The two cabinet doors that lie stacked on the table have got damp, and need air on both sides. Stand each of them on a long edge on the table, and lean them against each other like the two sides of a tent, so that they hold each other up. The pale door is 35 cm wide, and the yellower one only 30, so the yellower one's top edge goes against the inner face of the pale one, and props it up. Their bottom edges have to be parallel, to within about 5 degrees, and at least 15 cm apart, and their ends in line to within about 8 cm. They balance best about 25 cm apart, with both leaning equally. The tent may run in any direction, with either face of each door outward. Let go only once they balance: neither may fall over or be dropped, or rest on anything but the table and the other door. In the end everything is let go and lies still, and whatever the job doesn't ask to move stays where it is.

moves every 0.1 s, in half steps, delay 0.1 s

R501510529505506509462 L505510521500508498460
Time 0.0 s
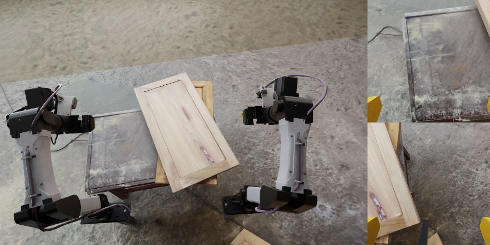C559 R572664353497590544600500506094 L395662346497589546600500506094

R503518557509512518462 L512520540503518494460
R499524567510516524483 L514526551503522492460
R501530569509518530500 L520530552502528490460
R501528571513520534500 L526528555506530489460
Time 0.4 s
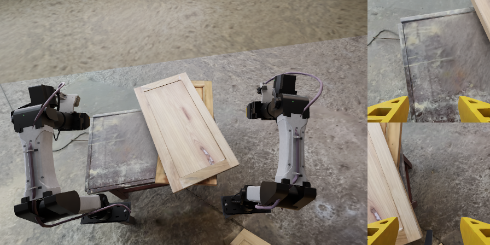C559 R573667362495587550600505501057 L395666352500588547600499501033

R500524563511518532500 L526524551506530491476
R498530561508518536500 L528528551506530489495
R501530567512518538500 L528528555508532489500
R503528557510516536500 L529526547506530489500
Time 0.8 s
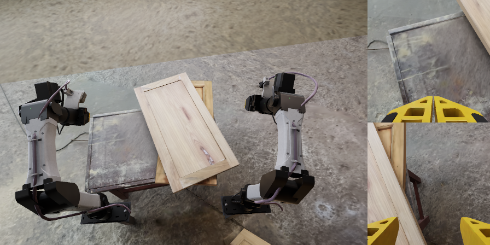C559 R574671374488581558598519493057 L397670361509587548599496489000

R503534555508516538500 L531530546506532489500
R504534561512516540500 L534532552510534487500
R504530551508514536500 L533528544510530487500
R505538547506514539500 L536534542508532487500
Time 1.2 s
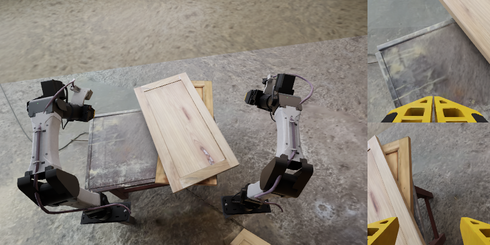C559 R576677386482573566593534488057 L399676369519585549597493476000

R507538556509514544500 L539534547510534487500
R507532542508512538500 L536528540510530487500
R506544537505510543500 L540536539510534487500
R509542544511510546500 L543538545514536486500
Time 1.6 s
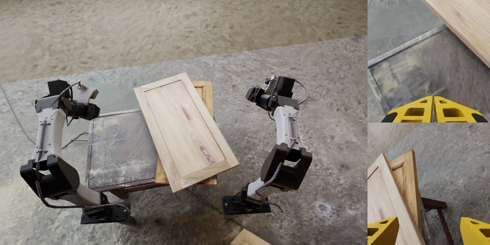C559 R579683394476565572585550484057 L401682376528582550593490464000

R507532532506506537500 L539528535510530487500
R506548523501506543500 L544536531508532485500
R509546532509506546500 L547536538514536486500
R516560529509504554500 L550548544519540485500
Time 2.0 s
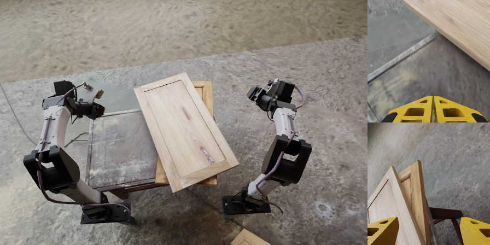C559 R582689402469554578575564485057 L404688383538578550587489452000

R514576516505502559500 L554558541517542482500
R508576503503498559500 L555560535519542481500
R501572494503496559500 L557556534521542481500
R497570483501492557500 L558556528521540481500
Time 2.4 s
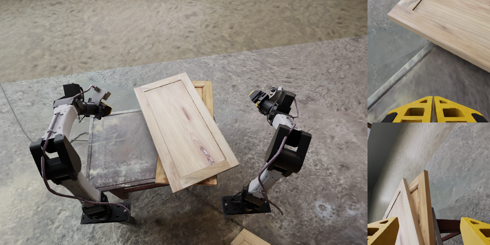C559 R586701406461539584558581490057 L409698391550571550577490437000

R494572473499490557500 L561558524521540481500
R490572464498488552500 L562562518522540479500
R485572457496486550500 L562566516522540479500
R479572452493484545500 L563566508522538479500
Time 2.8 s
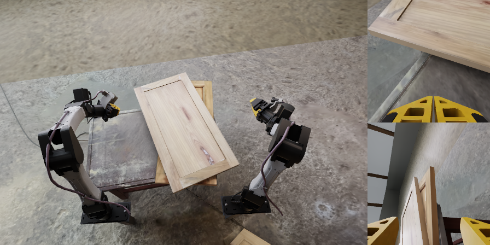C559 R587712404452523585538592496057 L415710397562562548565493424000

R477566452492484539500 L560560504519534481500
R478552458493486533500 L555548499515528482500
R481542469494488525500 L547536495512522486500
R483538477493492519500 L541528495508518487500
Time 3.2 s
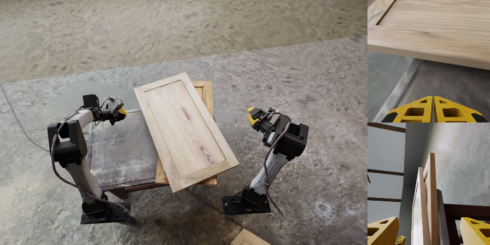C559 R584722397444515582523597498057 L421721399571554545554498416000

R487534482493494515500 L537524494506516489500
R488528484496494512500 L535520496504514490500
R490524486496496510500 L532518493504512490500
R492522487497496508500 L529516495504510490500
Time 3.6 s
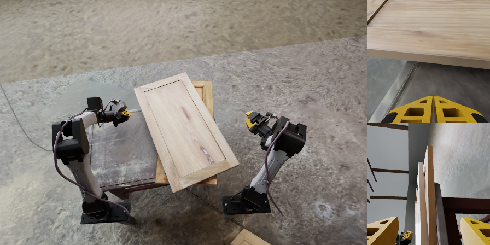C559 R582727395442513580518598497057 L424725399574551543551499414000

R494520489497496508500 L527516494502510490500
R493520491497496506500 L528516492499510492500
R492520489497496506500 L528516492501510492500
R493514491499496506500 L525510494501508492500
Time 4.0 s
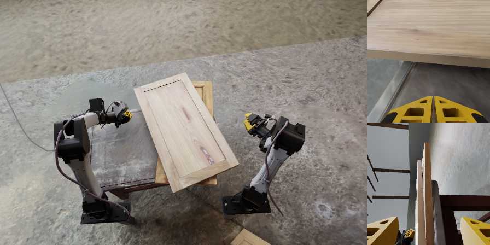C559 R581730394441512580516599496057 L425727399575550543549500413000

R495510493499496506500 L521506493501508492500
R497506495497496506500 L519504493499506492500
R497504495 L519502493499506492500
R499504496 L518504491499506492500
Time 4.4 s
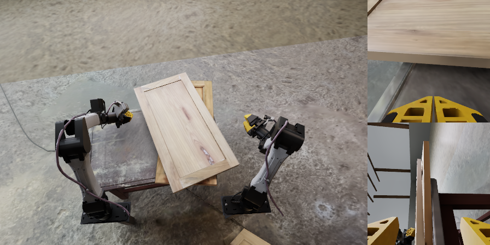C559 R581731393441512580515599496057 L426728400576549543549501413000

R499504496 L519502493499506492500
R498504498 L515502494497506493500
L511500496497504495500
L504498499
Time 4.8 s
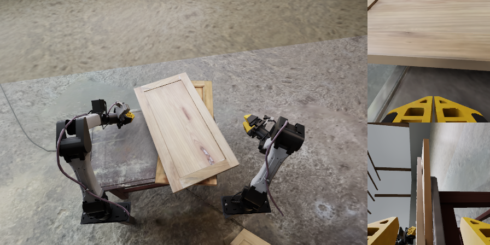C559 R580731393439512579514599496057 L428729398578547541547499412000

L499494504
R504500501 L499494504
L499496504
L499496506
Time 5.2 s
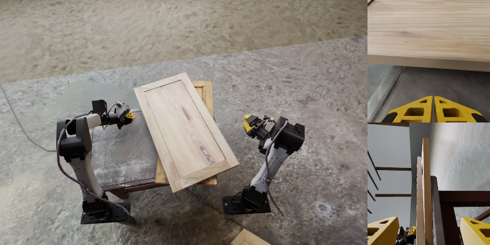C559 R580731393439512579513599496057 L428729398579547540546498411000

L499496506
L499496506
L497496506
L499496506
L499496504
hold
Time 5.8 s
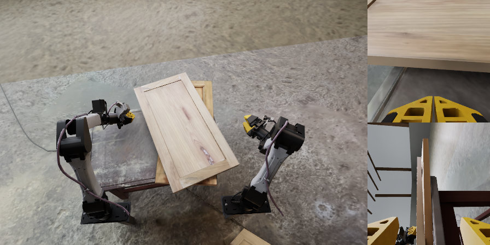C559 R580732393439512579513599496057 L428728398579547540546498411000

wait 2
L519508517503504496500
L539518533505508493500
L549524532504506490500
L547522520500504488500
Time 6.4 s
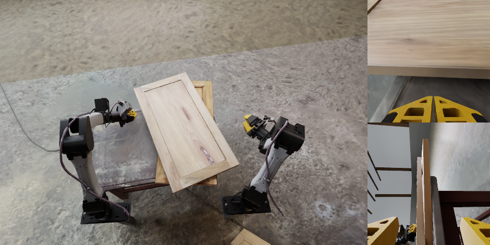C559 R580731393439512579513599496057 L432730403580545540544502410000

L538510516498500489500
L534502516495500491500
L536498518495502493500
L539496521497504495500
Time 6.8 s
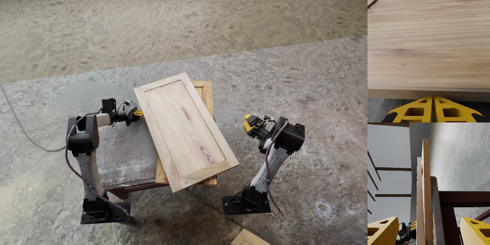C559 R581731393439511579513599496057 L438732405582541539542500409000

L554496527498506498500
L568496529500508500500
L578498529500510502500
L585500526500512502500
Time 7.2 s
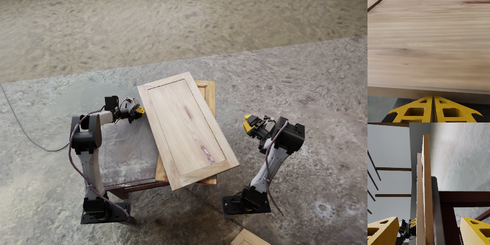C559 R581731393439511579513599496057 L442732410583540538541499409000

L588500522500514500500
L588502518498516498500
L589504514498516498500
L588504510498516498500
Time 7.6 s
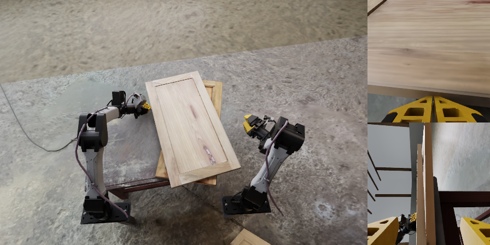C559 R581731393439511579513599496057 L450732417584541535538500408000

L575504502498514498500
L569504497496512497500
L566506494496512497500
L566508494496512497500
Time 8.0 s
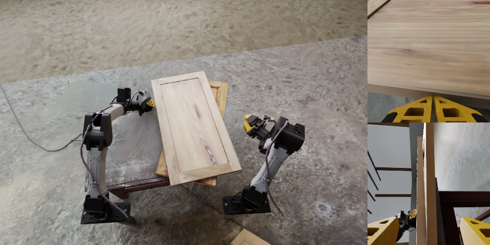C559 R581731393439511579513599496057 L455731420585541533535501406000

L566508494496512497500
L562508490496512497500
L558508489496512499500
L558510489496512499500
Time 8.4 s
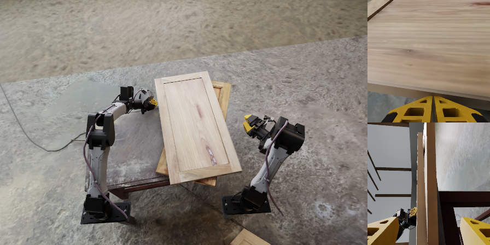C559 R581731393439511579513599496057 L459731422586541531534500406000

L560510490498512498500
L559510487500512498500
L553510484498512498500
L548510481498510498500
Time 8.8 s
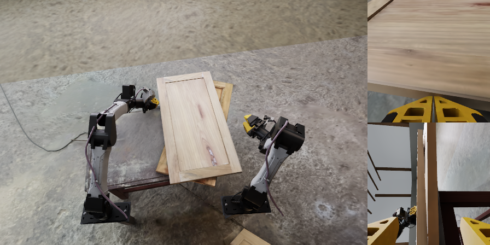C559 R581731393439511579513599496057 L461731423586541530533500406000

L546510481498510500500
L546512479496510499500
L546512481498510500500
L542510480498510498500
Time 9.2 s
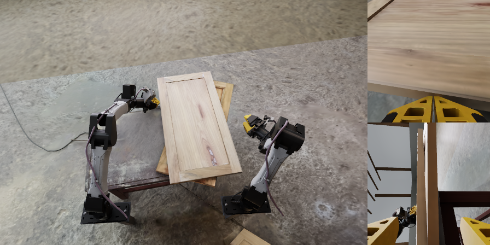C559 R581731393439511579513599496057 L461731424586541530533501405000

L538512480496510497500
L534512477494510497500
L534512477494510497500
L532510477494510497500
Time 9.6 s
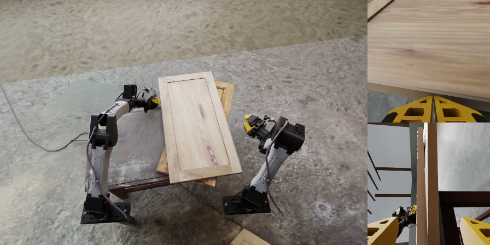C559 R581731393439511579513599496057 L462731424586541530533502405000

L532510477494510497500
L532512477494510497500
L532512477495510495500
L532510477495510495500
L532512477494510497500
L532512477494510497500
L532512477497510495500
L500500500500500500500
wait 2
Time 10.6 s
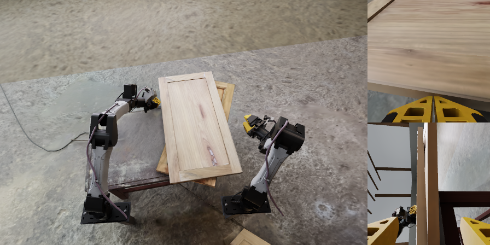C559 R581731393439511579513599496057 L463731424586542530532502405000

hold
L483480493
L464458486
L480426462498496510540
L494390446503492521540
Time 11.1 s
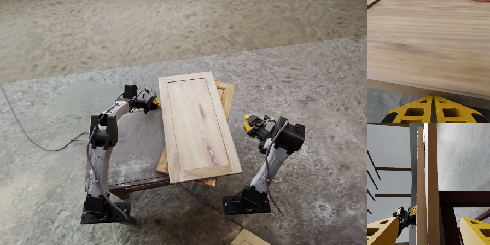C559 R581731393439511579513599496057 L463733421586544527531496405009

L515378446510490526534
L534388451516492527513
L536420451512492528506
L499462471504486525500
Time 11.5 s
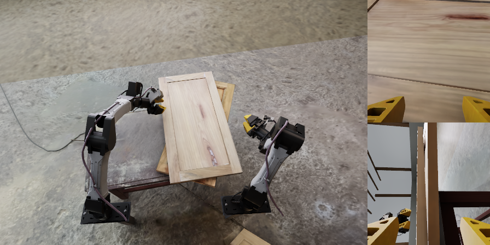C559 R581731393439511579513599496057 L473719410581553525529500404050

L485480477506482527500
L488478472510480528500
L500466462511482530500
L498456475513484522500
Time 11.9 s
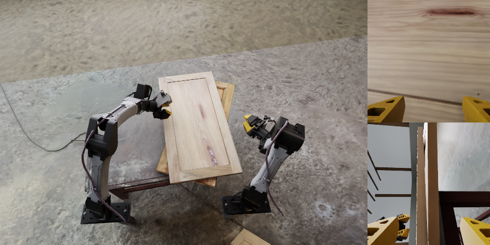C559 R581731393439511579513599496057 L480719402573563525529504404050

L494456475515484523500
L489468470514482527500
L495472459516482529500
L488470472515484523500
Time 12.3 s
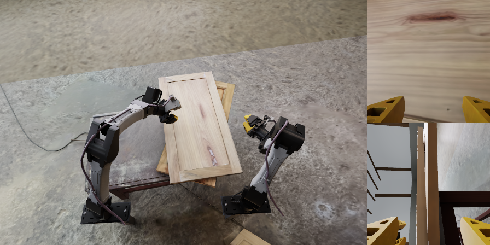C559 R581731393439511579513599496057 L488717393566570527527512405050

L484468473519482523500
L480470471520482524500
L488470460524482526500
L486466475521484520500
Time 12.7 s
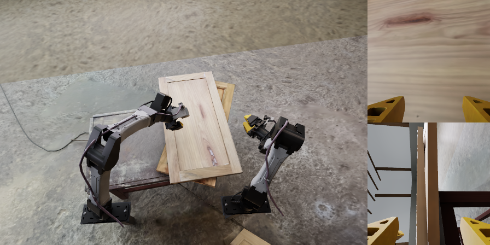C559 R581731393439511579513599496057 L495717383557576531524520405050

L481466477523482520500
L476470474527482521500
L482470461531482523500
L480468476526484516500
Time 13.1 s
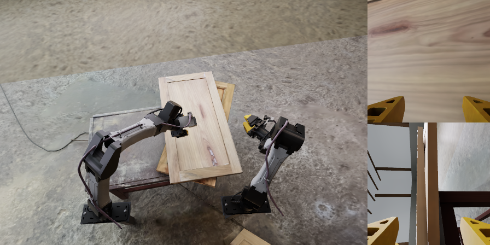C559 R581731393439511579513599496057 L501716372550578537520531407050

L475466478528482515500
L470468475532482517500
L472468461535482520500
L479464452540486517500
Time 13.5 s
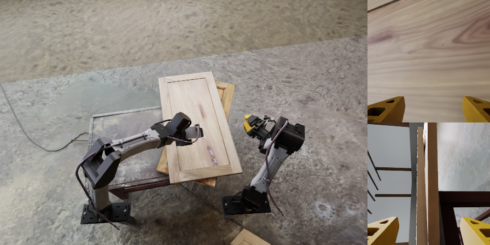C559 R581731393439512579513599496057 L505715361544578545514543411050

L475464455542486515500
L467466464540484515500
L463466466542482515500
L463466464543484511500
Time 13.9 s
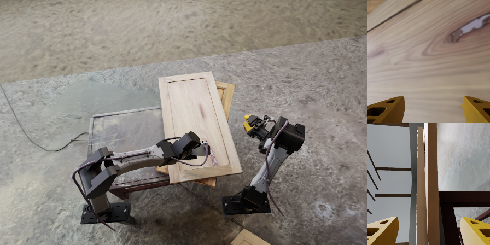C559 R581731393439512579513599496057 L511714346541573555505558419050

L461464465543484509500
L457466467543484507500
L455466466545484507500
L452468468543484507500
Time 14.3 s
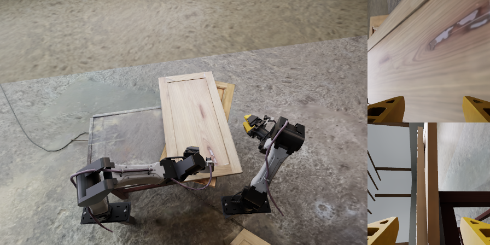C559 R581731393439512579513599496057 L513714332540564565499571430050

L449470467546486503500
L446470469546486501500
L442472470546486503500
L438476470544486503500
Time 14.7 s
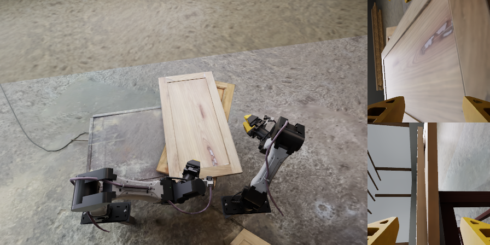C559 R581731393439512579513599496057 L513714318542552574495583445050

L434478471547486499500
L434482471545486499500
L427492476544484501500
L420504481544482501500
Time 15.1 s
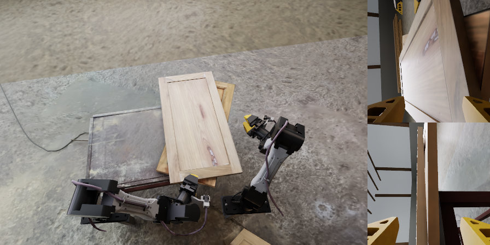C559 R581731393439512579513599496057 L509714305547537580494592461050

L417518485544482503500
L411538500541480509500
L411542512537478508500
L417536525533476507500
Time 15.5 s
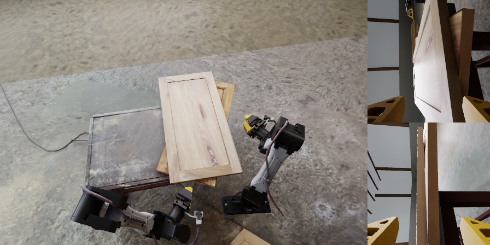C559 R581731393439512579513599496057 L503720295550523583496597476050

L427528537527474506500
L438520545521474505500
L444516548516476503500
L448512544514478500500
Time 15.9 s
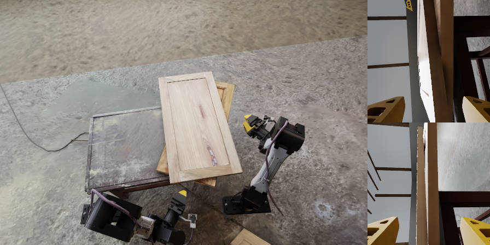C559 R581731393439512579513599496057 L497727294547517587493599485050

L453508543512480500500
L455506543512480502500
L455504543512480502500
L455504543512480502500
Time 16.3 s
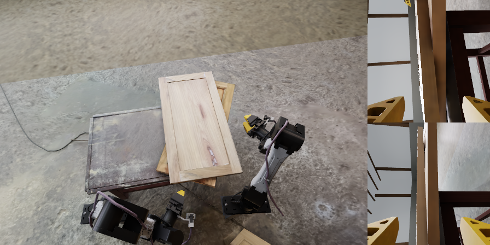C559 R581731393439512579513599496057 L495730295546515588494599486050

L455504543512480504500
L457500542512480504500
L459492540510480502500
L461488540508480499500
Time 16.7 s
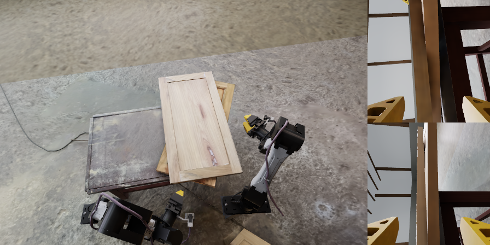C559 R581731393439512579513599496057 L494733296545514588493599488051

L463486539509482497500
L468484537507482495500
L465486539508482499500
L471488532508484501500
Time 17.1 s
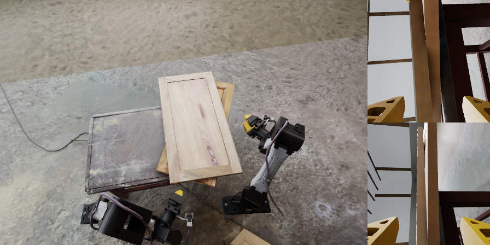C559 R581731393439512579513599496057 L492733297543513589493599489051

L482488521505488497500
L492488511501494494500
L497490506499498494500
L502492502
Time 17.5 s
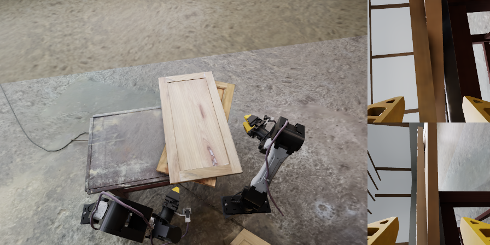C559 R581731393439512579513599496057 L489732300538511592492599492051

L504494499
L504496499
hold
hold
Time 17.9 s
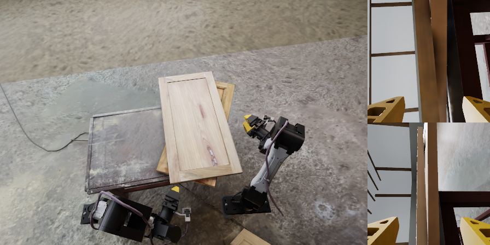C559 R581731393439512579513599496057 L489731300538510592494599491051

hold
hold
L500500512500496500500
L498500526500490500500
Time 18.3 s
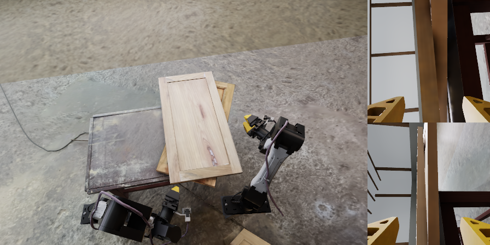C559 R581731393439512579513599496057 L489731301538510592495599491051

L495502544500484502500
L496502550500482502500
L501500545500484500500
L506500535500488500500
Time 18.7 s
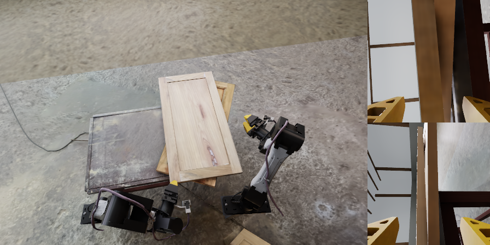C559 R581731393439512579513599496057 L487731308528510595494599491051

L511502522498492500500
L512506514
L513506506
L514504502
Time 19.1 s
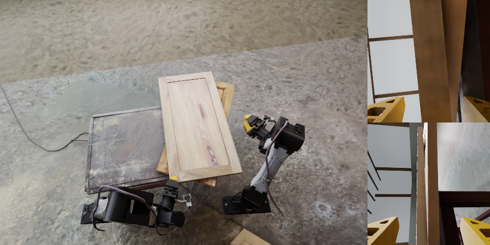C559 R581731393439512579513599496057 L486731313523510597494599491051

L514506500498500500460
L512506500500500500460
L512506498498500498470
L510500500502500498478
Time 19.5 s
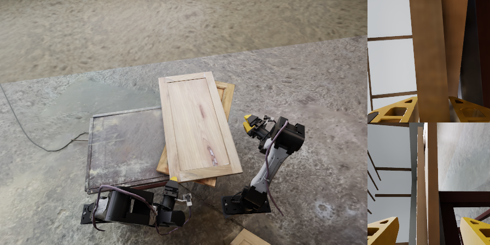C559 R581731393439512579513599496057 L487731313523511597495599490023

L508500499502498500478
L506502501501500504478
L504500501
L502500500
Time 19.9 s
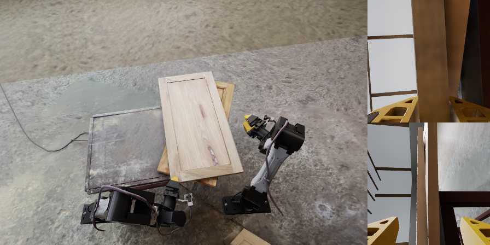C559 R581731393439512579513599496057 L487731313523510597497599490022

L502494500
L502488500497500504490
L502476500
L502464502494502501490
R487490508497498504484 L499454504491502503490
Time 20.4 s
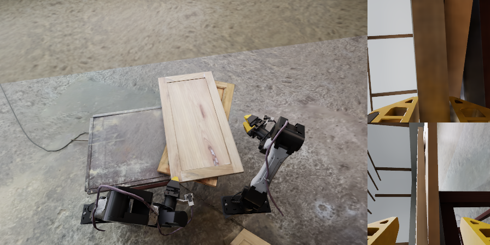C559 R581731393439512579513599496057 L488730313522511597495599489022

R473484518495494507484 L499446504490502500490
R466474525492492509492 L501442504488502496490
R456464531492488509500 L501440506487502494490
R454454531494488509500 L503436507487500494490
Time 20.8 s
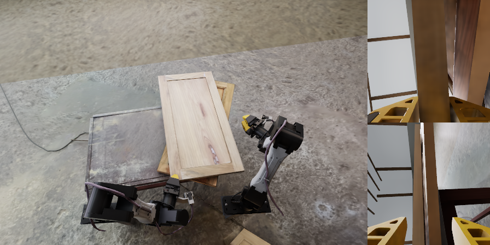C559 R578733394437513577509599490041 L488722313522516596491599486022

R458442534501490508500 L505436507487500494490
R471446528503492505500 L505454505489500492490
R472450524501494506500 L503458507491500492490
R472452522499494506500 L503460507492500497490
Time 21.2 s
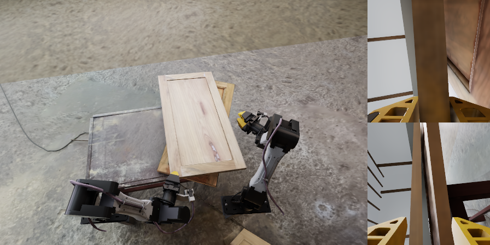C559 R572730398433513573505599487041 L488715314522520595492598481022

R470450523501492506500 L503456507492502497490
R476452520503494505500 L503466507492502497490
R481454517504496503500 L503472507494500497490
R479456515502496502500 L503474505
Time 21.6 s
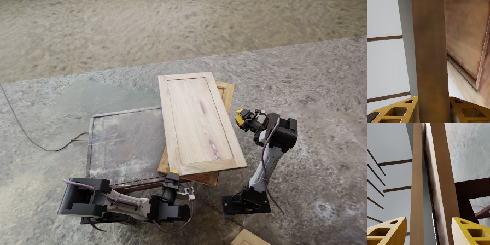C559 R569728400430513571502599484041 L488711314522523595492597479022

R479452519504494503500 L505472505494500497490
R478450521506494503500 L503472507494500497490
R479452519506494503500 L503472507494502497490
R477456515504494503500 L501474506494502497490
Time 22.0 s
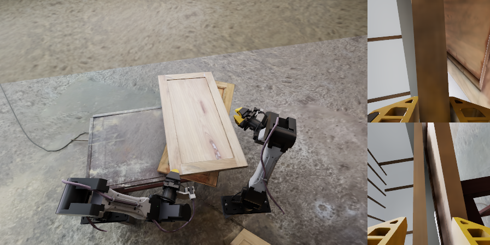C559 R568727402429513569501598483041 L489709314521524595491597478022

R482460511504496503500 L501478506
R487460508506496501500 L501480504
R489460508506496499500 L503482505
R489460508508496499500 L503482505
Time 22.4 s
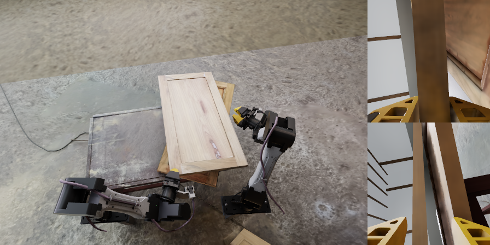C559 R566727402428513568499598481041 L488708315522524595492597477022

R489460508509496497500 L503482505
R491464507508498499500 L503482505
R495478503 L504486503
R498494500 L504492503
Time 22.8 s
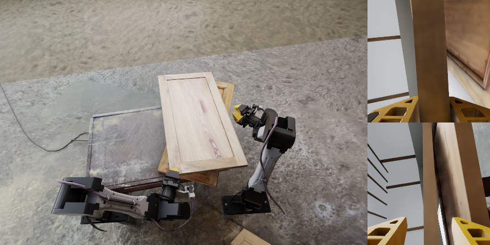C559 R565722403428511568500599484041 L488707315522525594491597476022

L506494501
L506496501
L504498501
L504498499
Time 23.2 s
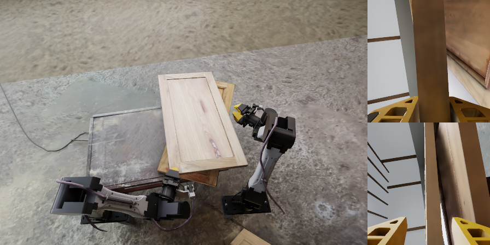C559 R565722403428511568499599484041 L488706315522525594490597476022

L504498499
L504498499
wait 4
R486504500498496500500
R472504499498492500500
R456506499500488500500
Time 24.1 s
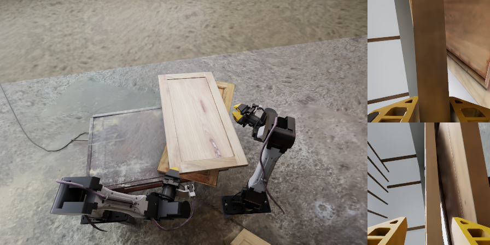C559 R564721403427511567500599484041 L488706315522526594490597476022

R449504500502486500500
R466504499502490500500
R470508499498492502500
R474510500498492502500
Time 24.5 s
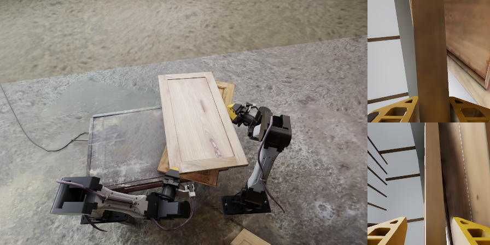C559 R557721403423510563501599486041 L488706315522526594491597476022

R469512501498492502500
R475512502498492502500
R481514503498494502500
R486514502
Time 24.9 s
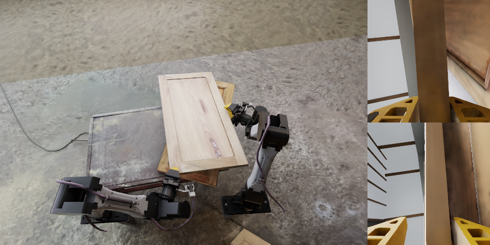C559 R552720403420509559501599486041 L488706315522526594491597476022

R484518501496496501500
R486520502496496501500
R488520502496496501500
R489520502496496501500
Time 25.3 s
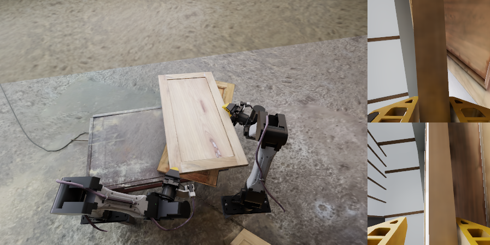C559 R549720403419509558502599487041 L488706315522526594491597476022

R493520503
R495520503
R495522503
R495522503
R497522504
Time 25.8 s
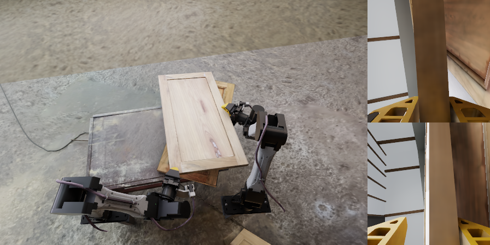C559 R548720403418509557502599487041 L488706315522526594491597476022

R499522504
R500518500
R500512500
R500506500
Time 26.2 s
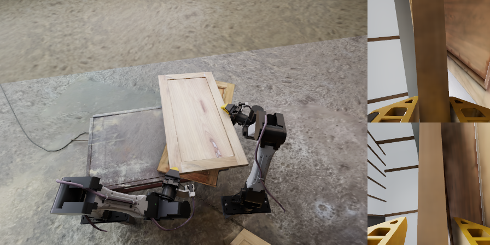C559 R548722403418509556501599486041 L489706315522526594491597476022

hold
hold
hold
R500502500498500500460
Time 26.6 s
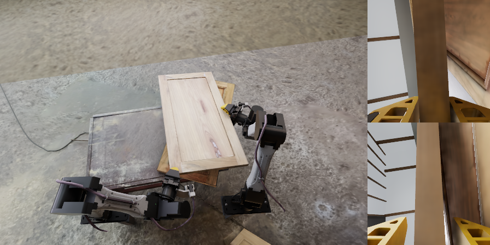C559 R548722403418509556501599485041 L489706315522526594491597475022

R500502500498500500460
R500502500500500500479
R500502500502500498480
R500504500502502498480
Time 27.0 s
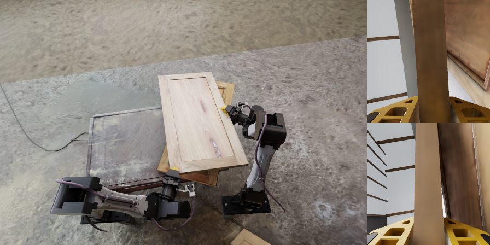C559 R548722403417509556500599484021 L489706315522526594492597475022

L500502500
hold
R500504500503500496490 L498506500502500500490
R498504500 L498512500
R496504499505500493490 L496520499505498497490
R494506499506498491490 L490528498505496497490
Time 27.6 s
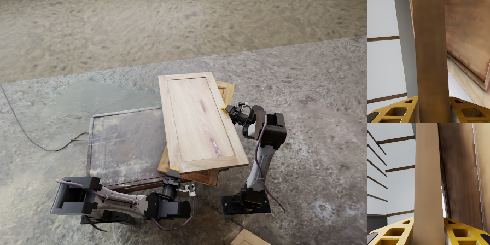C559 R548722403417509556500599484021 L489706315523526594493597475022

R486506500506496489490 L484540499507494495490
R480504501510496487490 L480548499507492493490
R473502504513494484490 L478556496508490491490
R467500505513492484490 L476558496510488489490
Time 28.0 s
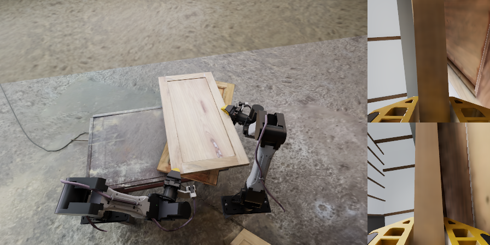C559 R548723404417511555503599485021 L490709315523524594495597477022

R458498507515492482490 L472562496510488487490
R452496508515492482490 L468564497510486487490
R450496508515492482490 L466564497510486485490
R452496506517492482490 L466564499510488485490
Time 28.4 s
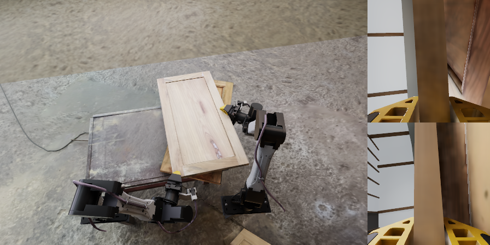C559 R547724405416513553508599487021 L491716314521520596500598480022

R461496504517494482490 L467560501510490485490
R465496500515496482490 L467554501508492485490
R468494499513496484490 L467548503508492487490
R468492499513498484490 L467542503508494489490
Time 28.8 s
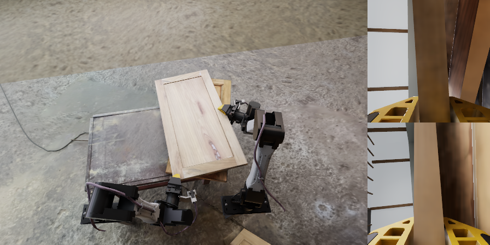C559 R545725406416516551513599491021 L491723313520515597505599484022

R468492499512498486490 L467532503506494491530
R470492499510498489490 L467522505503494494530
R470492499508498491490 L467512505505492493522
R474490498503500494490 L463508504507490493500
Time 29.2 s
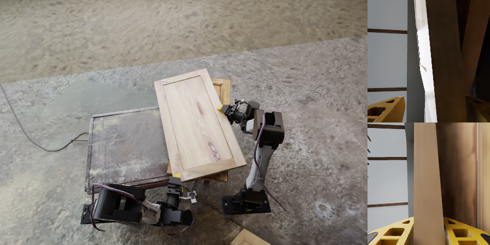C559 R544725405416517551517598495021 L491726313521515597506598484050

R476490498503500494490 L463510504507492493500
R474490498503500494490 L463510504506492491500
R474490498503500494490 L468514485505500495500
R476490498503500494490 L475512468505508497500
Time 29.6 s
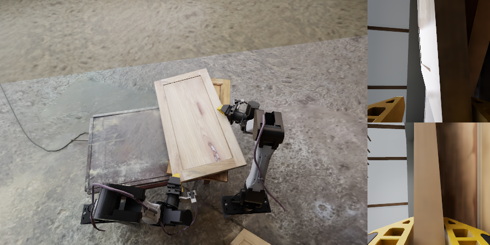C559 R544725406416517551517598495021 L490726313520513597509599485051

R476490498503500494490 L490510448503516496500
R476490498503500494490 L500508439500522498500
R476490498503500494490 L523518447498522500496
R476490498503500494490 L541528458495522503500
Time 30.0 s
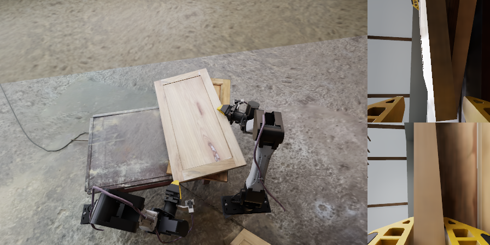C559 R544725406416517551517598495021 L491726304529510595508599487050

R478490498 L554542476500518514500
R478490498503500494490 L566552482504516523500
R478490498503500494490 L570550491508514526500
R476490498503500494490 L563546500510512526500
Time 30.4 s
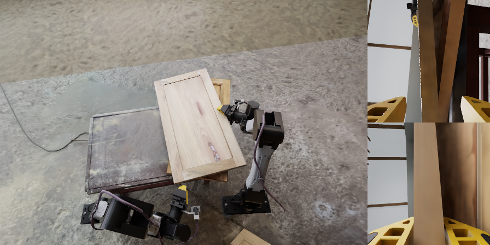C559 R544725406416517551517598495021 L500728300536509593509599486048

R476490498503500494490 L546540505508510526500
R476490498 L535536512508506524500
R476490498503500494490 L532530515506506515500
R476490498 L532530515504506513500
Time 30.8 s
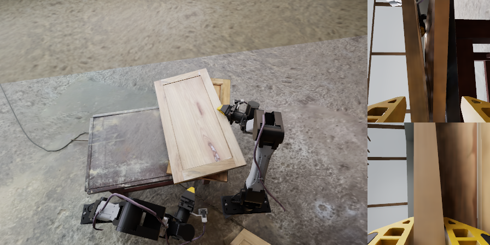C559 R544725406416517551517598495021 L508731300539507592502600491048

R478490498503500494490 L526530514502504512500
R478490498503500494490 L524528512500504510500
R478490498503500494490 L522526512499504504500
R476490498503500494490 L520528511499506504500
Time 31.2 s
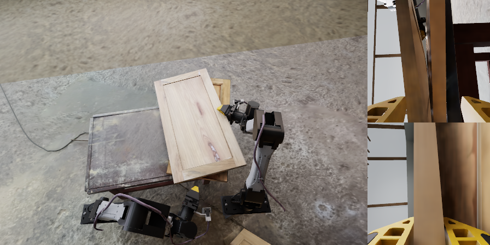C559 R544725406416517551517598495021 L511732301538506592497600494048

R476490498503500494490 L520530513499506504500
R476490498503500494490 L516528511499506504500
R476490498503500494490 L513526508497504504500
R476490498503500494490 L509524506
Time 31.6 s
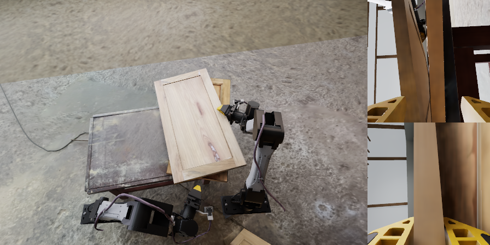C559 R544725406416517551517598495021 L513734302539506592496600496048

R478490498503500494490 L507522505
R476490498 L507518505496504497500
R476490498503500494490 L507518505496504497500
R478490498 L505518505496504497500
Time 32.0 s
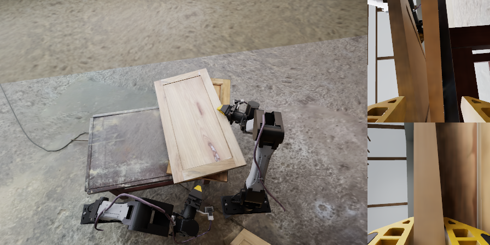C559 R544725406416517551517598495021 L514735302539506592494600496048

R476490498503500494490 L504512503
R476490498503500494490 L502506500
R478490498503500494490
R476490498503500494490
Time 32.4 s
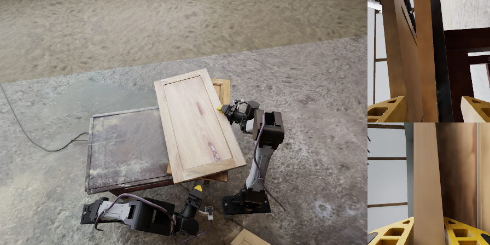C559 R544725406416517551517598495021 L514736303540507591494600495048

R476490498503500494490
R476490498503500494490
R476490498503500494490
R476482498503498492490
R474474498506498491490
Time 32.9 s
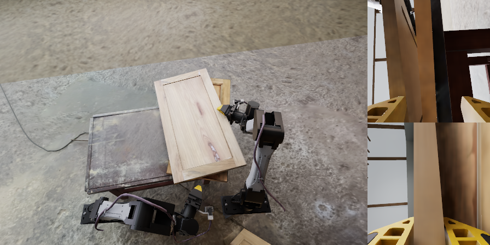C559 R544725406416517551517598495021 L514736303541507591495600494048

R474458500508498485490
R472448499509498481490
R469426501512496476490
R467412501515494472490
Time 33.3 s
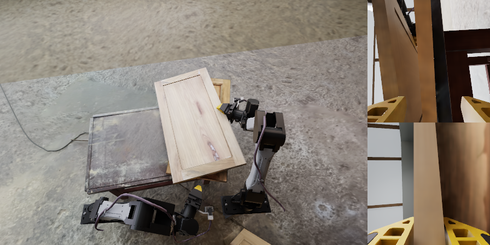C559 R543721405417523551523597495021 L514736303541507591495600494048

R464398500515494468490
R460392500518494466490
R456392497518494466490
R452394496516494466490
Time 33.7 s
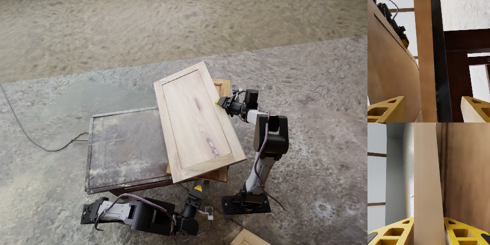C559 R539709406421534551539592499021 L514736303541507591495600494048

R444394493515494468490
R439394490515494468490
R435398487515496470490
R429400487515496470490
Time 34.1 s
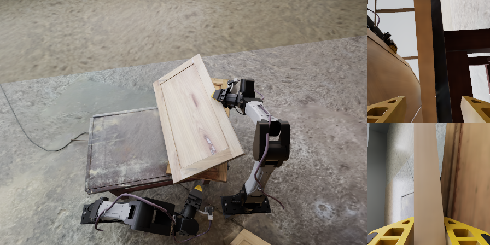C559 R533695406427546551555583503021 L514736303541507591495600494048

R424402484515496472490
R418402483515494472490
R414408482512494474490
R412412482512494474490
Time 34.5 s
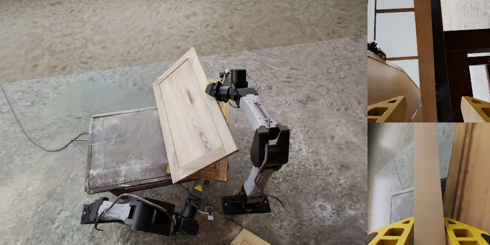C559 R524683405436556552569572507021 L514736303541507591495600494048

R408420479510494475490
R406426479510494475490
R407428475510494477490
R409428471511494480490
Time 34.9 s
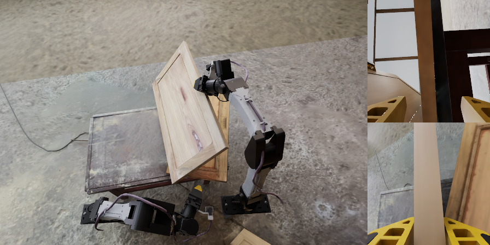C559 R512672402447565554582557511021 L514736303541507591495600494048

R420428467511494484490
R433424461512496486490
R456420460512496488490
R476414460514498488490
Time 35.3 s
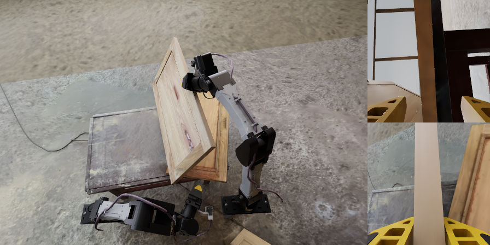C559 R501665399457570557589543514021 L514736303540507591495600494048

R500412464514498490490
R519408469518498491490
R534408475520500491490
R545406483522500491490
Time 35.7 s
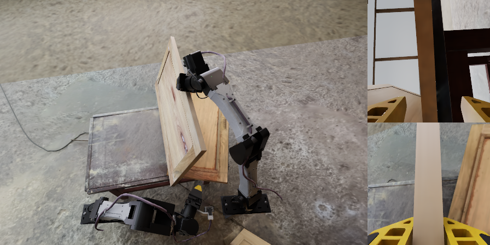C559 R496662395461573556592537515020 L514736303540507591495600494048

R546410489523500494490
R544412493525500496490
R543412495525500496490
R543412495525500496490
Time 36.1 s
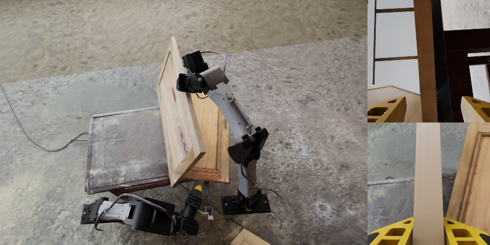C559 R496662394463575555592535515020 L514736303540507591495600494048

R543412495525500496490
R543412495527500496490
R543412495527500496490
R539418494525500496490
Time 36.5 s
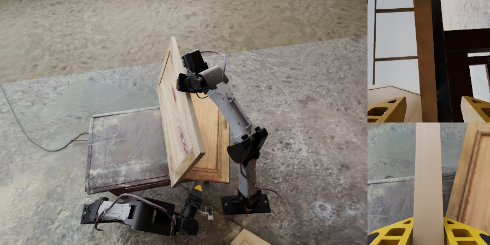C559 R496661393463576554593534515020 L514736303540507591495600494048

R535420496525500498490
R533420497524500500490
R533422499526500500490
R530424501524500500490
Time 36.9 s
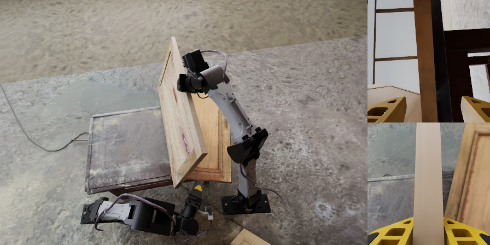C559 R497661392464577553593533516020 L514736303540507591495600494048

R528426501524502502490
R528428502524502504490
R524434504521504505490
R517438505519506509490
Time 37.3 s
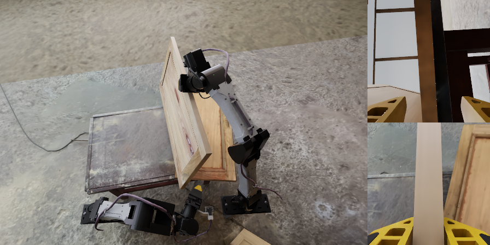C559 R499659391465577554594529520020 L514736303540507591495600494048

R511446506514508512490
R503454507512508514490
R491466503505508517490
R481474495500506522490
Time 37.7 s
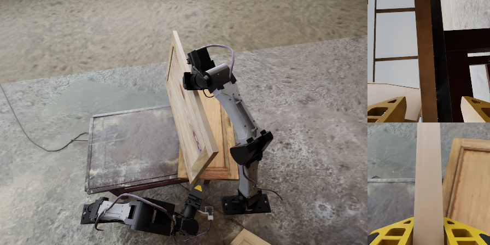C559 R504655394471574561596520521020 L514736303540507591495600494048

R468480485494502527490
R459480479494498527490
R459480479494498527490
R461482479494498527490
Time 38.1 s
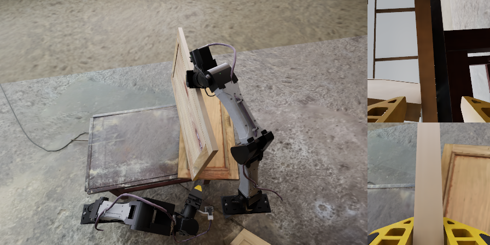C559 R507654395474573564597519518020 L514736303540507591495600494048

R467484480492498525490
R475488482493498519490
R484490485493498515490
R493492491496500510490
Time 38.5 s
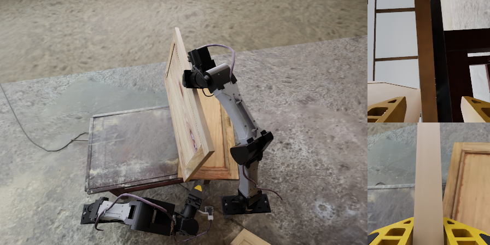C559 R503654394468572562595527519020 L514736303540507591495600494048

R501492496
R506492499
R508492501
R508492501
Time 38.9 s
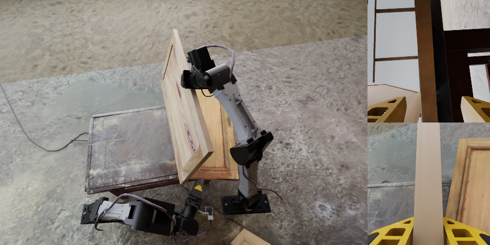C559 R501653393465572560594530518020 L514736303540507591495600494048

R506494501
R504494501
R502494498
R500494498
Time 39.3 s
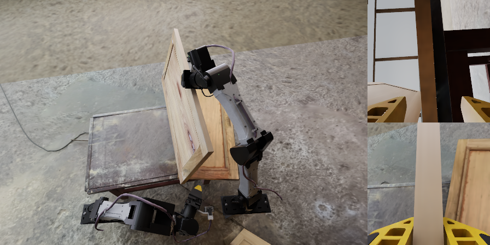C559 R502653393466572561594529518020 L514736303540507591495600494048

R500494498
R500494498
R500496498
R500496498
hold
R506496499
R512496498500502500490
R524496500500504500490
R536496502500506500490
R554498505501510496490
R566506507499514494490
R576516508498516488490
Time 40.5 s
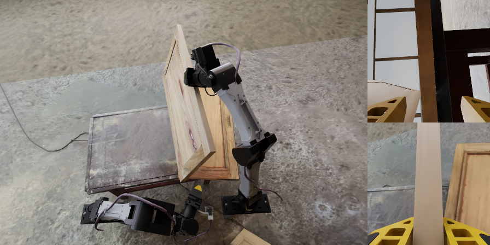C559 R506649393465569564593531517020 L514736303540507591495600494048

R581530511495518483490
R583544515492518476490
R582554517488518472490
R580558519487518469490
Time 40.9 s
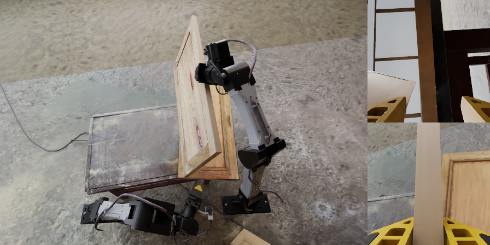C559 R517643393472567569595530510020 L514736303540507591495600494048

R580554519487518468490
R580546519491516466490
R582534519493516466490
R584526522495516467490
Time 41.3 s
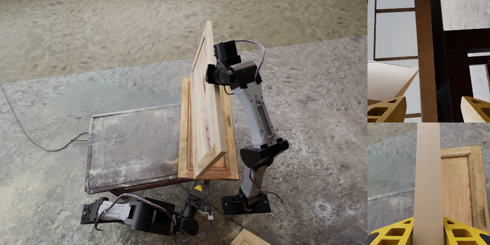C559 R528646393484572568598521500020 L514736303540507591495600494048

R590522519498518465490
R592522517496518465490 L504498501
R592524517496518463490 L508498501
R577526514495516467490 L508498501
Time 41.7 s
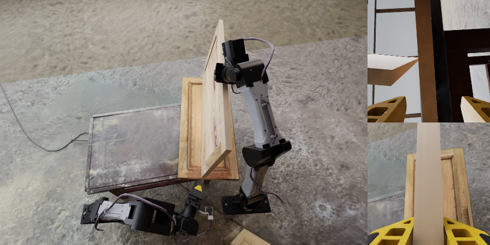C559 R538646394493573568599515493020 L514736303540507591495600494048

R571526511493514466490 L512498502502498498500
R563528508493512468490 L514498502
R560530508491510470490 L514498504
R551532508490508472490 L512494504
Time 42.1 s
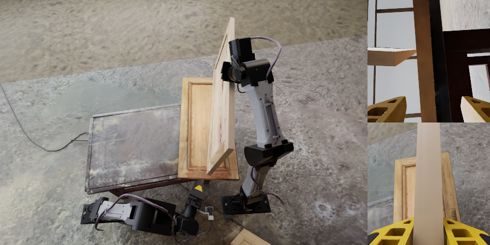C559 R545645394500572570599512488020 L515737303540507591494600495048

R551536508488508472490 L514492502
R551538508488508472490 L516494503
R551538508489508470490 L516494503
R551538508489508470490 L516496503500496498500
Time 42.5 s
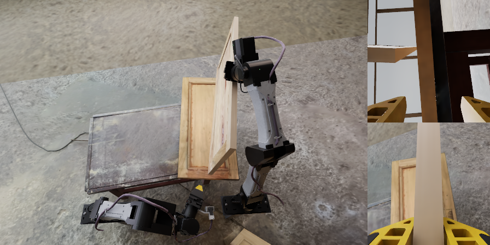C559 R548644394502572570598511486020 L515737303540506591495600495048

R551540508486508471490 L518496503
R551544510486508471490 L520494503
R546548514484508471490 L514494502
R541548513484506471490 L512496502
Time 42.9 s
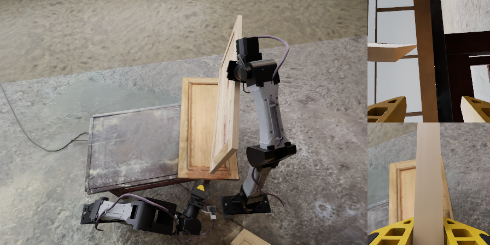C559 R550643394503571570598511485020 L517737303539506592494600496048

R535548512486506471490 L510496502
R532546513486506471490 L510496502
R532546513486506473490 L508496501
R532548513486506473490 L508496501
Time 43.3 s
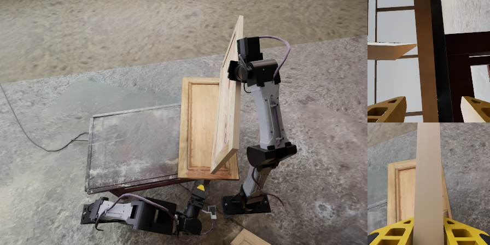C559 R551643394504571570598510484020 L517736303539506592494600496048

R532546513486506473490 L506498503
R530546513486506475490 L504498503
R527536510489506480490
R523528510490506484490
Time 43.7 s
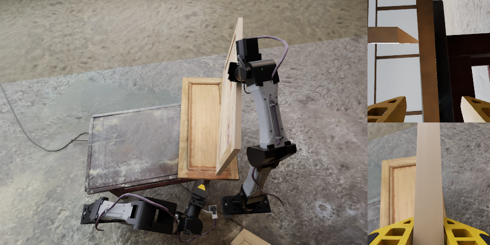C559 R553645394508572569599504485020 L518736304538506592495600495048

R516524511494506489490
R511518510495506493490
R504518511495504495490
R500516510
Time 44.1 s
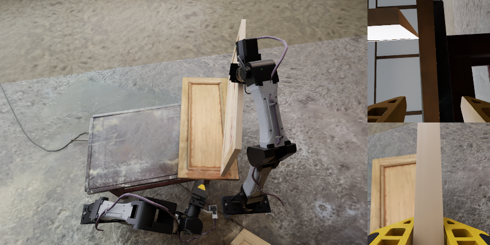C559 R555646394513573567598499482020 L518736304538506592495600495048

R498516510
R497512508
R498504502
R498494498
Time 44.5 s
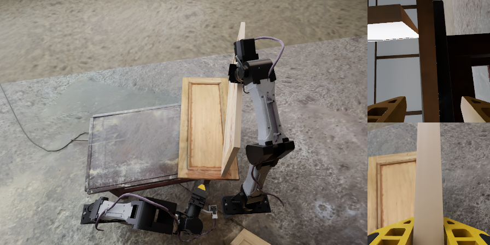C559 R555649396514575565598497482020 L518736304538506592495600495048

R501488496
R501488496
R499488496
R499488496
R501488496
R503488496
R500488498
R500488498
R500488498
R500492500
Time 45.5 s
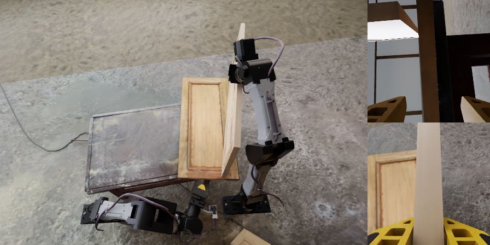C559 R555649395514575565598497482020 L518736304538506592495600495048

R500494500
R502496500
R502496500
R500496500 L500500512500494500500
R500496500 L500500524500490500500
R500496500 L498498540498484498500
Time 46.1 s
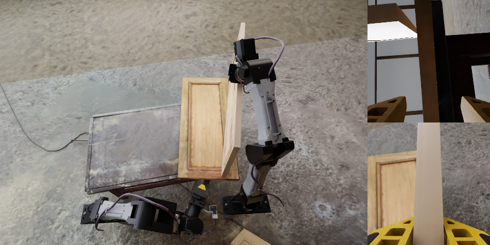C559 R555649395514575565598497482020 L519736304537506593494600496048

L494500550499480496500
L495496554497476493500
L495494554497476491500
L495492544498480488500
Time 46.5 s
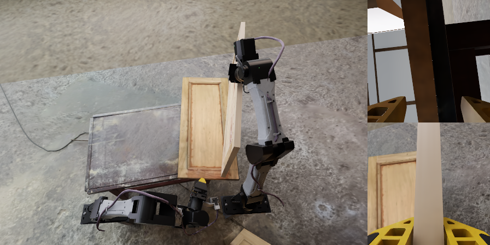C559 R555649395514574565598498482020 L518737313527508596490599495048

L498488536498482486500
L498490522498488489500
L497490516498490489500
L498486510500492488500
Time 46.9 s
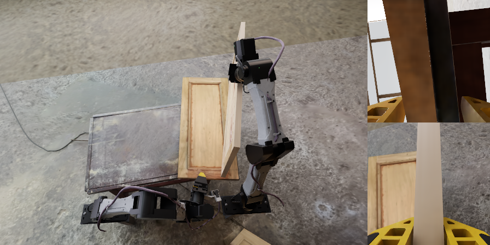C559 R555649395514574565598498482020 L518738319519509598491599493048

L501482506500494486500
L501482504500496488460
L502484502500498490460
L498496502499500496474
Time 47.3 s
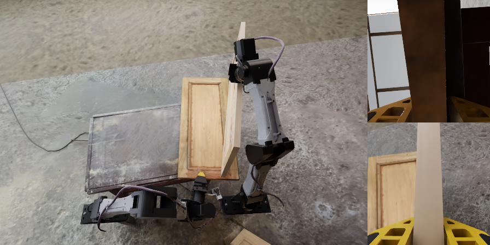C559 R555649395514574565598498482020 L518736319516507598496600493023

L498506500498502502479
L498504500498502502479
L498504500500502502479
L496500499
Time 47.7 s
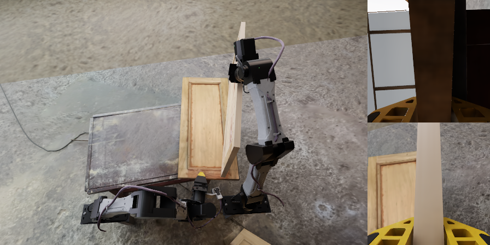C559 R555649395514574565598498482020 L518736320516507598498600493021

L494500497
L489500494
L483500493499502504490
L473500490
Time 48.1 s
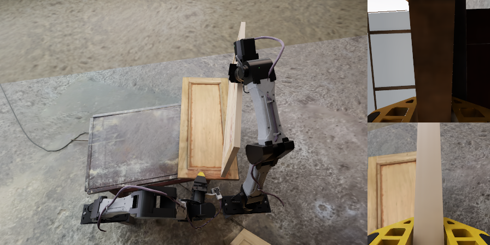C559 R555649395514574565598498482020 L518736320516507598498600493021

L468500487499506504490
L458500483501506504490
L454500482501504504490
L448500483501504504490
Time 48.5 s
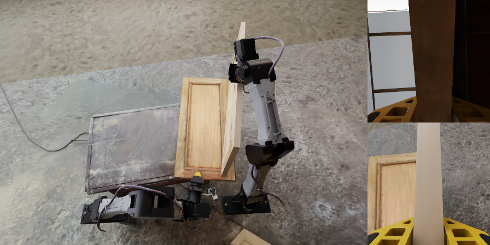C559 R555649395514574565598498482020 L513736319518508598498600492022

L442500481
L438500480501504504490
L438498480
L440498482504502503490
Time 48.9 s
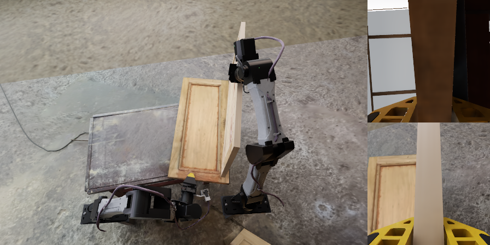C559 R555649395514574565598498482020 L505736318521509597498600491022

L444498483504502503490
L456498487
L461498488
L463498488504500503490
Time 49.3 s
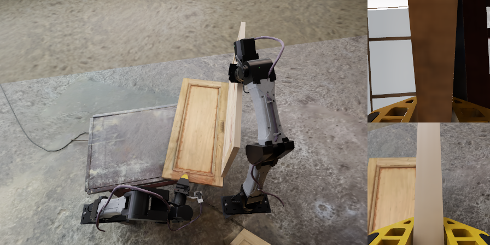C559 R555649395514574565598498482020 L499736317524509597498600491022

L463496490
L467496491
L471496491
L469496491
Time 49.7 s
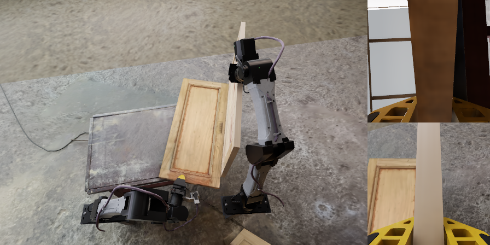C559 R555649395514574565598498482020 L495736316525509596497600491022

L469496489504498503490
L473494490
L479494493
L483494493
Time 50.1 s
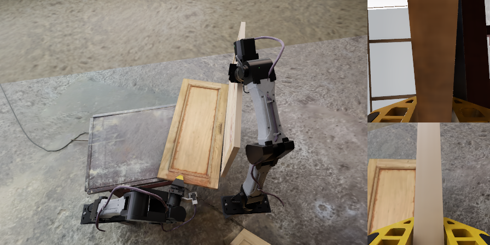C559 R555649395514574565598498482020 L493736316526509596497600491022

L485494493
L485494493
L485494493
L487494494
L491494494
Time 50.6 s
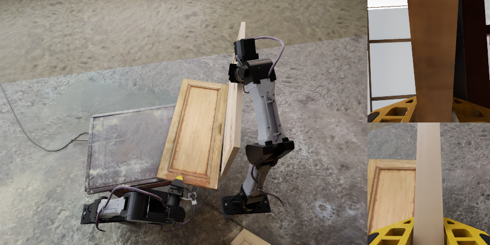C559 R555649395514574565598498482020 L493736315526509596497600491022

L492496497
L492496499
L494496499
L496496501
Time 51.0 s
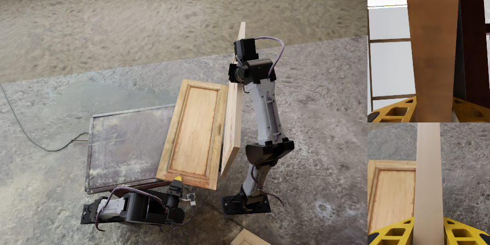C559 R555649395514574565598498482020 L491736315526509596497600492022

L498496502
L498496502
L498496502
L498496502
L498496502
L498496502
hold
L500496502
hold
L500496502502498500521
L500498502502498500521
L502498502500500498517
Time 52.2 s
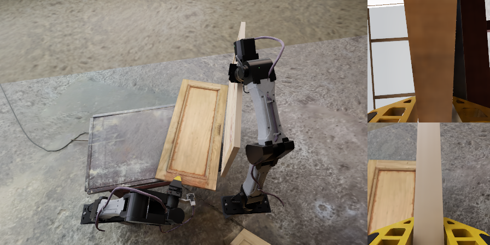C559 R555649395514574565598498482020 L490735315523507597494600494033

L512504498493506491500
L517506497493508491500
L517504497492510489500
L527504494494508489500
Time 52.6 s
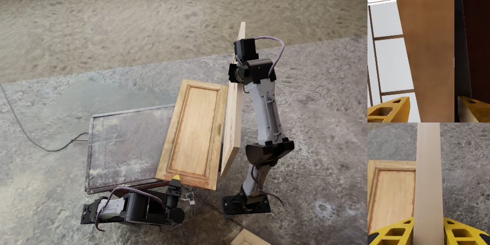C559 R555649395514574565598498482020 L489735315521506598492600495041

L534504493495506493500
L552502492497502493500
L568500491499502494500
L575498488499500492500
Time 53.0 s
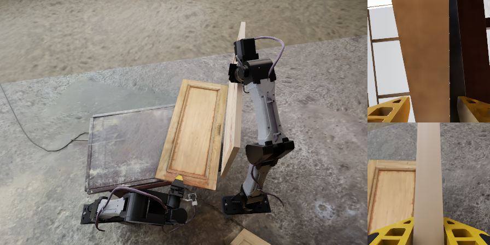C559 R555649395514574565598498482020 L494736315523508597494600494041

L571504487
L567508487
L567512485
L561518484502498500500
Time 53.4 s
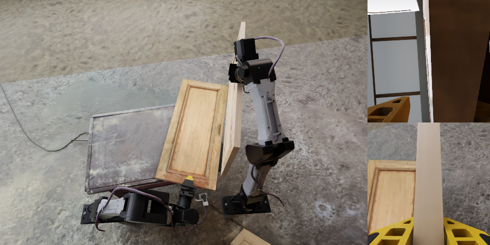C559 R555649395514574565598498482020 L506734314523507597497600493041

L555520485
L543518487
L532516489
L520516489
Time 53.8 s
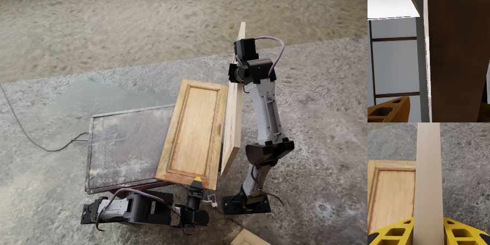C559 R555649395514574565598498482020 L514734313523507597497600493041

L512518490
L508520491502498502460
L506520491502498502460
L505508493504498501479
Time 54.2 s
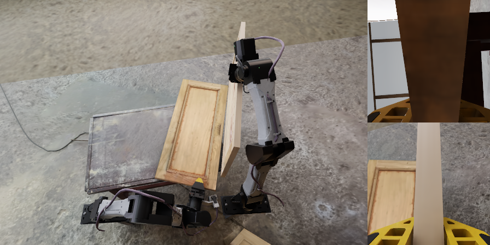C559 R555649395514574565598498482020 L516735312523508597497600493021

L505504493504498503479
L503504492503498505479
L503502494
L501500494502500502490
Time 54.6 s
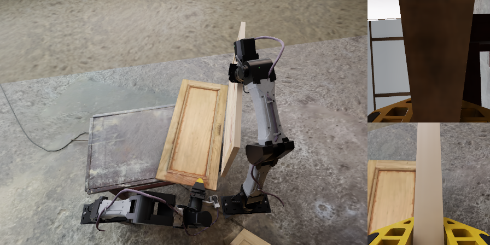C559 R555649395514574565598498482020 L516736312522507597498600493021

L499496496502500498490
L499492496501500496490
L499484496499500492490
L496474497498500486490
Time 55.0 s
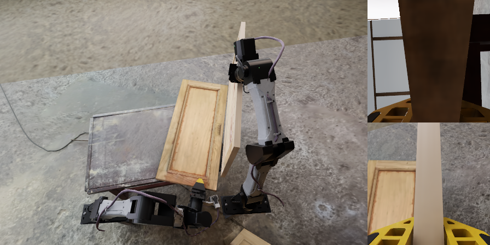C559 R555649395514574565598498482020 L516736312522506597498600494021

L496462497496500477490
L494450497493500466490
L490432498491500454490
L490418500490498440490
L489400506489498427490
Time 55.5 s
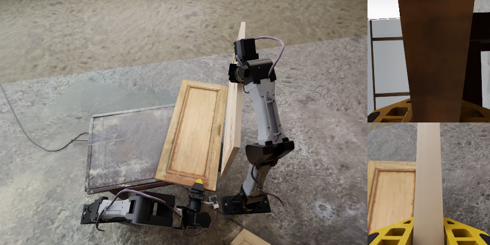C559 R555649395514574566598498482020 L515735311523506597499600494021

L488386510487496417490
L484376514486494411490
L479368519483492402490
L468360523483490394490
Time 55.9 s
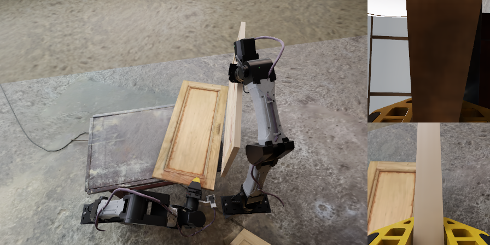C559 R555649395514574566598498482020 L512727311525505597509599492021

L461356528482490388490
L453358529478490383490
R498504502 L446360534477488381490
R496506501 L437370536476488385490
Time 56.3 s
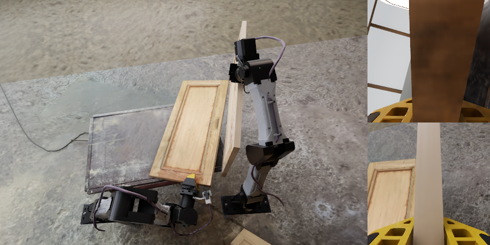C559 R556648395515574566598497481020 L508714312527503596532594488021

R496506501 L431380539478488387490
R498506502 L425394539479488391490
R500506502 L421406540478488395490
R500506502 L423418538479490401490
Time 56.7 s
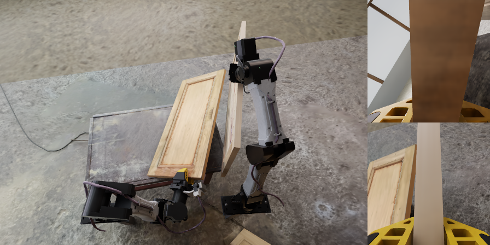C559 R555648395514574566598498482020 L499701314526502596557580482021

R500506502 L425428537481490406490
R500506502 L438444533485490417490
R500504502 L451456529487492429490
R500504502 L461466526490494440490
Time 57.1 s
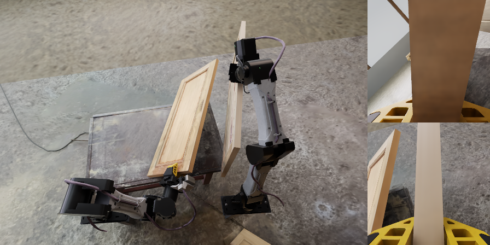C559 R555648395514574566598498482020 L491694317525501597576562480021

R500504502 L466466525489496445490
R500504502 L468468523490496450490
R500504502 L474470522492496450490
R500504502 L478474521493496454490
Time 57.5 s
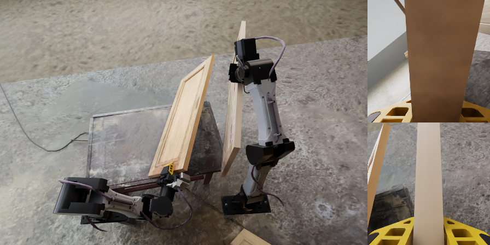C559 R555648395514574566598498482020 L488693317523501597580556480021

R500504502 L483476519493498458490
R500504502 L485478518494498463490
R500504502 L487478518494498463490
R500504502 L487476518494498463490
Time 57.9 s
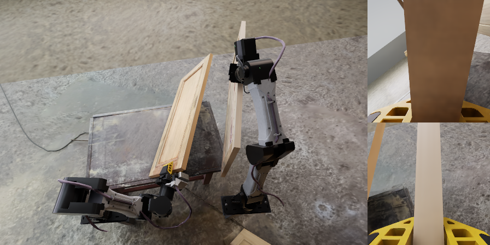C559 R555648395514574566598498482020 L487692318522501597582553480020

R500504502 L490478515493500466490
R500504502 L495486507496502473490
R500504502 L502492502497502483490
R500504502 L509498497499504492490
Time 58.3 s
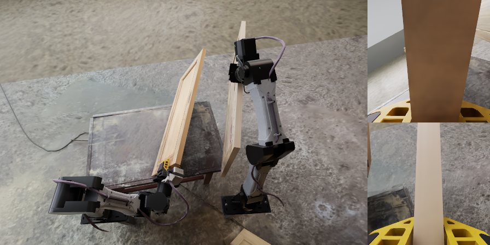C559 R555648395514574566598498482020 L484689320519500598589541483020

R502504502 L511500496498506498490
R502504502 L513500496500506500490
R500504502 L513500494500506500490
L513500494500506500490
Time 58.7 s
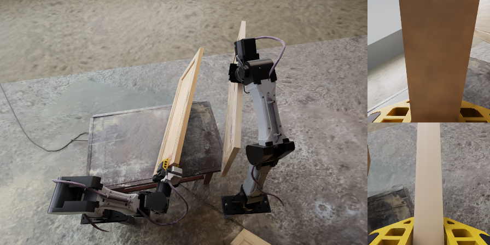C559 R555648395514574566598498482020 L484689321519500598590539483020

L513500496500506500490
L511500496
L511500496
L511500498
L510500500
R494504499 L510500500
R488506498 L511500498
R477510494 L511500498
R463514490 L508500499
R444522485 L508500499
R431526479 L508500499
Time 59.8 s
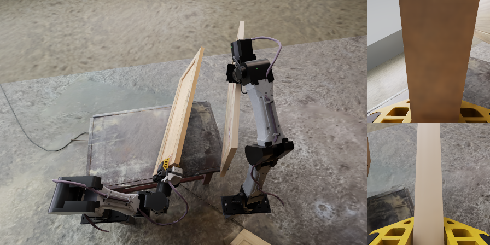C559 R552649395515573566598496482020 L484689321519500598590540483020

R424524469 L506498499
R423520463 L506498499
R433514463502506502490 L506498499
R451506466504510501490 L504498499
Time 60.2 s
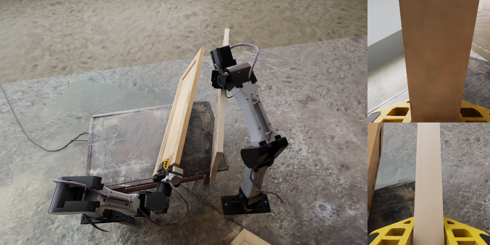C559 R537655393511576564599497486020 L484690321519500598590541482020

R480496474505514497490 L504498499
R495498479505516493490 L504498499
R503502482504516490490 L504498499
R508506485504516488490 L504498499
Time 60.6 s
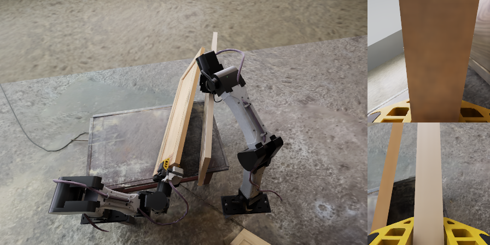C559 R527656390507576565599502487020 L484690321519500598590541482020

R512510488502516488490 L502498498
R508514487500512488490
R504516488500510490490
R504522488500508490490
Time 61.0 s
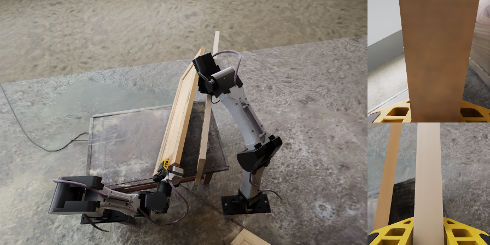C559 R526656389510575566599501484020 L484690321519500598590541482020

R508526491498508489490
R514524490500508490490
R518514487502508490490
R520514487499508492490
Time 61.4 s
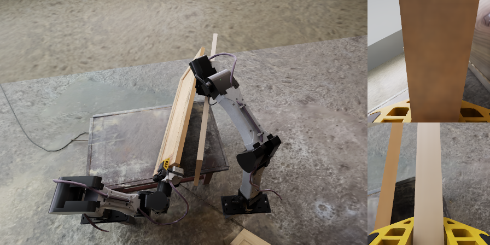C559 R524659389511575566599500484020 L484690321519500598590541482020

R520512489499508492490
R520512489497508491490
R520512489497508491490
R520512489497508491490
R520512489497508491490
R520512489497508491490
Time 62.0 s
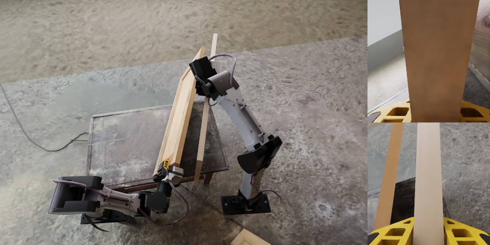C559 R524659389511574566599500484020 L484690321520500598590541482020

R518512491497508491490
R511514494497504493490
R505514495495502493490
R501514496495498495490
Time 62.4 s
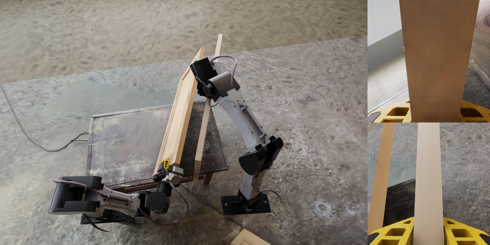C559 R527659388515573567598499479020 L484690321520500598590541482020

R496512497495496495490
R492512497494494497490
R492512499494494497490
R492512499494494497490
R492512499494494497490
R492512499494494497490
R492512499494494497490
R494510499494494497490
R494510499494494497490
R494510499496494497490
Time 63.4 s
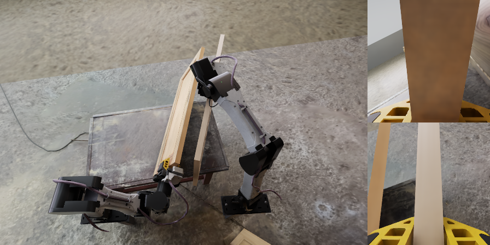C559 R528659388516573567597499477020 L484689321520500598590540482020

R494510499496494497490
R494510499494494497490
R494510499496496497490
R494508499496496497490
R494508499496496497490
R494508499496496497490
R494508499496496497490
R494508499496496497490
R494508499496496497490
R494508499496496497490
R492508501496496497490
R488508502499496494490
R483508503499496492490
R475508506500496490490
R472508510502498488490
R469508515505500485490
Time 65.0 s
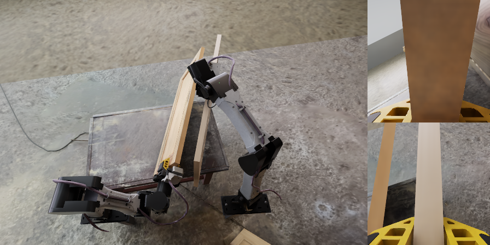C559 R525659387516572567598496480020 L484689321520500598590540482020

R465508517507502481490
R465510519509504479490
R467512519510506477490
R472512520510508475490
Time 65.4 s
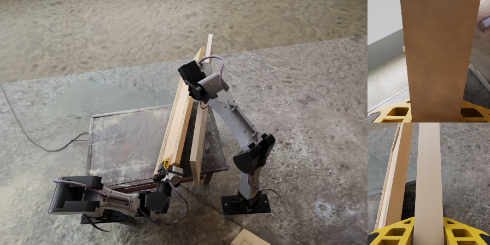C559 R518659388517569570598491485020 L484689321520500598590540482020

R477514519510510475490
R487514518509510479490
R489516520512510478490
R486518522512510476490
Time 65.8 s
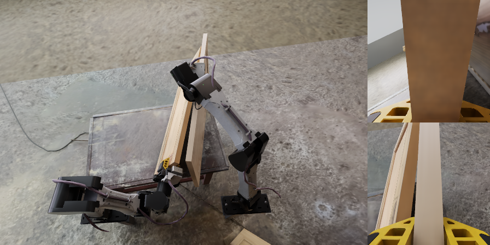C559 R514659389518567571598487487020 L484689321519500598591538482020

R482520523512510474490 L502504498
R482520525512512474490 L502504498
R481522527515512472490 L502506498501502506490
R479524529515512472490 L502506498501502508490
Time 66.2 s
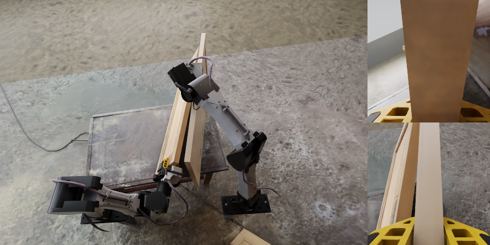C559 R512658388519567572598486487020 L484689321519500598592536482020

R481524529515512472490 L502506498501502508490
R485526530515512472490 L504508499501502508490
R487526528514512474490 L502508500501502508490
R489526529514512474490 L502508500501502508490
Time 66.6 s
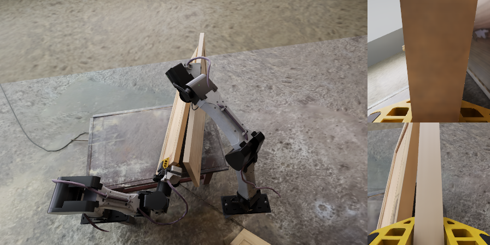C559 R511658388519566572598485488020 L484688321519500598592535482020

R489526529514512474490 L502508498501502508490
R489526529514512474490 L502508498501502508490
R489526529514512474490 L502508500501502508490
R489526529514512474490 L502506500501502508490
R489526529514512474490 L502506500501502508490
R489526529514512474490 L500506500501500506490
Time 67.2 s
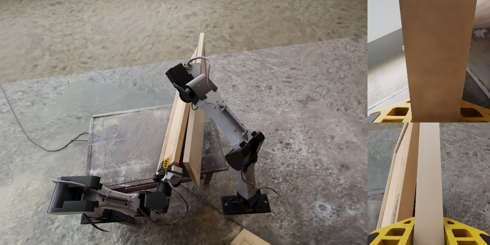C559 R511658388519566572598485488020 L485688321519500598591536482020

R489526529514512474490 L500506500
R489526529514512474490 L500506500
R489526529514512474490 L500506500
R489526529514512474490 L500506500
R489526529514512474490 L500506500
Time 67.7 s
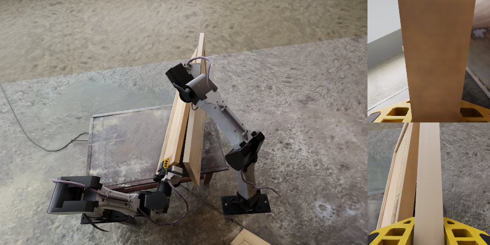C559 R511658388519566572598485488020 L485688321520500598591537482020

R500500500500500500490 L500506500
L500506500
L498506500
L498504500
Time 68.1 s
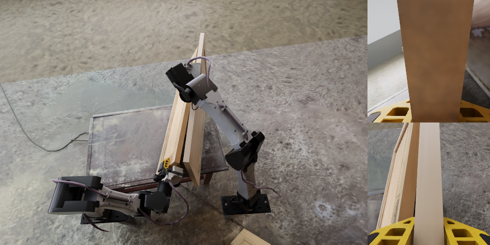C559 R511658388520567572598485488020 L485689321520500598591538481020

R496500501 L498504500
R496500501 L498504500
R498498502 L496504499
R499496504500502498490 L496504499
R501496506501502496490 L498504500
R503494509499504494490 L496504499
R502492512501504496490 L494502501
R501492516502504498490 L493500503
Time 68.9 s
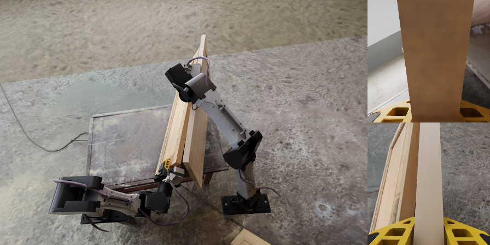C559 R512659388523568570597480487020 L486689320521500598589541481020

R503492519504506499490 L493500503
R507494521504508499490 L493500503
R507498521506508499490 L493500503
R509502520506506499490 L493500503
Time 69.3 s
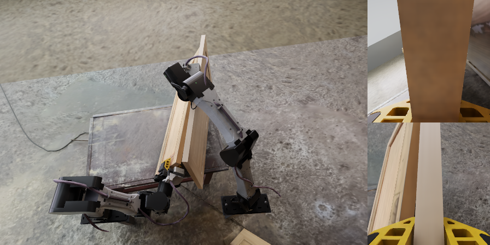C559 R512659388524569569597479487020 L486689320521500598589541481020

R509506520506506499490 L493500503
R509510520506506499490 L493500503
R513508518504506499490 L493500503
R515508519504508501490 L493500503
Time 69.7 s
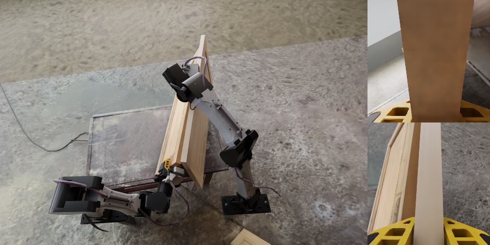C559 R511660388524568569597478487020 L486689320521500598589541481020

R515508519504508501490 L493500503
R515508519504508501490 L493500503
R515508519504508501490 L494500501
R515508519504508501490 L493500503
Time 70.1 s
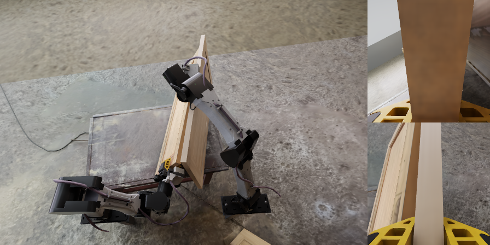C559 R511660388524567570597478488020 L486689320521500598589541481020

R515508519502508500490 L493500503
R514508516502508500490 L493500503
R512506516502508500490 L493500503
R510508516502506500490 L493500503
R510506516502506500490 L494500501
R510508514502506498490 L493500503
R510508514502506498490 L493500503
R510508514502506498490 L493500503
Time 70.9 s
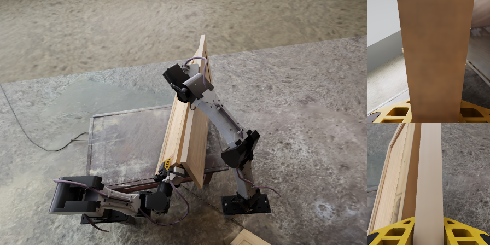C559 R511660388524567570597478488020 L486689320521500598589541481020

R510508514502508500490 L494500501
R510508514502508498490 L493500503
R510506514502508500490 L493500503
R510508514502506500490 L494500501
R510506514502506500490 L494500501
R510502516502508498490 L493500503
R509496518502508498490 L493500503
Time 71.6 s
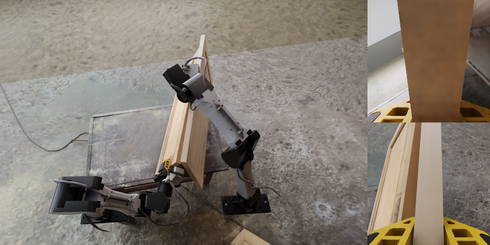C559 R511660388524567570597478488020 L486689320521500598589541481020

R508494524502510500490 L493500503
R509492530502510500490 L493500503
R511494532504510501490 L493500503
R513496532506510501490 L494500501
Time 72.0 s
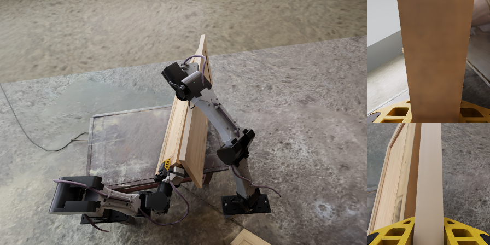C559 R510660389525568569597477487020 L486689320521500598589541481020

R514502529506510501490 L494500501
R514506527506510501490 L494500501
R514510525506510501490 L493500503
R514514525506510501490 L493500503
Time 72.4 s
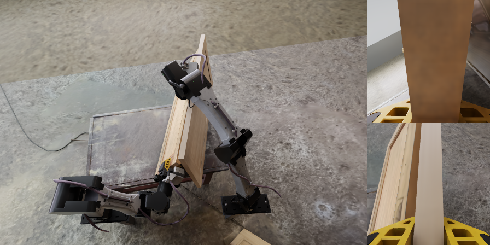C559 R510660390525568569597477487020 L486689320521500598589541481020

R517512521504510501490 L494500501
R519510519502510500490 L494500501
R519508517502510500490 L494500501
R519508519502510502490 L494500501
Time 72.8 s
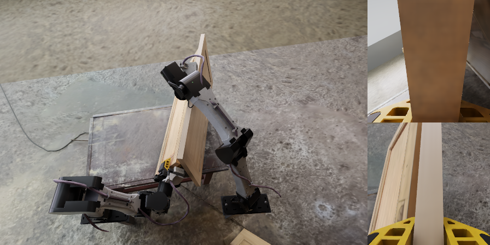C559 R510660391525567570597477487020 L486689321521500598589541481020

R519508519502510502490 L494500501
R519508517502510502490 L494500501
R519508517502510502490 L493500503
R519508517502510500490 L493500503
R519508519502510502490 L494500501
R519508517502510502490 L494500501
R519508517502510502490 L494500501
R519508517502510502490 L494500501
R519508517502510502490 L494500501
R514506514502508500514 L494500501
R509504509502504500513 L494500501
R509502508502506500540 L494500501
R507524493491508505534 L494500501
R497534491491508509518 L494500501
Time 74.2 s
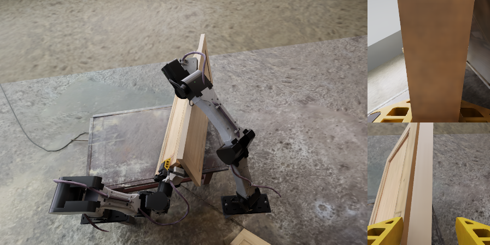C559 R511654393527560576596474486056 L486689321521500598589541481020

R490534488490506511500 L494500501
R487524478496504512500 L494500501
R482516471500504512500 L494500501
R477512454502502511500 L494500501
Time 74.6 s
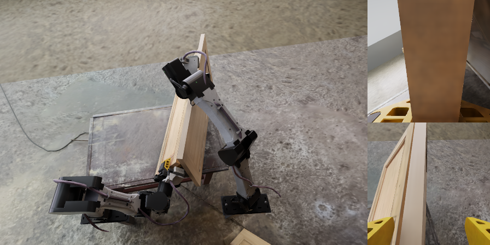C559 R512650392528555578595473485066 L486689321521500598589541481020

R472512449505500509500 L494500501
R472518447505500507500 L494500501
R474522447505500505500 L494500501
R477538466499502506500 L494500501
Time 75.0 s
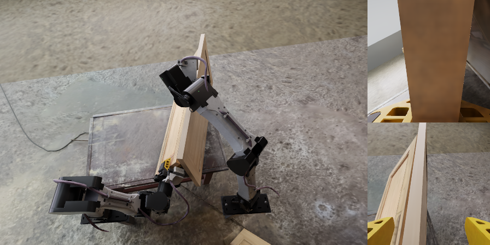C559 R510642384526545585596475484066 L486689321521500598589541481020

R482552485491502507500 L494500501
R482562499485504508500 L494500501
R479568503483502507500 L494500501
R477566502484502510500 L494500501
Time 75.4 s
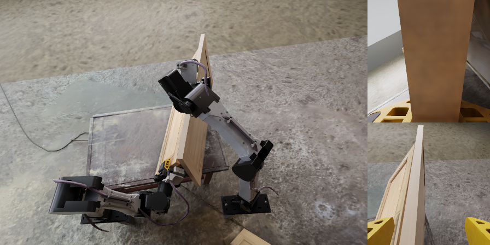C559 R510639381527540587595474483066 L486689321521500598589541481020

R475566504484500512500 L494500501
R475564504484500512500 L494500501
R475554504488502512500 L494500501
R479540505492502513500 L494500501
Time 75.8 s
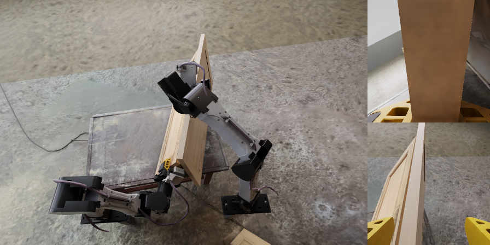C559 R510643380527544586595473485066 L486689321521500598589541481020

R485526504496504512500 L494500501
R494510499500504510500 L494500501
R498500500501502506500 L494500501
L494500501
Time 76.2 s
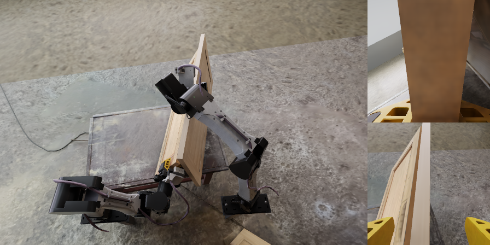C559 R508648381525548584596476484066 L486689321521500598589541481020

R502496500 L494500501
R502496500 L494500501
R502496500 L494500501
R502496500 L494500501
R502496500 L494500501
R502496500 L494500501
R502496500 L494500501
R502496500 L494500501
R500478486506500501500 L494500501
R496458473510500502500 L494498501
R496444463512498502500 L491498503
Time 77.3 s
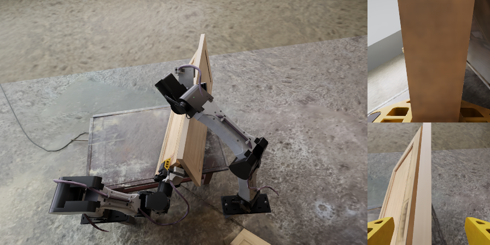C559 R507648380525548584596477485066 L486689321521500598589541481020

R498430461515500508500 L491496503499498494490
R508432461516504511500 L489494502499498492490
R515436460516504513500 L489492502497498491490
R534444455514504512500 L487492504498498489490
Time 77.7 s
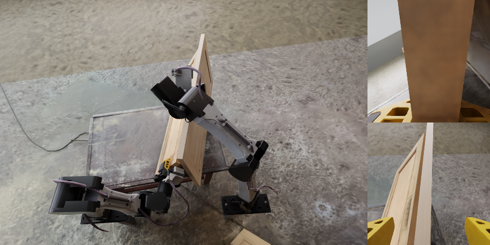C559 R505642374523545586596476487066 L485689321521500598589541481020

R555440448516504515500 L487490504498498488490
R581442440516506513500 L487490504498496488490
R582452442514506512500 L487490504498496486490
R561468459511504508500 L487490504498496486490
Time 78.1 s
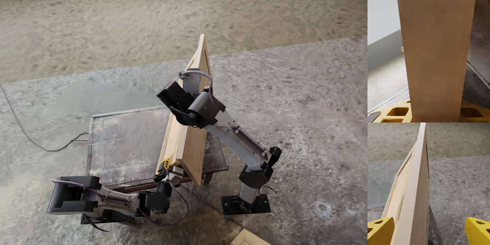C559 R512636367521542588597481486066 L485689321521501598590540480020

R548480467507504507500 L485492506498496486490
R539490472505502505500 L485492506498496486490
R537490472505502505500 L485492506498496486490
R537486474505502505500 L485494506498496486490
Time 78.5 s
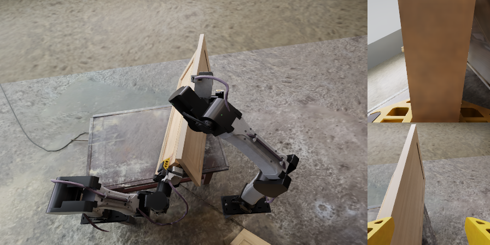C559 R519634362521540589597483485066 L485689321521501598590539480020

R530484478507502505500 L485494506498496486490
R524486480505502505500 L485494506498496486490
R517490481505502505500 L487496506498498488490
R518490479505504505500 L487496504498498488490
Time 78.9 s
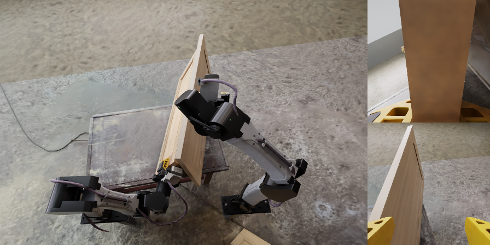C559 R522633359520539590598485485066 L484689321521500598590538481020

R522490479505504505500 L487498504498498488490
R522490479505504505500 L489498504498498489490
R521490481505504505500 L491500505499498492490
R519490485505504505500 L493500503499498492490
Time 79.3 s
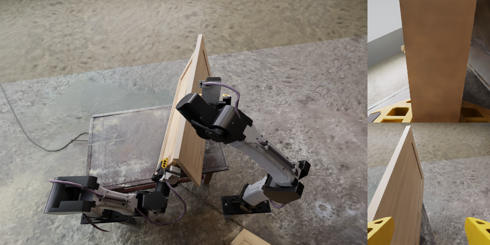C559 R523633356519539590598486485066 L483688321521500598591536481020

R516492490504504503500 L495500503499498494490
R513492492 L497502504
R513492494 L497502504
R511492494 L497502504
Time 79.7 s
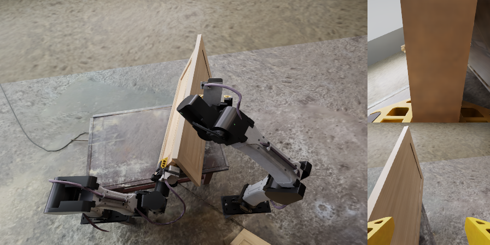C559 R524633355520539590598486485066 L483688321520500598592534481020

R511492494 L497502504
R511492494 L497502504
R509492495 L497502504
R504496499 L497502504
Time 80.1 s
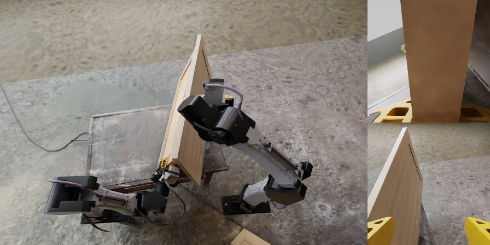C559 R525632355520538590598487484066 L483688321520500598592534481020

L497502504
L497502504
L497502504
L497502504
L495500503
L493500503499498494490
L491500505499498492490
L489500504497498491490
L489500504497498493490
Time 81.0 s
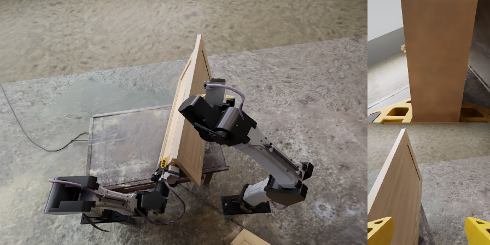C559 R525632355520537590598487483066 L482688321520500598592533481020

L491500505497498493490
L493500505499498494490
L495500503
L495502503
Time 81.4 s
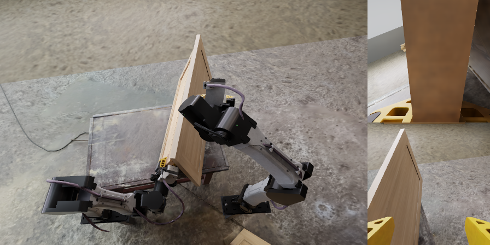C559 R525632355520537590598487483066 L482688321520500598593532481020

L495502503
L495502503
L495502503
L497502504
L497502504
L497502504
L497502504
L497502504
L495502503
L497502504
L497502504500500498514
L500502502500500498505
hold
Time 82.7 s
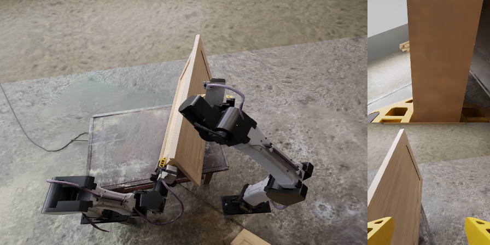C559 R525632355520537590598488483066 L482688321522500598594526479025

L491504507503490517500
L485504508504486523500
L482504509505484521500
L482504509505484521500
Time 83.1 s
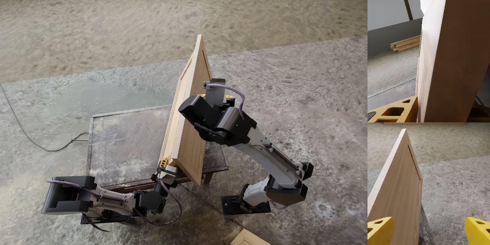C559 R525632355520537590598488483066 L484688320526500596595520474026

L483504507505486521500
L483500507505486519500
L483496507504488515500
L485494508502488511500
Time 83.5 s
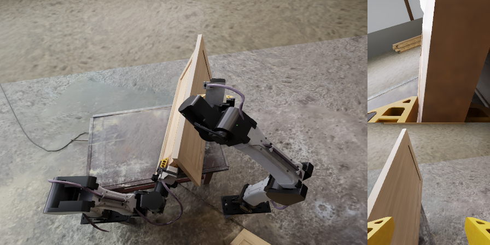C559 R525632355520537590598488483066 L484689320525500597594526476026

L487492506501490504500
L491490505502494500500
L493490505500494498500
L493490505501494496500
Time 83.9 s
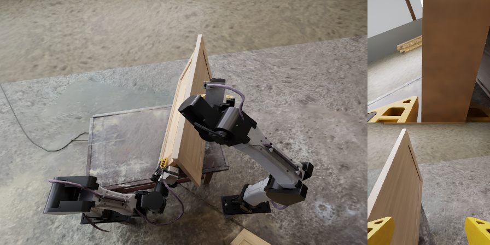C559 R525632355520537590598488483066 L483689321523500597592531478026

L493492503499496494500
L496492501499498494500
L498494502
L498494500
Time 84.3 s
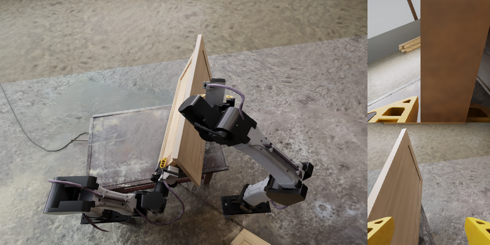C559 R525632355520537590598488483066 L483689321522500598593532479026

L498494500
L498494500
L500496500
hold
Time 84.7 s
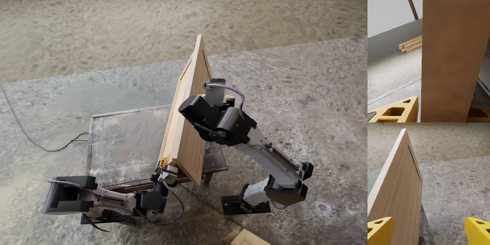C559 R525632355520537590598488483066 L482688321521500598593530480026

hold
hold
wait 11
L500500500500500502508
L500500500500500502508
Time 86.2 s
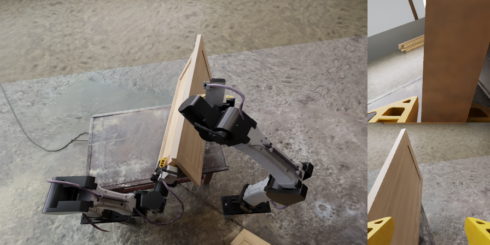C559 R525632355520537590598488483066 L482688321521500598593529480027

L500500500500500500505
hold
hold
hold
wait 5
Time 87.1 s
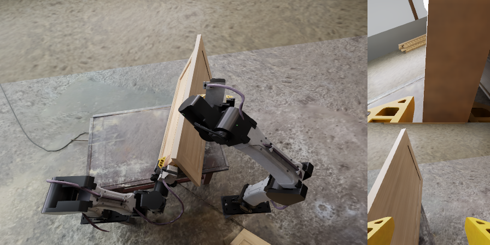C559 R525632355520537590598488483066 L482688321521500598593529480033

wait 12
L497502491503502507505
L496502485504506513505
L492506472503510517500
L490508462502516514500
L488504451501520508500
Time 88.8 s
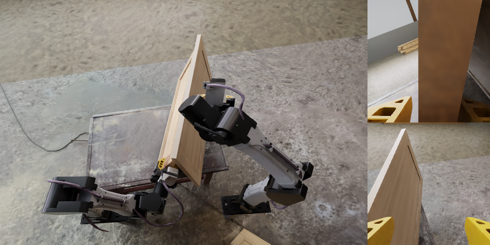C559 R525632355520537590598488483066 L483688319524500597592532477037

L484498451502522502500
L488500464502516502500
L487502469501514504500
L489502470501514504500
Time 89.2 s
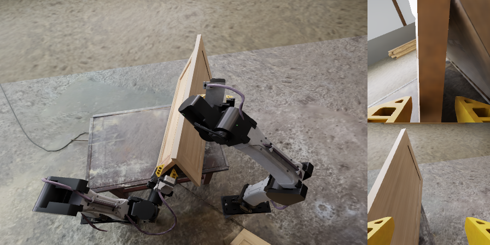C559 R525632355520537590598488483066 L482688312533500594589533469037

L487502468500514502500
L490502476502512502500
L489502482500510502500
L489504482502510502500
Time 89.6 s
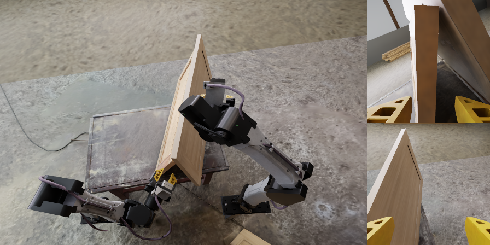C559 R525632355520537590598488483066 L481688308539500592587534463037

L489502480500510500500
L489504478502510502500
L489504480501510504500
L490504486501508504500
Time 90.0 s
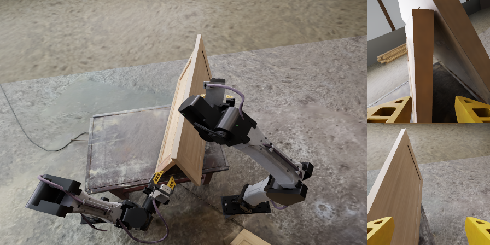C559 R525632355520537590598488483066 L481687305544500590585533459037

L491502492
L491504494
L493506495
L492506497
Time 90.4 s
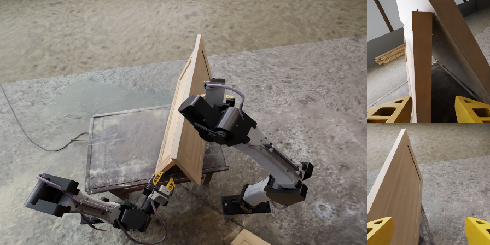C559 R525632355520537590598488483066 L481687304545500589584533458037

L492506497
L494504497
L496502497
hold
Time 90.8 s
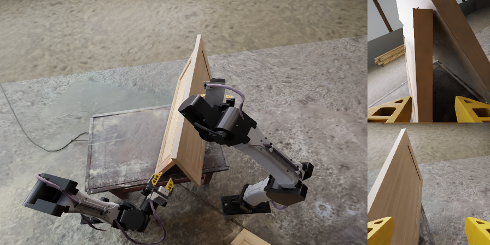C559 R525632355520537590598488483066 L480688303546500589584534457037

hold
hold
hold
hold
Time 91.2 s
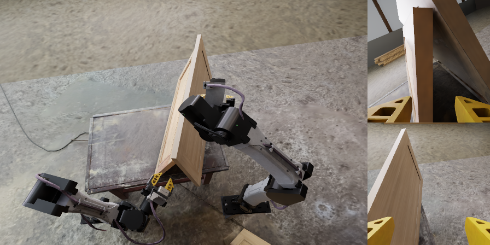C559 R525632355520537590598488483066 L479688303546500589583535457037

hold
hold
hold
hold
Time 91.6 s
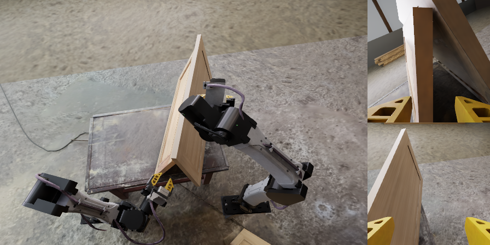C559 R525632355520537590598488483066 L479688303546500589583535457037

hold
hold
hold
hold
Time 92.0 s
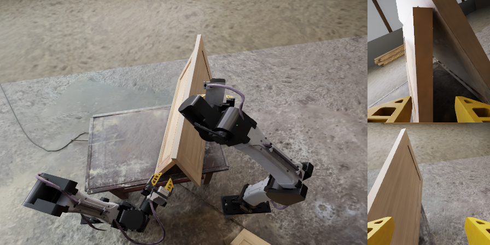C559 R525632355520537590598488483066 L479688303546500589583535457037

done
